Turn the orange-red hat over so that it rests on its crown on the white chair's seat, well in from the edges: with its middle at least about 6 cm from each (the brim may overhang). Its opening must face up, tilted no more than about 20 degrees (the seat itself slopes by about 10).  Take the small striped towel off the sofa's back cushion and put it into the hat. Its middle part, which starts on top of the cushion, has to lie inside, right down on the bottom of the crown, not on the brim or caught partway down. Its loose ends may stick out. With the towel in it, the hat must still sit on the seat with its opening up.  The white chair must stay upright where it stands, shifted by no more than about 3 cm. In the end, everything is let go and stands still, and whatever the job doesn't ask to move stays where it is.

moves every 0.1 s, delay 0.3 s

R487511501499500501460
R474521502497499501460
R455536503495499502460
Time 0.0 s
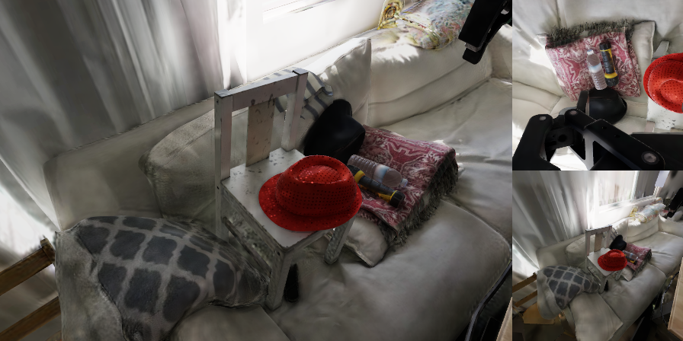C542 R578551364512595530418527449085e665467275

R441548503493500502460
R430556504491501502460
R424560506490501502461
R420562508489501502470
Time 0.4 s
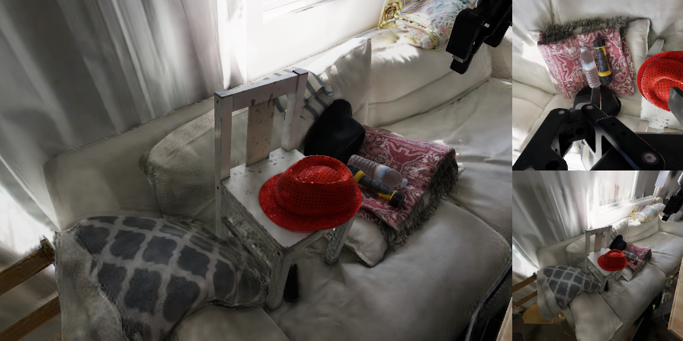C542 R572556365510595529419525447060e660463279

R419563510490501502479
R418563511490501502488
R418563511491501502500
R417563511490501503500
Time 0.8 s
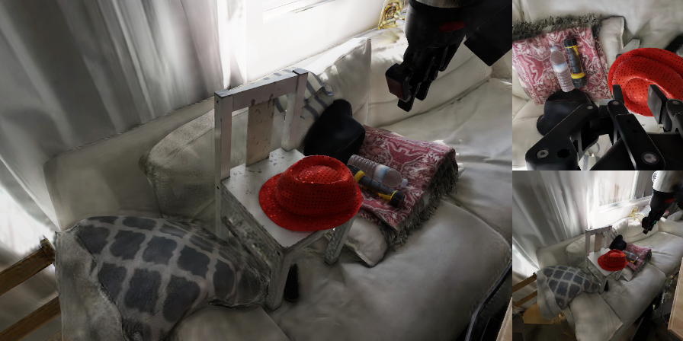C542 R553572365507597522420519444023e642456297

R417563511491500503500
R418564511491500503500
R419565510491501503500
R425563509492501503500
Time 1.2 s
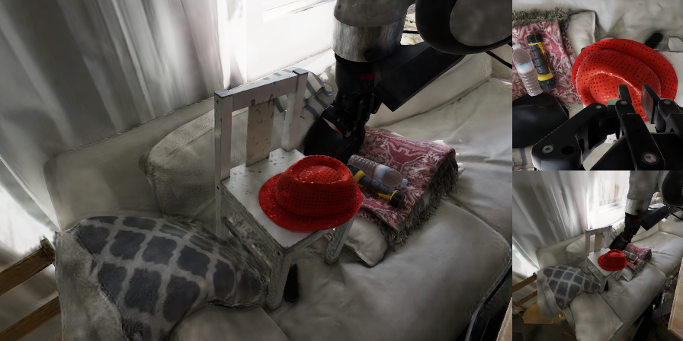C542 R532590366505599514420512441015e620459320

R431560509494501502500
R441555509495501502500
R448551509497501502500
R462551509
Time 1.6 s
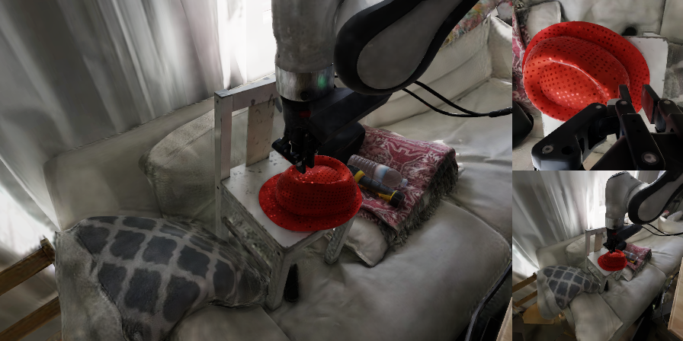C542 R512607368502600504420504439015e603471340

R473553510500501501500
R490548514
R502542518
R515528524
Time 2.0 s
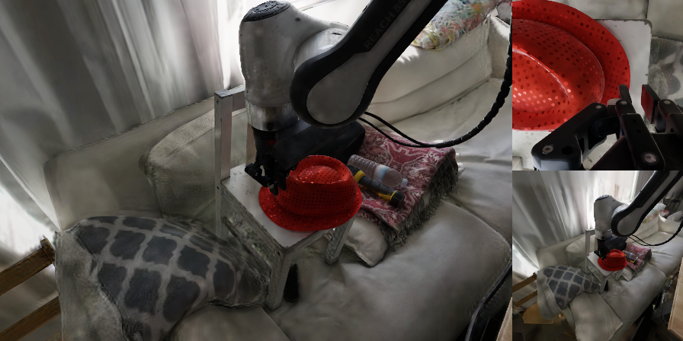C542 R499622369500600499421500439015e592485349

R523517528
R527508529
R531504528
R525501519
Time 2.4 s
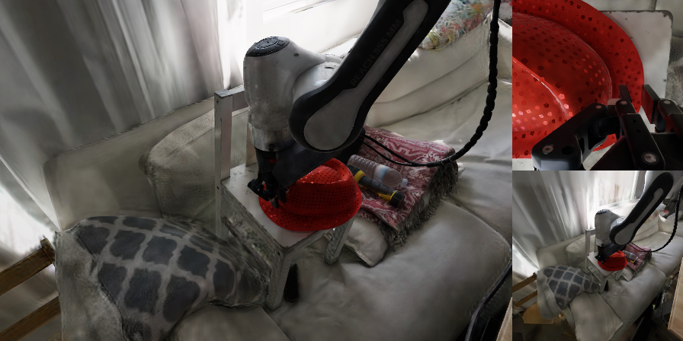C542 R501635374500600499420500440015e588493353

R517499510
R510496503
R506494499
R506494499
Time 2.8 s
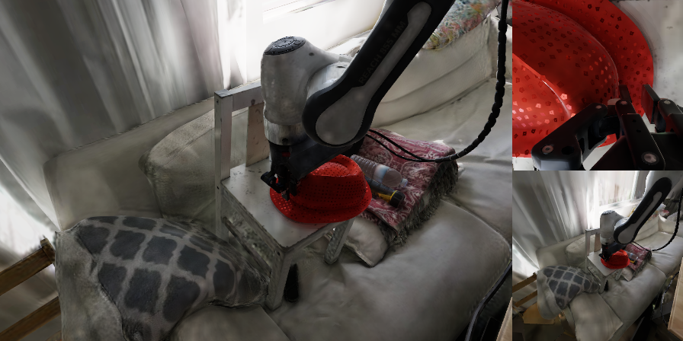C542 R507637381500600499419499441015e590494356

R506494499
R506494499
R506494500
R505493500
R505494500
R505495501
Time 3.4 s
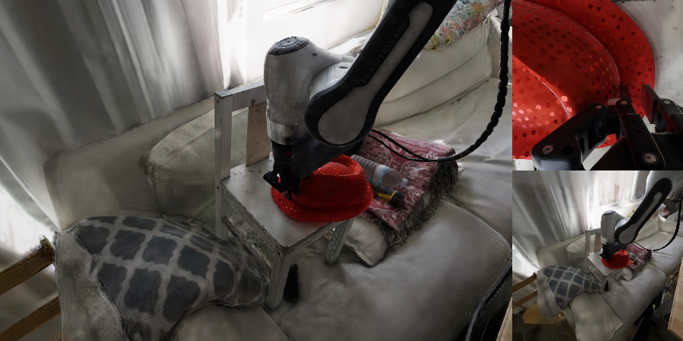C542 R508638381500600499419499441015e590493356

R504496500
R504496500
R504496501
R504496501
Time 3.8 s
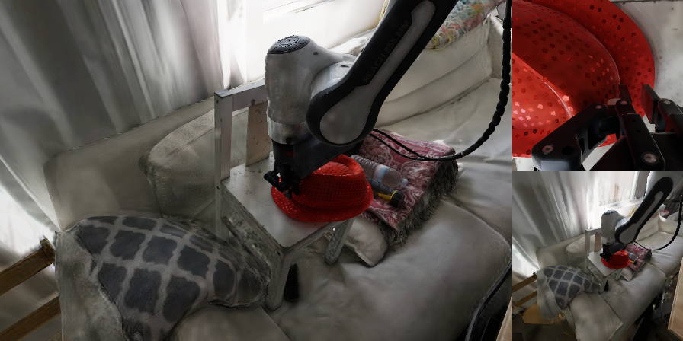C542 R508637381500600499419499441015e591493356

R504496501
R504496501
R504496501
R504496501
R503497501
R502498501
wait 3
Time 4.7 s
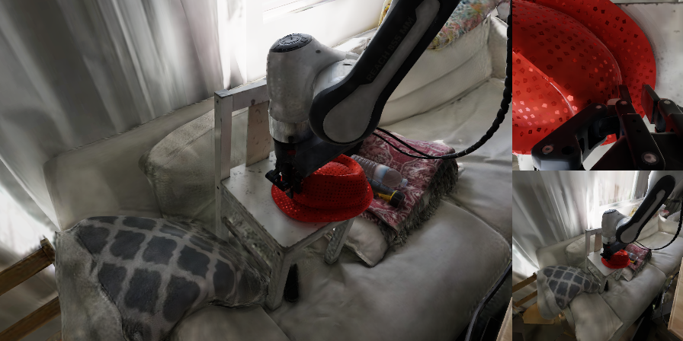C542 R509636381500600500420500440015e591492356

hold
hold
hold
hold
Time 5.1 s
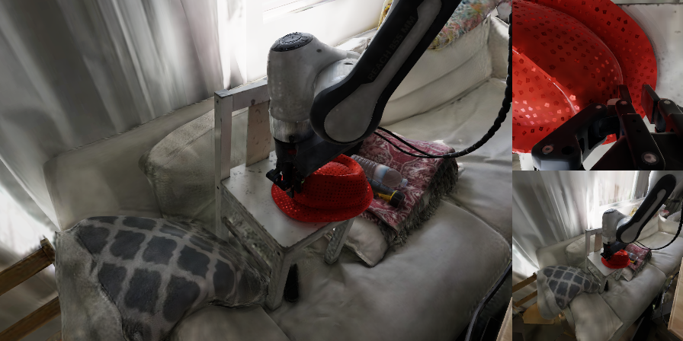C542 R509636381500600500420500440015e591491355

R499484499
R498467498
R504449503498499503500
R512436506495499505500
R532446524489496512500
R549460541485494518500
R561480556482492524500
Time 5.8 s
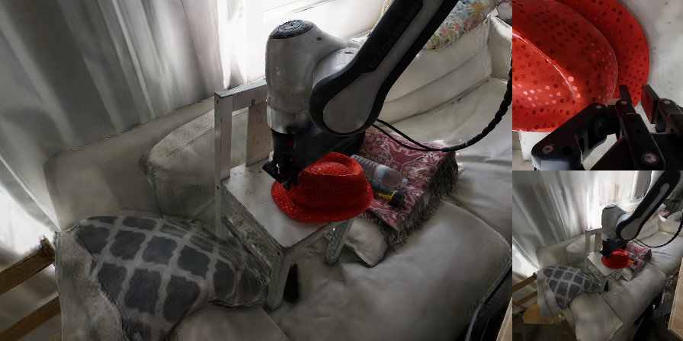C542 R507626382496600501421497439015e597486355

R564494563481492529500
R559501564480492532500
R549503562479492535500
R538506560478492537500
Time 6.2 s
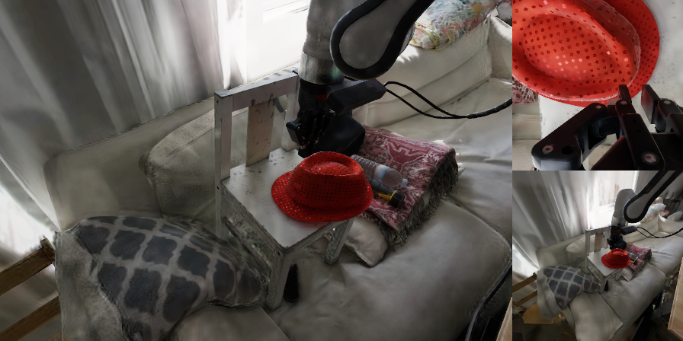C542 R520617395482597487427478436015e614481361

R530507561478492539500
R522515561478493541500
R517523560478494542500
R501543547479495541500
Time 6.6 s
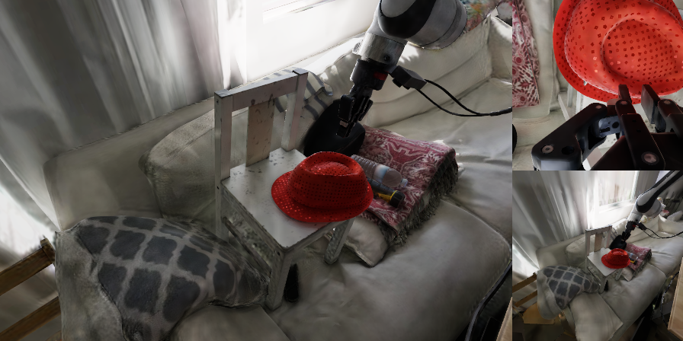C542 R544620413459585468443448436015e642492376

R487560535481497540500
R468565520484499535500
R455563510486501529500
R453547506490502521500e450587500
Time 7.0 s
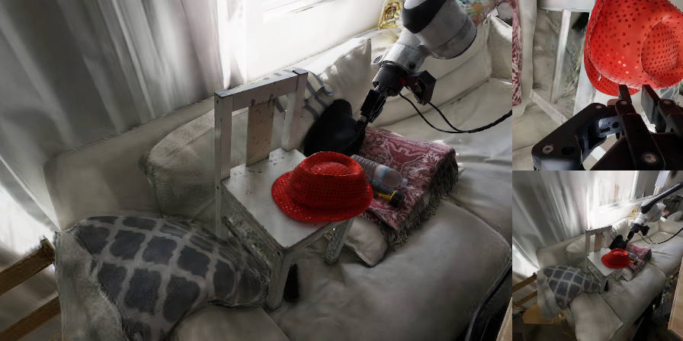C542 R554629425439560448470422445015e658519386

R457531507493502516500e448559497
R473512513496502510500
R488499517499502506500
R498493519499502504500
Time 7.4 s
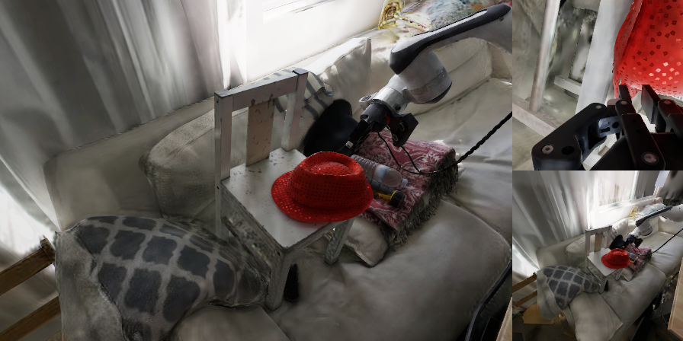C542 R544648423428536441493411455015e653549389

R505491517499502504500
R506492513498502504500
R505494510498502504500
R503495508498502504500
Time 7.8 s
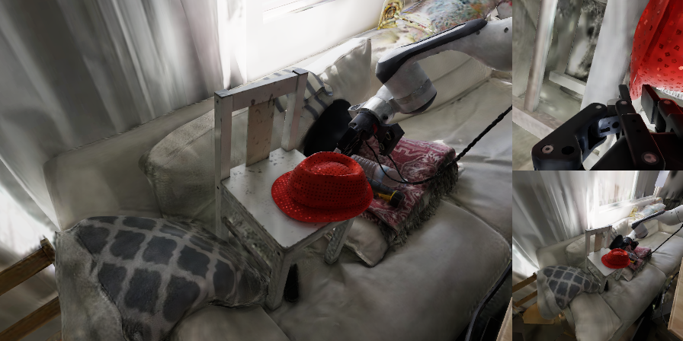C542 R538651424427533440496410456015e644555388

R503495508498502504500
R503495508498502504500
R503495508498502504500
R503495508498502503500
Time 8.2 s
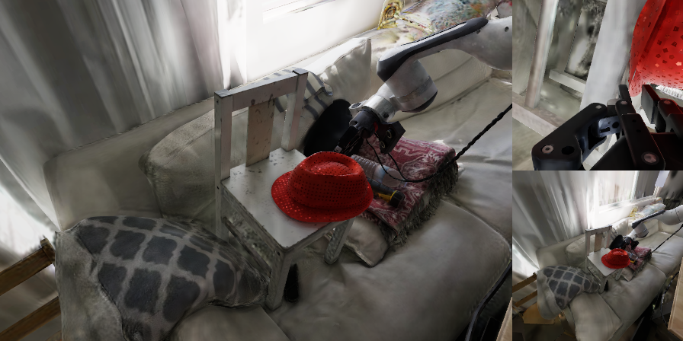C542 R539651425427533440497411455015e644555388

R503495508498502503500
R502497507498502503500
R501497505498502503500
R501498505498502503500
R501498505498502502500
R502498505499502502500
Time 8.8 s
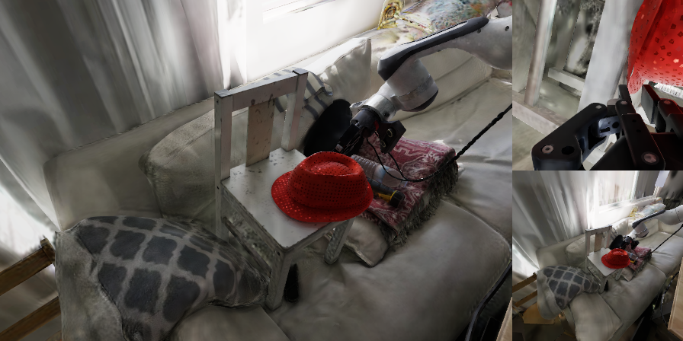C542 R539650425426532441497410456015e644555388

R502498505
R502498505
R501498505
R501498505
R502498505
R502498504
R501498504
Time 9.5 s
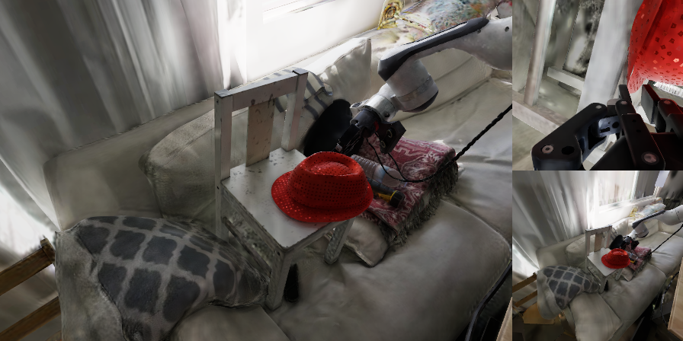C542 R539650425426531441497410456015e644555388

R501498503
R501498503
R503501499497499500500
R505504494496497499500
R503507490495495498500
R500509489496495497500e478503499
R498508491496496497500e476501500
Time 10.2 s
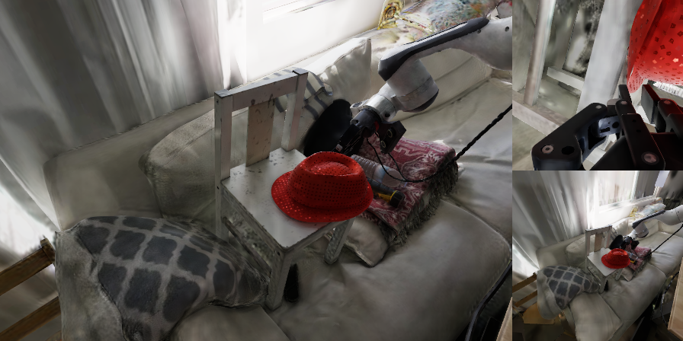C542 R539650425426531440498410457015e644555388

R495506493498496497500
R495503495499496498500
R496499497500496499500
R499498499
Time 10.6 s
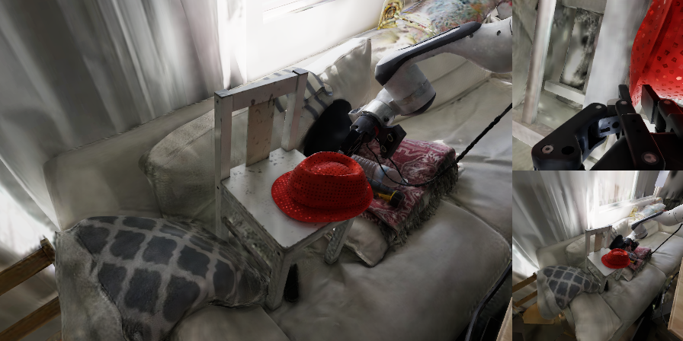C542 R539653420429529435498408461015e639557388

R499499499e486495500
R499500497499498500500e484495500
R499500497
hold
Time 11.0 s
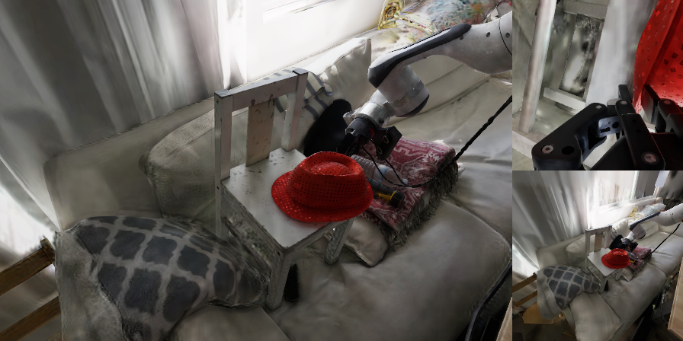C542 R537654419432530434498408460015e636557388

hold
hold
R502499500
R502499500
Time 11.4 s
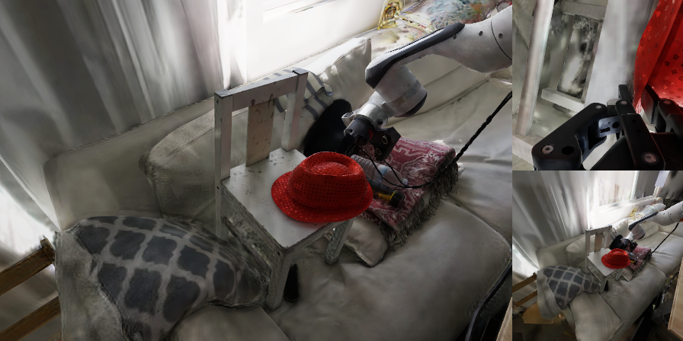C542 R536654418432529433499408461015e633556388

R502499500
hold
hold
R501499500500499500485
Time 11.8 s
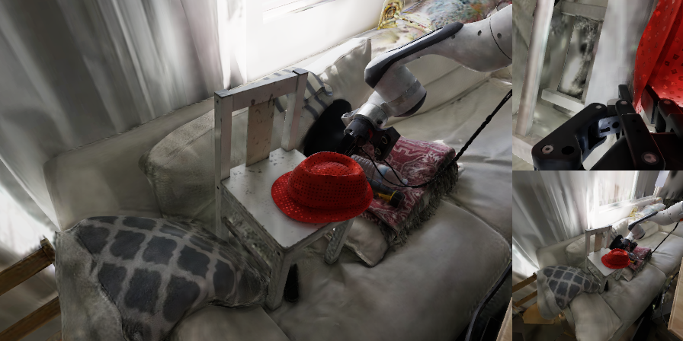C542 R536654418432530432499408461015e632556388

R501499500500500500485
R500500500500500500487
R500503501501500499494
R500503501
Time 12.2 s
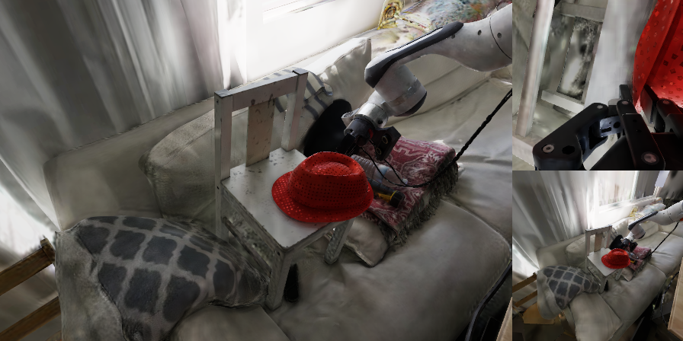C542 R537653418433529432500408461006e632556388

R500503501
R500504501
R500504501
R500504501
R500504501
R500504501
R500498500500501499497
R499492500499501499497
R499481498497501499497
R499472496496501499497
R499463494494501499497e506468506
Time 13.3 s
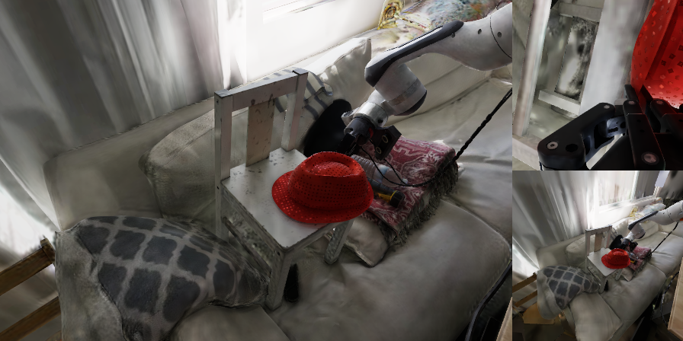C542 R537653418433529432500408461004e632555388

R500457493492501499497e508464507
R501457492492500499498
R502460490492499499498
R502470489493500499498
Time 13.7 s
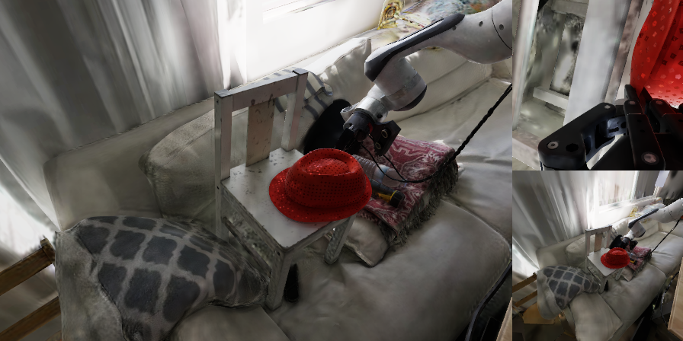C542 R536647419433528432500407462003e632551389

R502479490494500500498
R503486491495501500498
R503489492495501500498
R502489493495501500498
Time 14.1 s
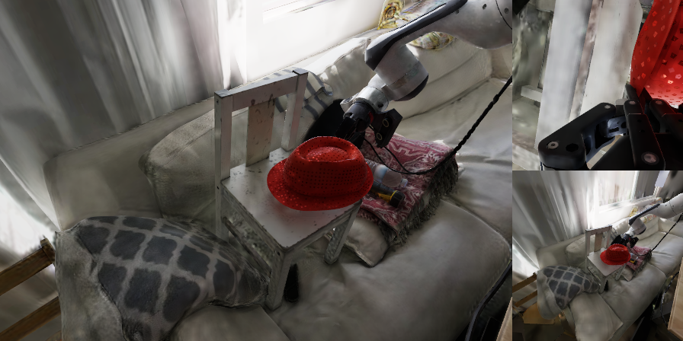C542 R536639418433526430500406465003e633545390

R501489494496501500498
R500489495496501500498
R500489495496501500498
R500489496496501500498
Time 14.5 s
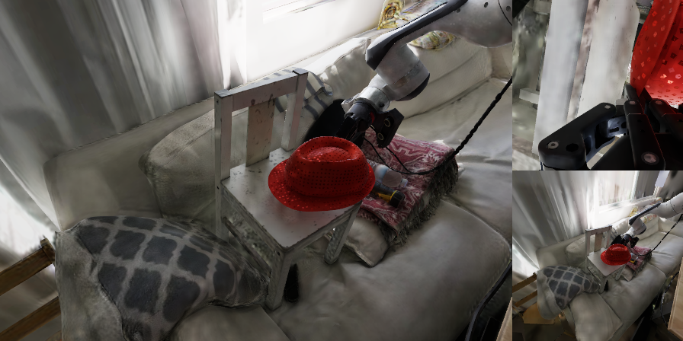C542 R536639417434526430500406466003e633544390

R500489496496501500498
R500489496496501500498
R500489496496501500498
R500489496496501500498
R501489496497501501498
R500491497
R500493498
R499495498
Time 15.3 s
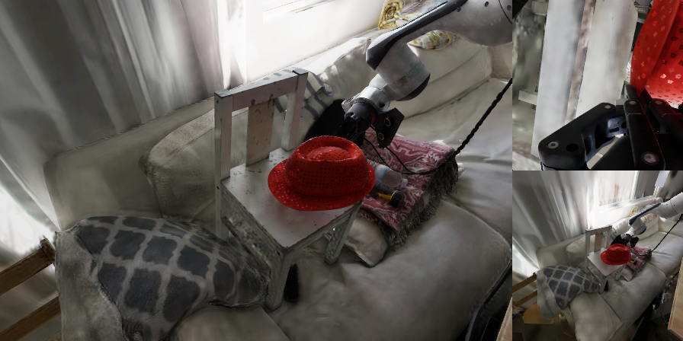C542 R536638417433525430499405467003e634543390

R498496498
R497497499
R497497499
R497497500
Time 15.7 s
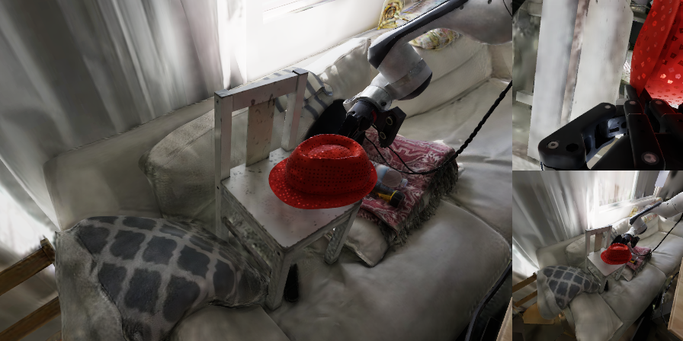C542 R537637417433524430499405468003e635542390

R497497500
R498497500
R498497500
R498497500
R500495496492502496498
R503493492486504490498
R508490486476506483498
R513488481469507477498
R518485476462507472498
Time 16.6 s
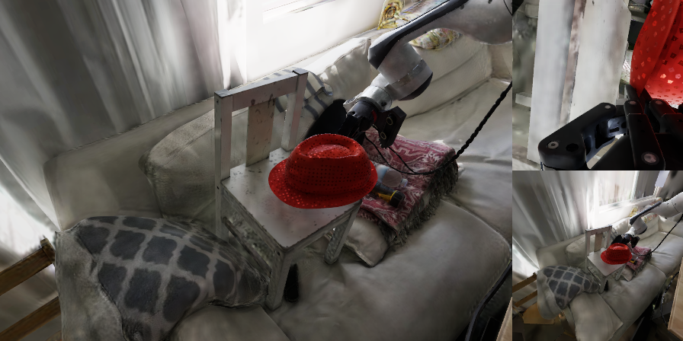C542 R537636416433523429497404472003e635542390

R520482472459507469498
R519478470457506467498
R518475468456505466498
R516473468455503465498
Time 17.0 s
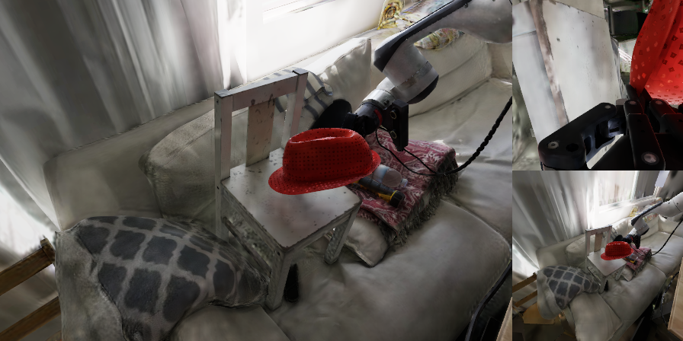C542 R540633411432515428474403504003e637539390

R514472469455502465498
R511472472455500465498
R508473474455499465498
R504476478455497464498
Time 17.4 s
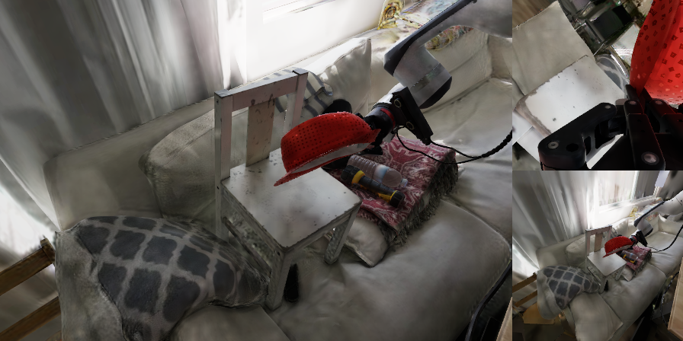C542 R545627403431504428447429547003e640533390

R501478481455495464498
R496482485455493465498
R492486489456492465498
R488492494456490465498
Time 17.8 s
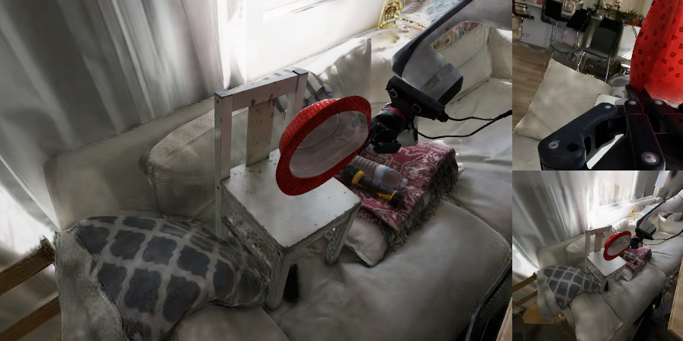C542 R548618395430492429430487570003e640527390

R486496498456489466498
R482502505456487466498
R478509511455486467498
R475517515457486469498
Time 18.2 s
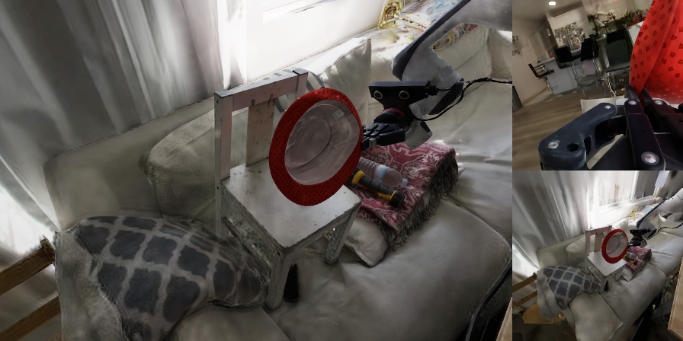C542 R547614393431484430430536561003e637526390

R474524516459485472498
R476528515465487477498
R478530514470488481498
R483530511478490487498
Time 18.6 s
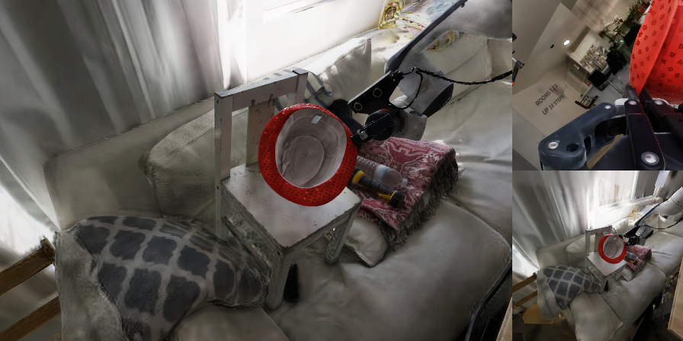C542 R542613395432476431445579527003e632532390

R486529509485492491498
R490529506491494495498
R492529503496496498498
R494523501498497500498
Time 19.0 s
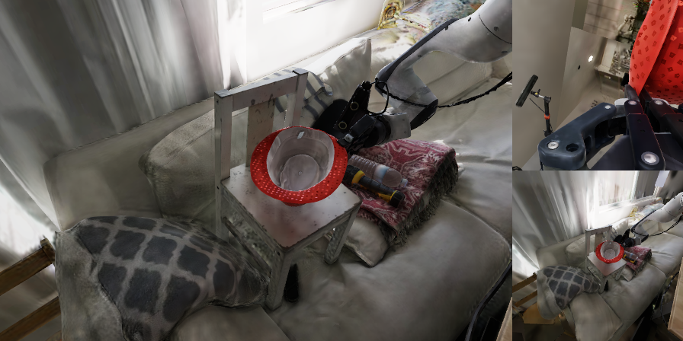C542 R536619399433469433462592494003e627547389

R495518500e488528490
R496513499e489521492
R497510499
R497509498
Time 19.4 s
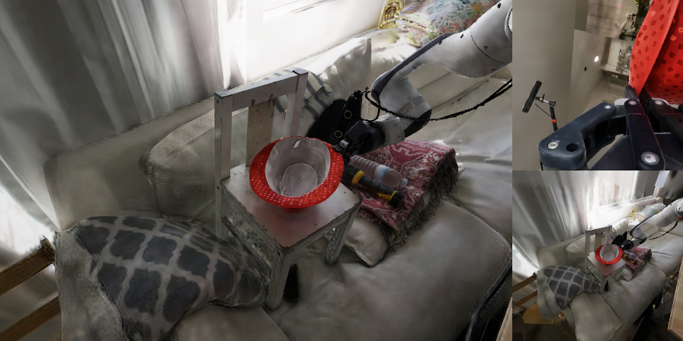C542 R535623400433468433464593490003e625554387

R497508497
R498509497
R498509496
R498509496
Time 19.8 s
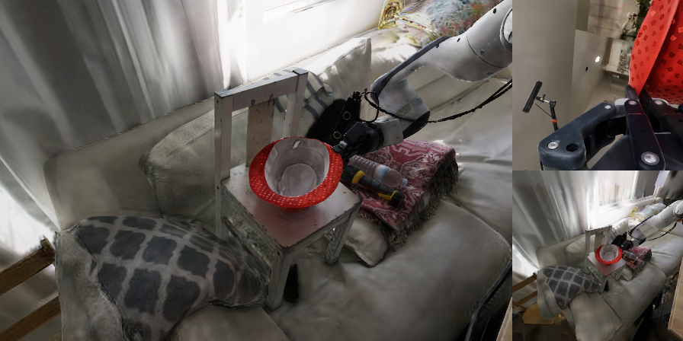C542 R535624401434467433464593490003e624556386

R498509496500498500540
R498509496500498500540
R498509496500498500540
R498509496500498500540
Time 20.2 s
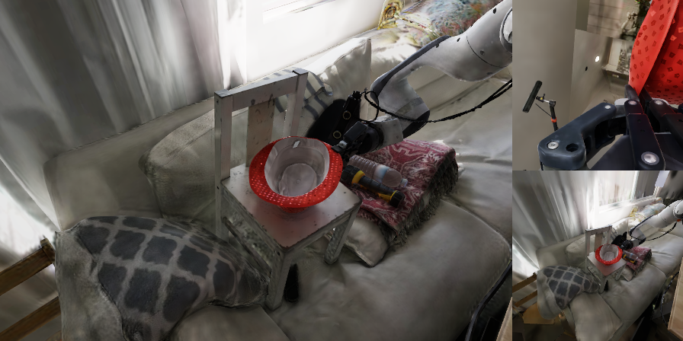C542 R535624401434467433464593490004e624556386

R497510496500498500540
R497509497500499500540
R497507498500499500540
R499505500500500500532
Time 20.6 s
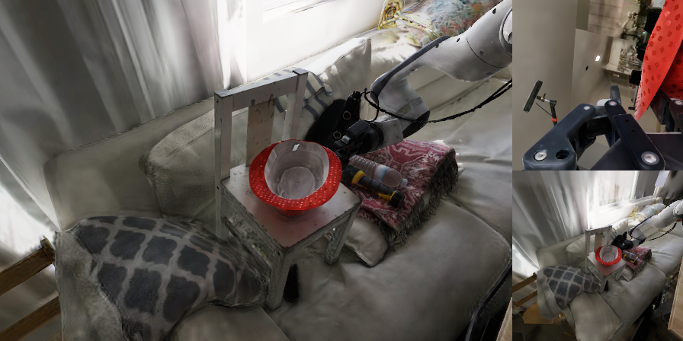C542 R535624401434467432464593490036e624556386

R500504501501500500523
R500503501501500500514
R500503501501500500505
R499503501
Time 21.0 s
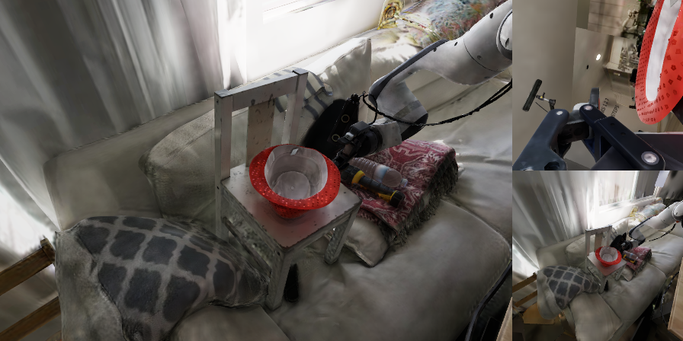C542 R534625400435467432464593489075e623558386

R499503501
R499503500
R499503500
R499503500
R500503500
R500503500
R500503500
R499503500
R499503500
R499503500
R500502500
R500502500
R500502500
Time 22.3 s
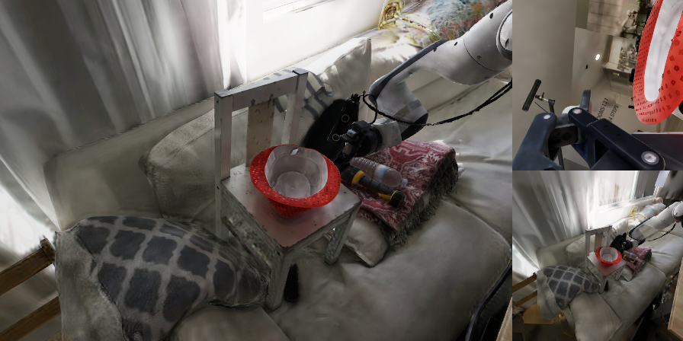C542 R534625400435467432464593490080e623558386

hold
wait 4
R506504507500503500500
R512506514500506500500
R518507521502510501500
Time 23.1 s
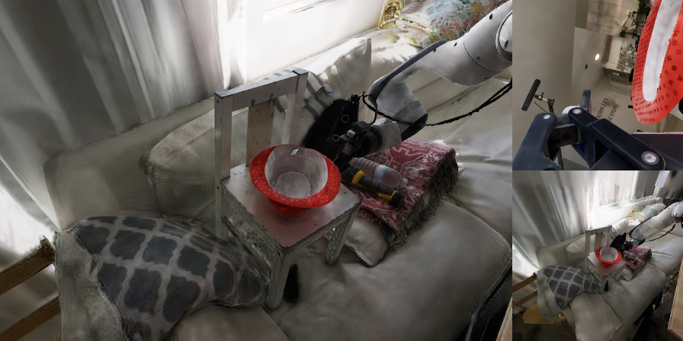C542 R534626400435467432464593490080e623558385

R522507526505513502500
R523503530514515503500
R521500530521517503500
R520493531531519503500
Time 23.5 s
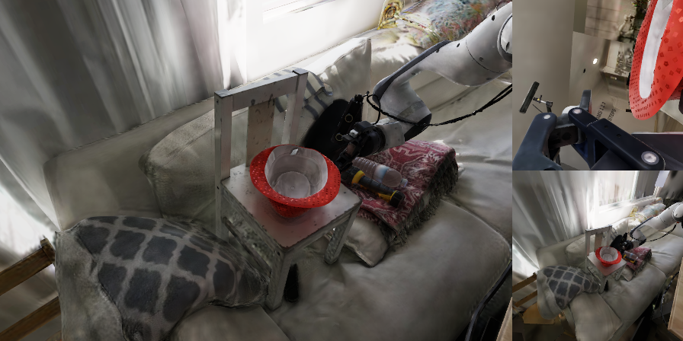C542 R537628403432468434464593492080e625558386

R521486532538520502500
R523481532544522501500
R525477530548523501500
R526477527550523501500
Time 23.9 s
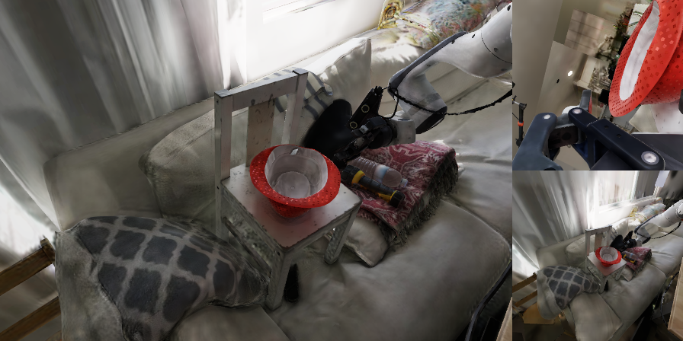C542 R543630414422478441461590517080e630553388

R527478523551522500500
R524481521551520498500
R520484521552518495500
R514487523553515492500e500425479
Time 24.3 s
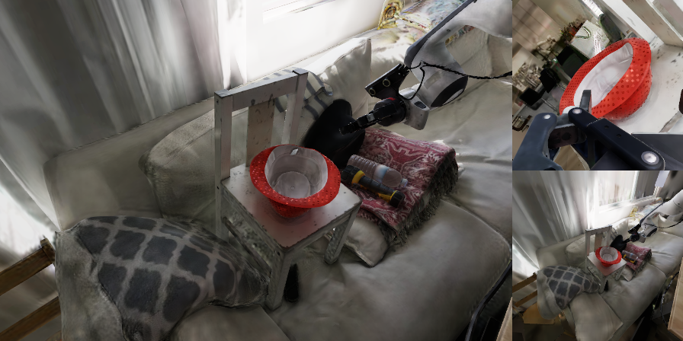C542 R548626430410500456468569565080e635533390

R508488524553512489500
R501491526553509485500
R496495527552507481500
R490498528551505477500
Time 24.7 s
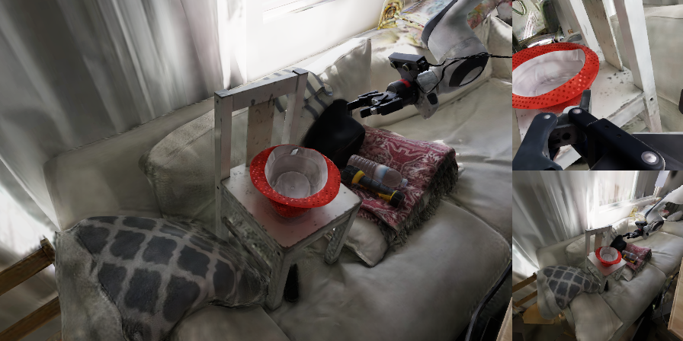C542 R553623443404519481486525596080e638514387

R486500527550503474500
R483503527549502472500
R482504528548501470500
R482506530547501469500
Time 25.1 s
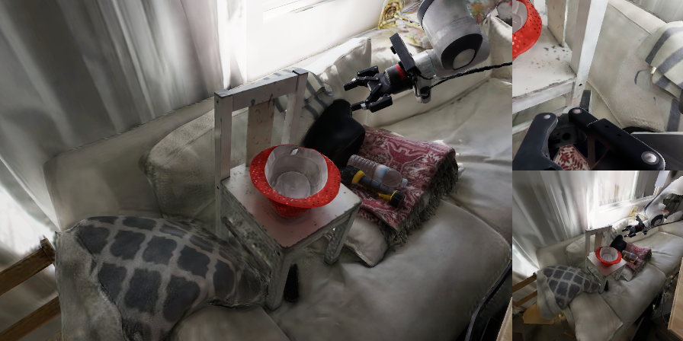C542 R551621458408538506496474596080e632504383

R482507534546501469500
R483508534541500471500
R486512534537500473500
R490515529529500477500
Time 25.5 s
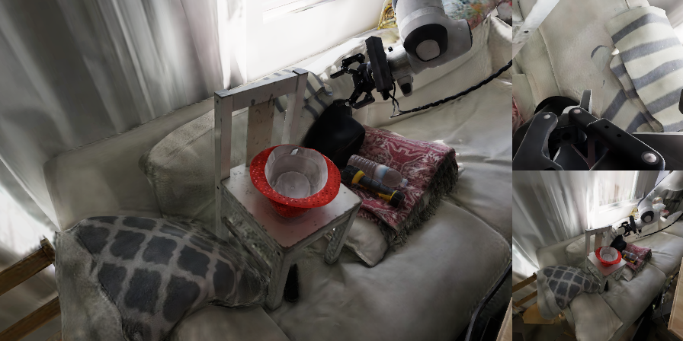C542 R542621471423552537485429569080e620501379

R494517524523500480500
R499516514514500485500
R504514506507500489500
R507512500502500492500
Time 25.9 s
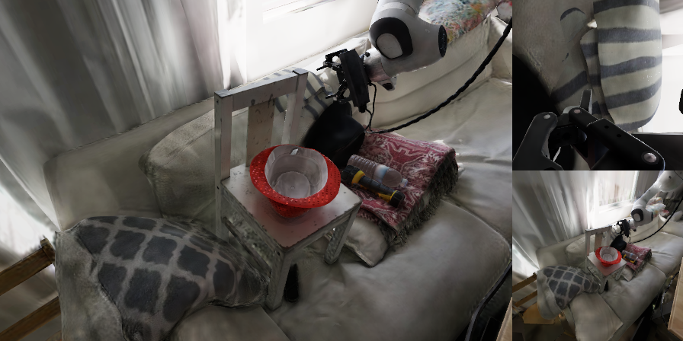C542 R537621480434551555472415545080e611504378

R509510498500500494500
R510510496499500494500
R509510494499500495500
R508510493499500495500
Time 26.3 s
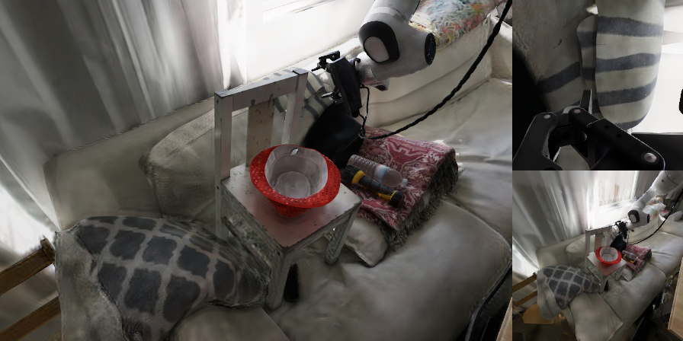C542 R535622484437550560466413536080e606508377

R508511493499500495500
R508511493499500495500
R508511493498500495500
R507510493498499495500
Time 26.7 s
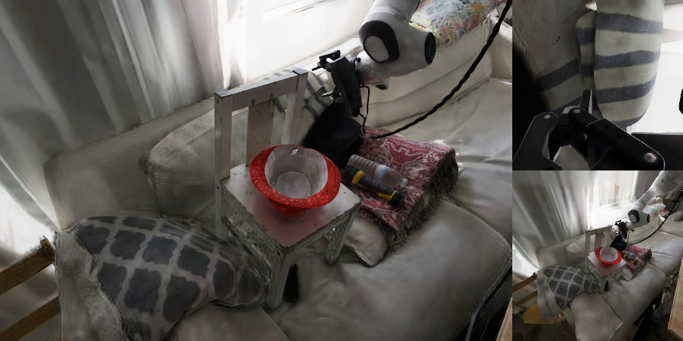C542 R535622484437550560466413536080e606508377

R507510493498499495500
R507510492498499495500
R508511492498499495500
R508511492498499495500
R508511492498499495500
R508511492498499495500
R508511492498499495500
R506509492499499496500
R503505494499499497500
R501502495
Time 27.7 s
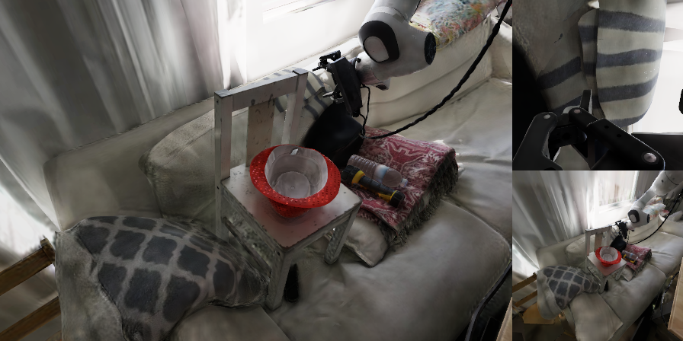C542 R536623484438551560465414537080e606509377

R500500496
R500500496
R500499497
R500499497
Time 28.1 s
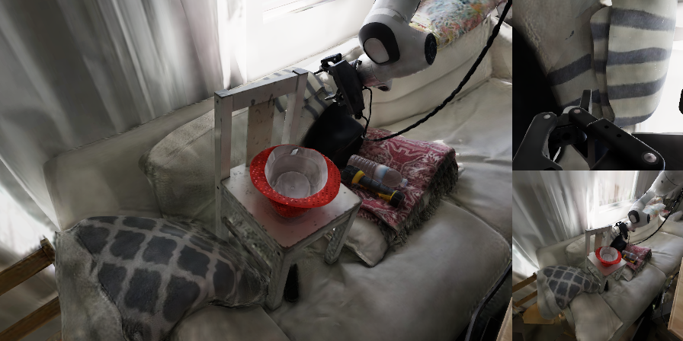C542 R537624483440553560463415537080e606509377

R500499498
R500499498
R495502503
R489505508
R483508514
R480511517
R482512516
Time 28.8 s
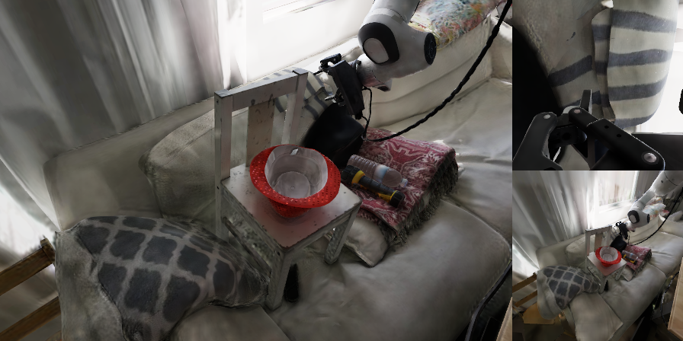C542 R537625483440553560462415537080e605510377

R483511515
R485509514
R487506513
R488505512
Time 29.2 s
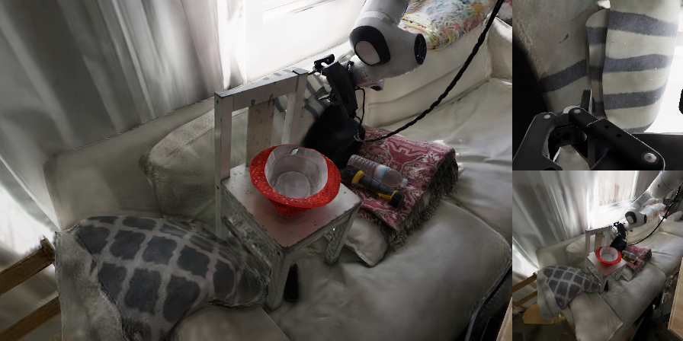C542 R533626487439553559461415536080e604515378

R491503508
R491503507
R491504507
R491504508
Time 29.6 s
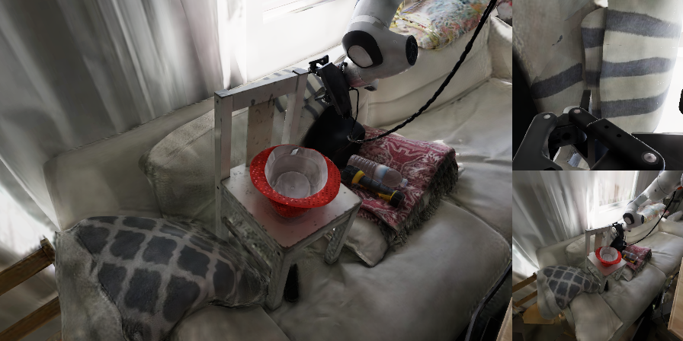C542 R530628490439553559460415535080e602520379

R492504506
R493503504
R495503502
R496502501
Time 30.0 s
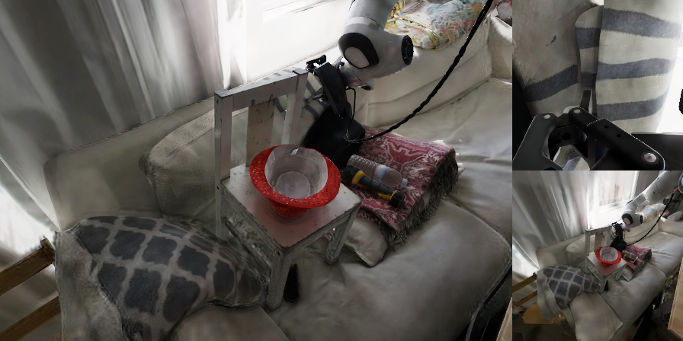C542 R528628492440553559460415536080e601523379

R497501501
R497501500
R497501500
R497501499
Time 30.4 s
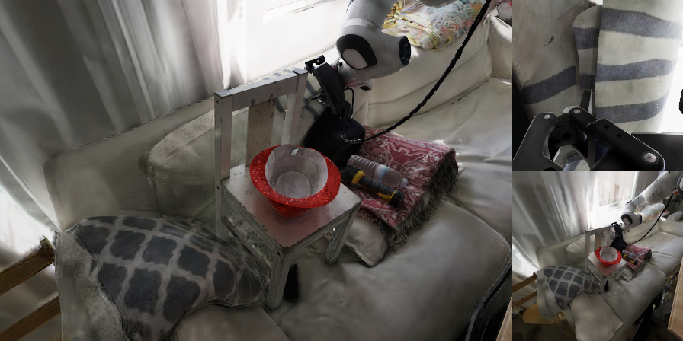C542 R527629493440553560461415535080e601525379

R497502499
R497502499
R497502499
R497501499
R497501499
R497501499
R498501500
hold
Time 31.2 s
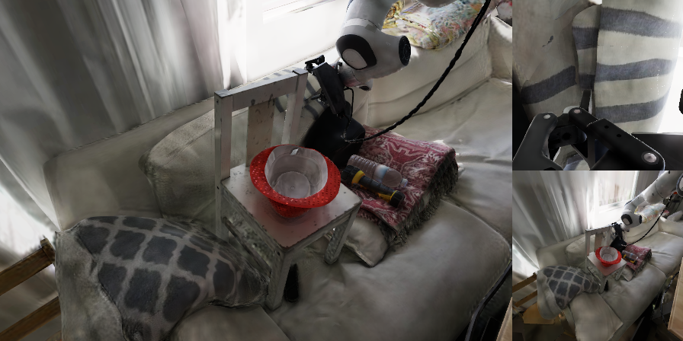C542 R527629493440553560461415536080e601525379

hold
hold
hold
R499501499500500500460
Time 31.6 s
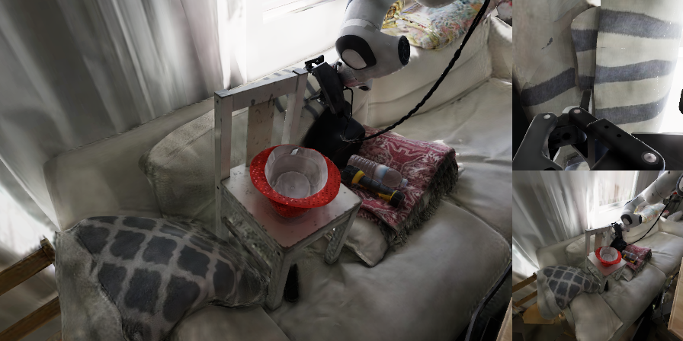C542 R527629493440553559461415537080e601526379

R499500499500500500460
R500500500500500500460
R500500500500500500460
R501500500500500500460
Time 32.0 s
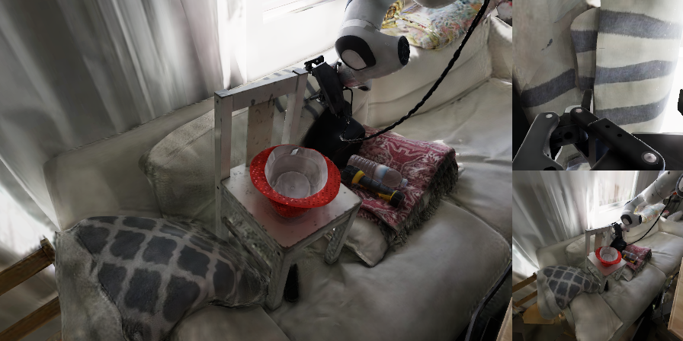C542 R527629493440553559462415537069e601526379

R501500500500500500460
R501500500500500500460
R501501500500500500469
R501501499500500500475
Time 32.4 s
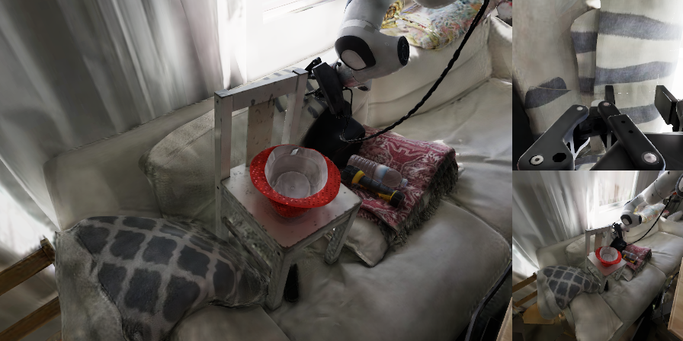C542 R526629493439553559462415537036e601526379

R501501499500500500476
R501501499500500500476
hold
hold
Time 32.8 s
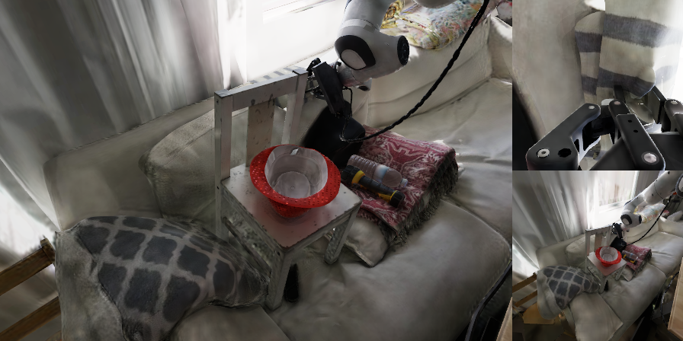C542 R526629493439553559462415537025e601526379

hold
hold
hold
hold
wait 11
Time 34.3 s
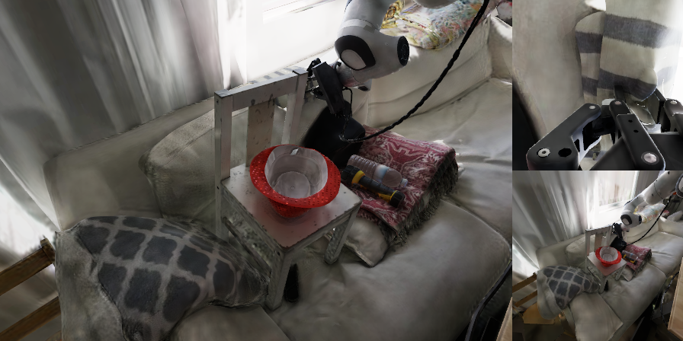C542 R527629493439553559462415537024e601526379

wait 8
R502488497
R505476495
R508459492
R511443490
R516433485500497500490
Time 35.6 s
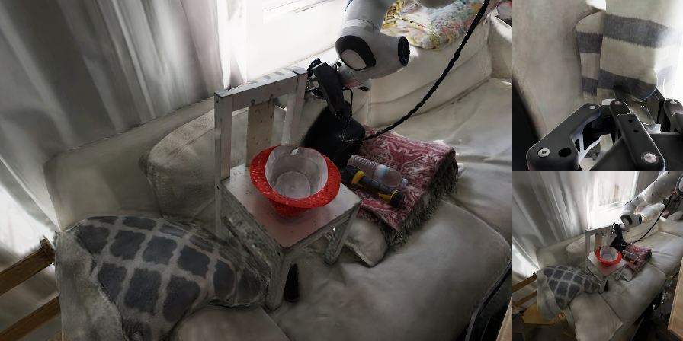C542 R527629492440553559461415537024e601523379

R522429480499495499490
R531434469498491497490
R536440460496487496490
R545450447494482494490
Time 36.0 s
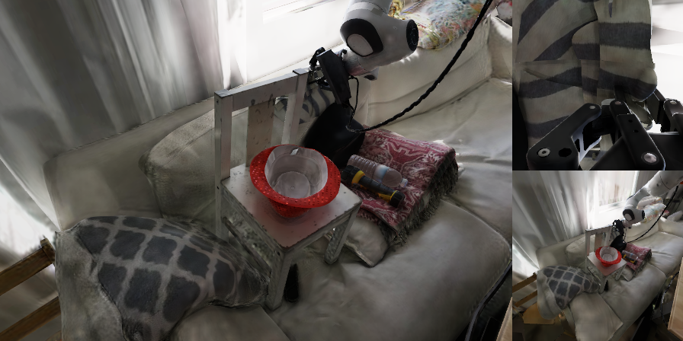C542 R530618490440554559460416536024e603513377

R551456438493478493490
R546464424492475492490
R539469414491474491490
R516474405492475491490
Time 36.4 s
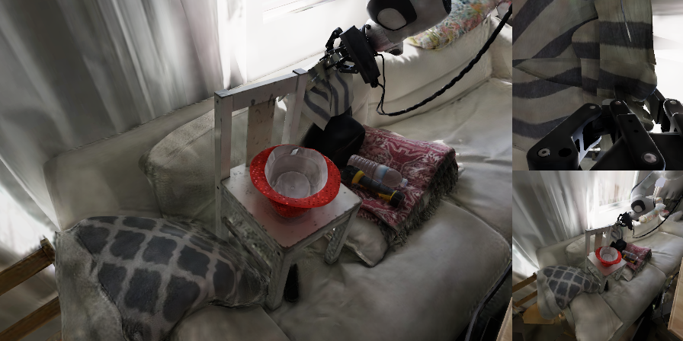C542 R542605482438560550449420532024e613494372

R497477402493477492490
R476480405494480494490
R463482410495482495490
R453484418496484496490
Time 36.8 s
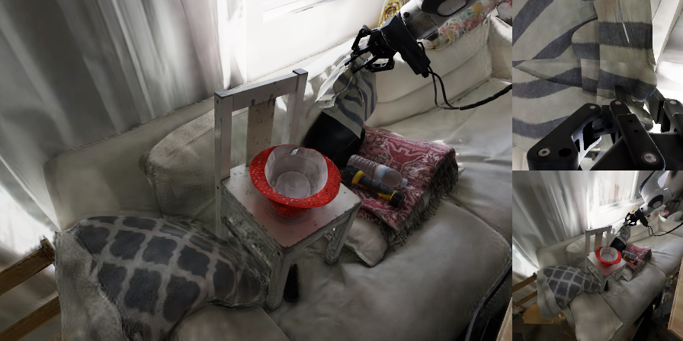C542 R555601459434570529434428523024e622478362

R448486425497486496490
R445488431498488497490
R444489436499490497490
R443491439500491497490
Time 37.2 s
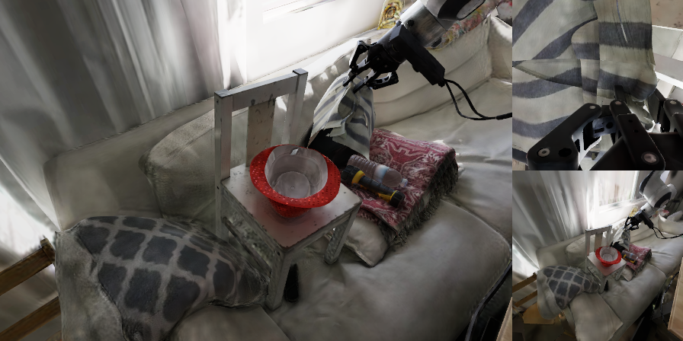C542 R546600431434575512427433514024e621470352

R442493441500492498490
R444494448501494498490
R446496454501496499490
R453498467
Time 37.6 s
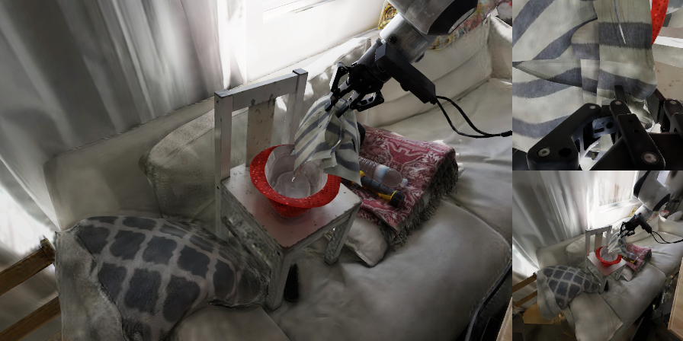C542 R531602407436577501423436506024e617468346

R457500477
R467499492
R473496504501502502490
R477492513502501503490
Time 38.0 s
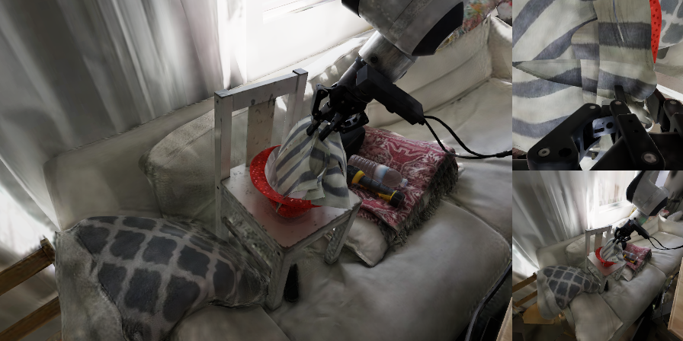C542 R520604390439579496421439501023e612468342

R478489517502501503490
R478488517503501503490
R478488516503501503490
R478489516503501503490
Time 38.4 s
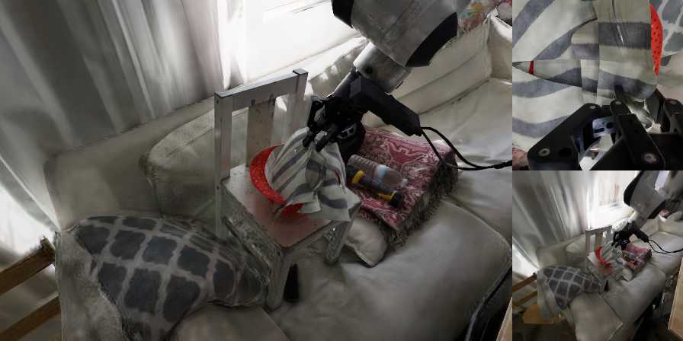C542 R518606385440580495420440502023e610469342

R478489515502501503490
R478489515502501503490
R478489515502501503490
R478489515502501503490
R478489515502501503490
R480490514502501503490
R485493510
R491497505
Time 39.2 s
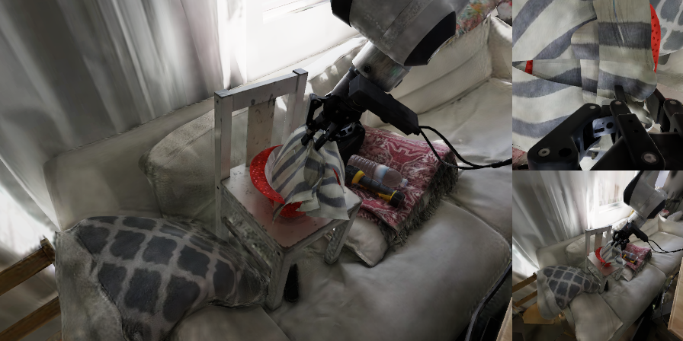C542 R517605386439579496421439502023e610469343

R496499503
R498499502
R498498502
R498497501
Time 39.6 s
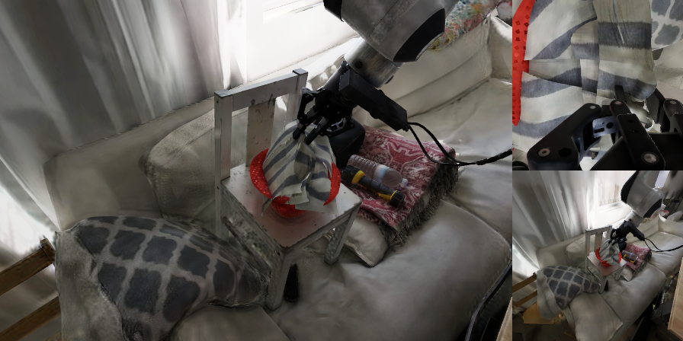C542 R513603389438578497422438502023e609470344

R497497501
R497497501
R498497501
R498497501
R498497501
R498497501
R498497501
R498497501
R499498501
hold
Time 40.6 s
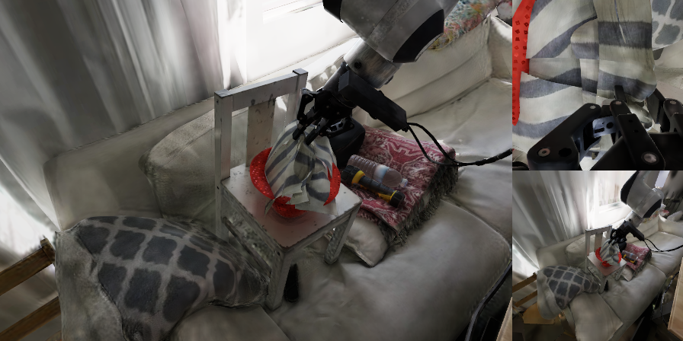C542 R513604389438578497422438502023e609470344

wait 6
R497509500
R494519499
R490533499
R487544499
R485550500
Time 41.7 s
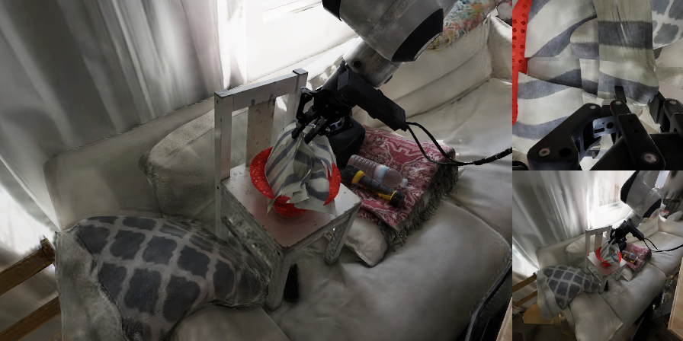C542 R513604389437578498422437502023e609471345

R484550501
R486539502
R489533503
R492528504
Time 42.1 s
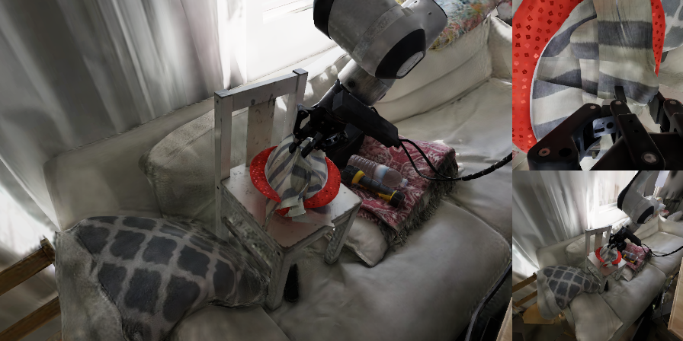C542 R510614388437578497422437502023e605476350

R495521503
R500518502
R504515502
R506513501
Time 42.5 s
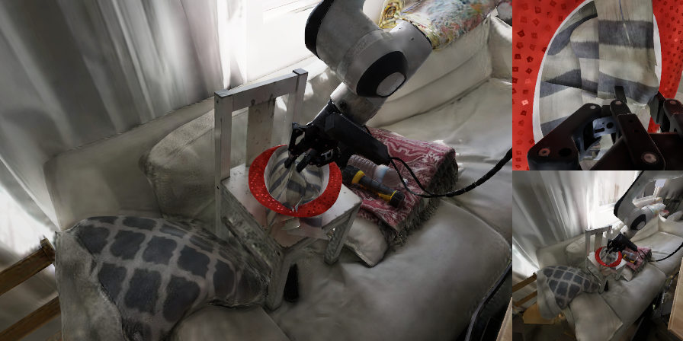C542 R508623388437578496422437502023e600483356

R505510501
R505508501
R505508500
R506508499
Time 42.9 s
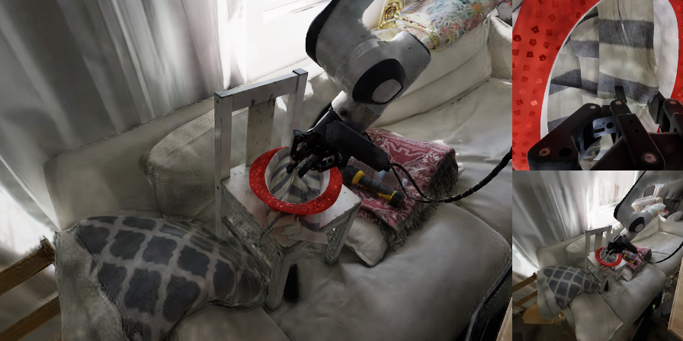C542 R509627388438578497422438502023e599486357

R506509499
R506508498
R504506498
R502503497
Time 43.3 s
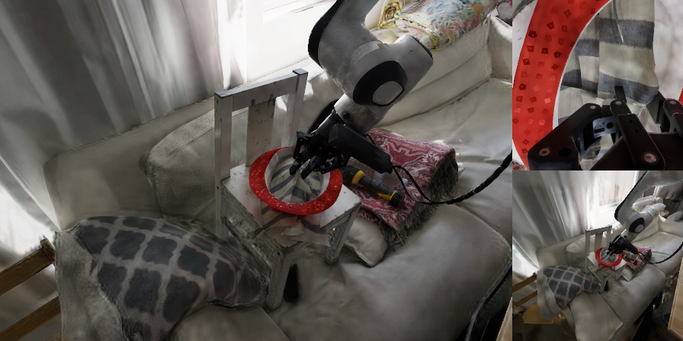C542 R511629389438578498422438502023e599487358

R501501497
R500501497
R500501497
R500501497
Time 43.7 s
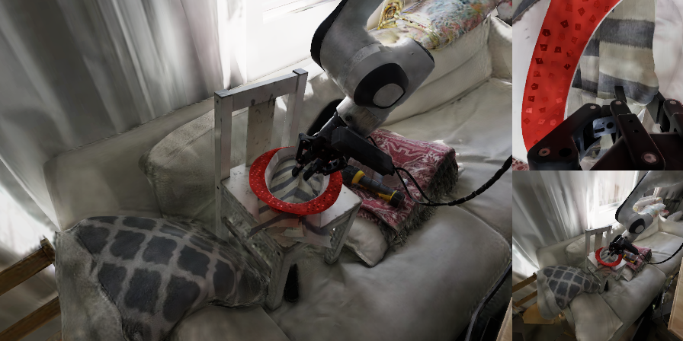C542 R512631389438579498421438502023e599487359

R500501497
R500501497
R500500497
R500499498
R501499498
R501498499
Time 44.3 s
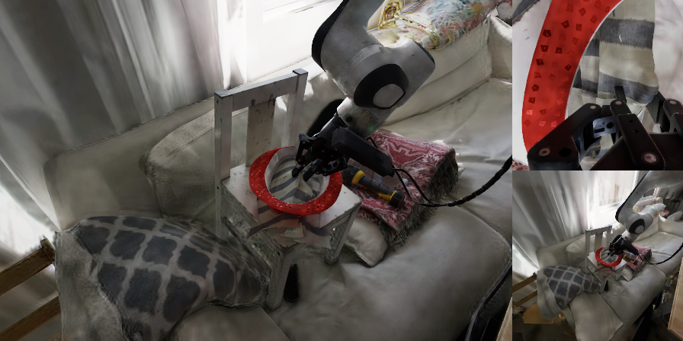C542 R512631389438578498422438502023e598487358

R501498499
R501498499
R501498499
R501498499
R501498499
R501498499
R501498499
R501498499
R501498499
R501498499
R501498499
R501498499
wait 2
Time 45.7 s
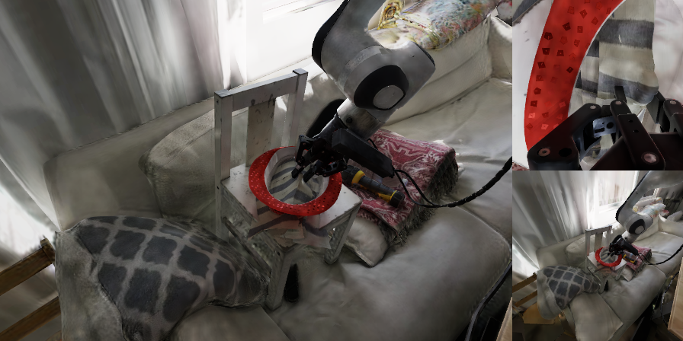C542 R512631389437578497422437502023e598487358

hold
hold
hold
hold
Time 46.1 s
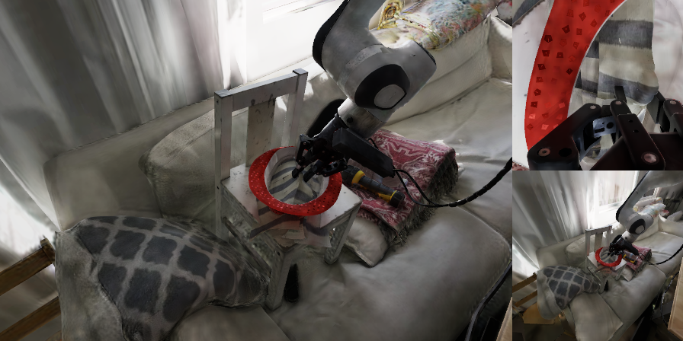C542 R512631388437578497422437502023e598487358

R500500501500500500516
R500500501500500500516
R500500501500500500516
R500500500500500500510
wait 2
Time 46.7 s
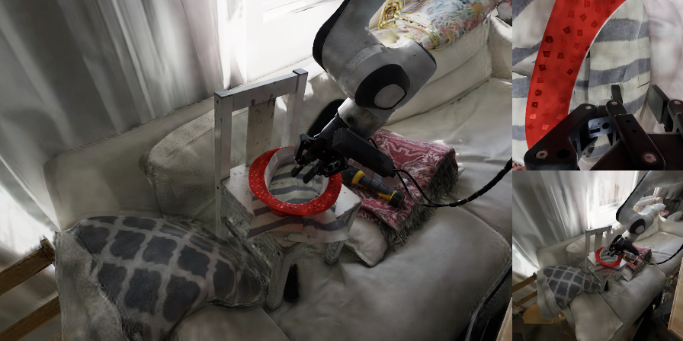C542 R512631388437578498422437502038e598487357

hold
hold
hold
hold
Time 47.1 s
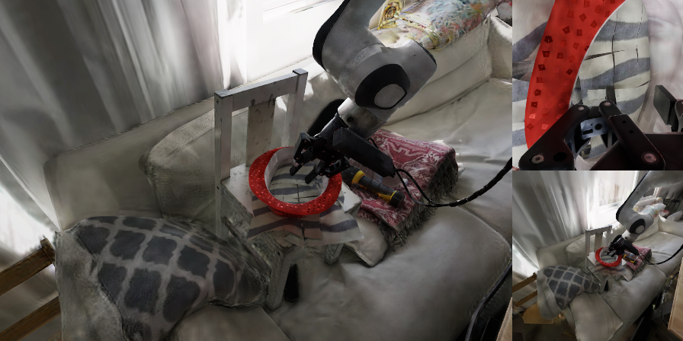C542 R512631388437578498422437502039e598487357

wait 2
R503492500
R506483501
R511469501
R515457501
R517444500
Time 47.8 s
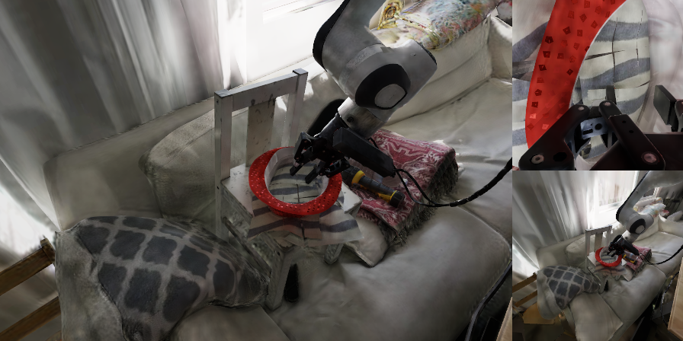C542 R513630388437578498422437502039e599486357

R518435498
R517435496
R516438495
R514448494
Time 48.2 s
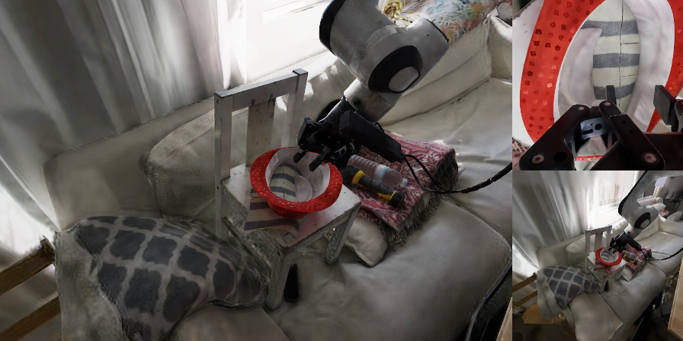C542 R515620390437578499422437500039e603479352

R512457494
R509474495
R506486496
R504496497
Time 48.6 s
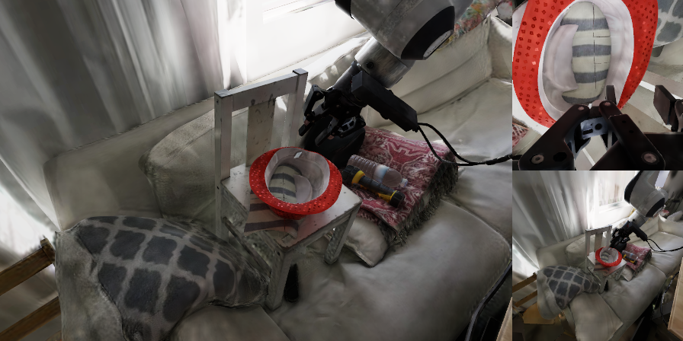C542 R518602390437577499423437500039e611468342

R502500499
hold
hold
R498499502
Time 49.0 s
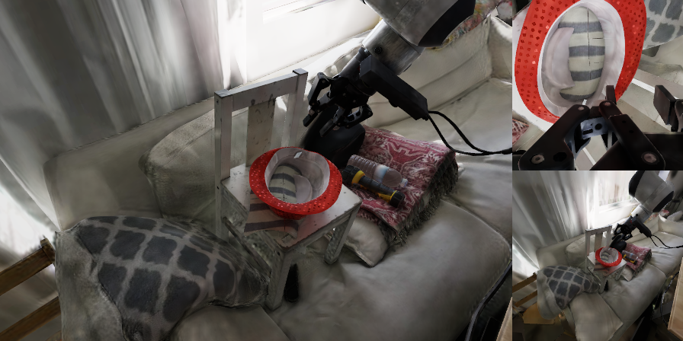C542 R520597389437577499423437500039e615465337

R498499502
R498499501
R498499501
R498499501
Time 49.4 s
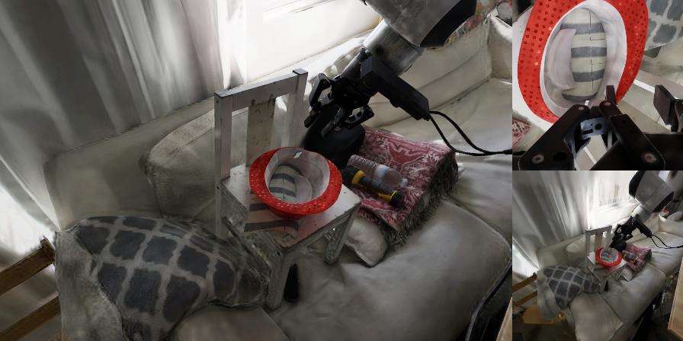C542 R521597388437578498422437501039e615465337

R498499501
R498499501
R498499501
R498499501
R498500501
R498500501
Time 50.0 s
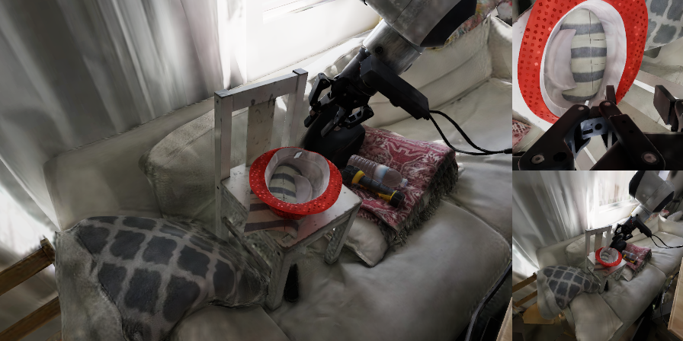C542 R520597388437578498422437501039e615465338

R499500502
R499500502
R499500502
hold
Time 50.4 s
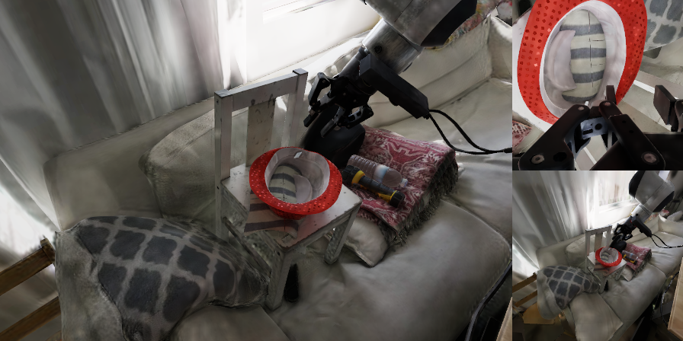C542 R520597388437578497422437502039e615465338

hold
R498500501
R498500501
hold
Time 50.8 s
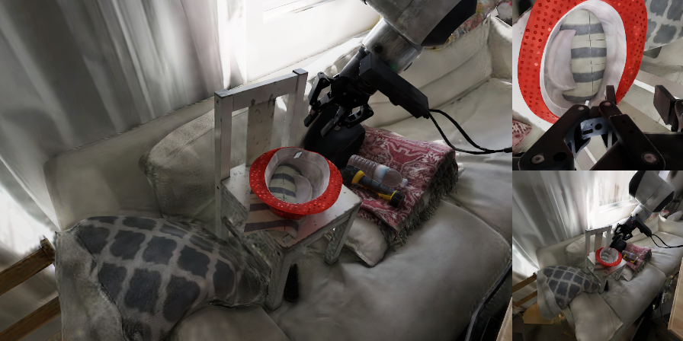C542 R520597389437578497422437502039e615465338

hold
hold
hold
hold
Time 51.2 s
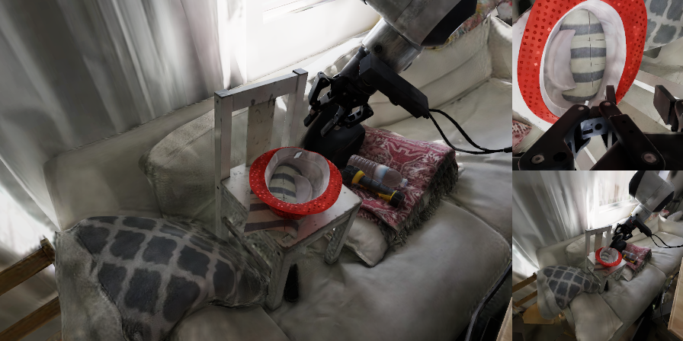C542 R520597389437578497422437502039e615465338

hold
hold
hold
hold
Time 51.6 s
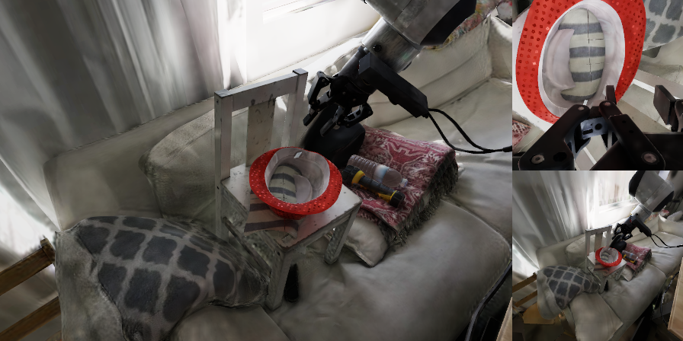C542 R520597389437578498422437502039e615465338

done
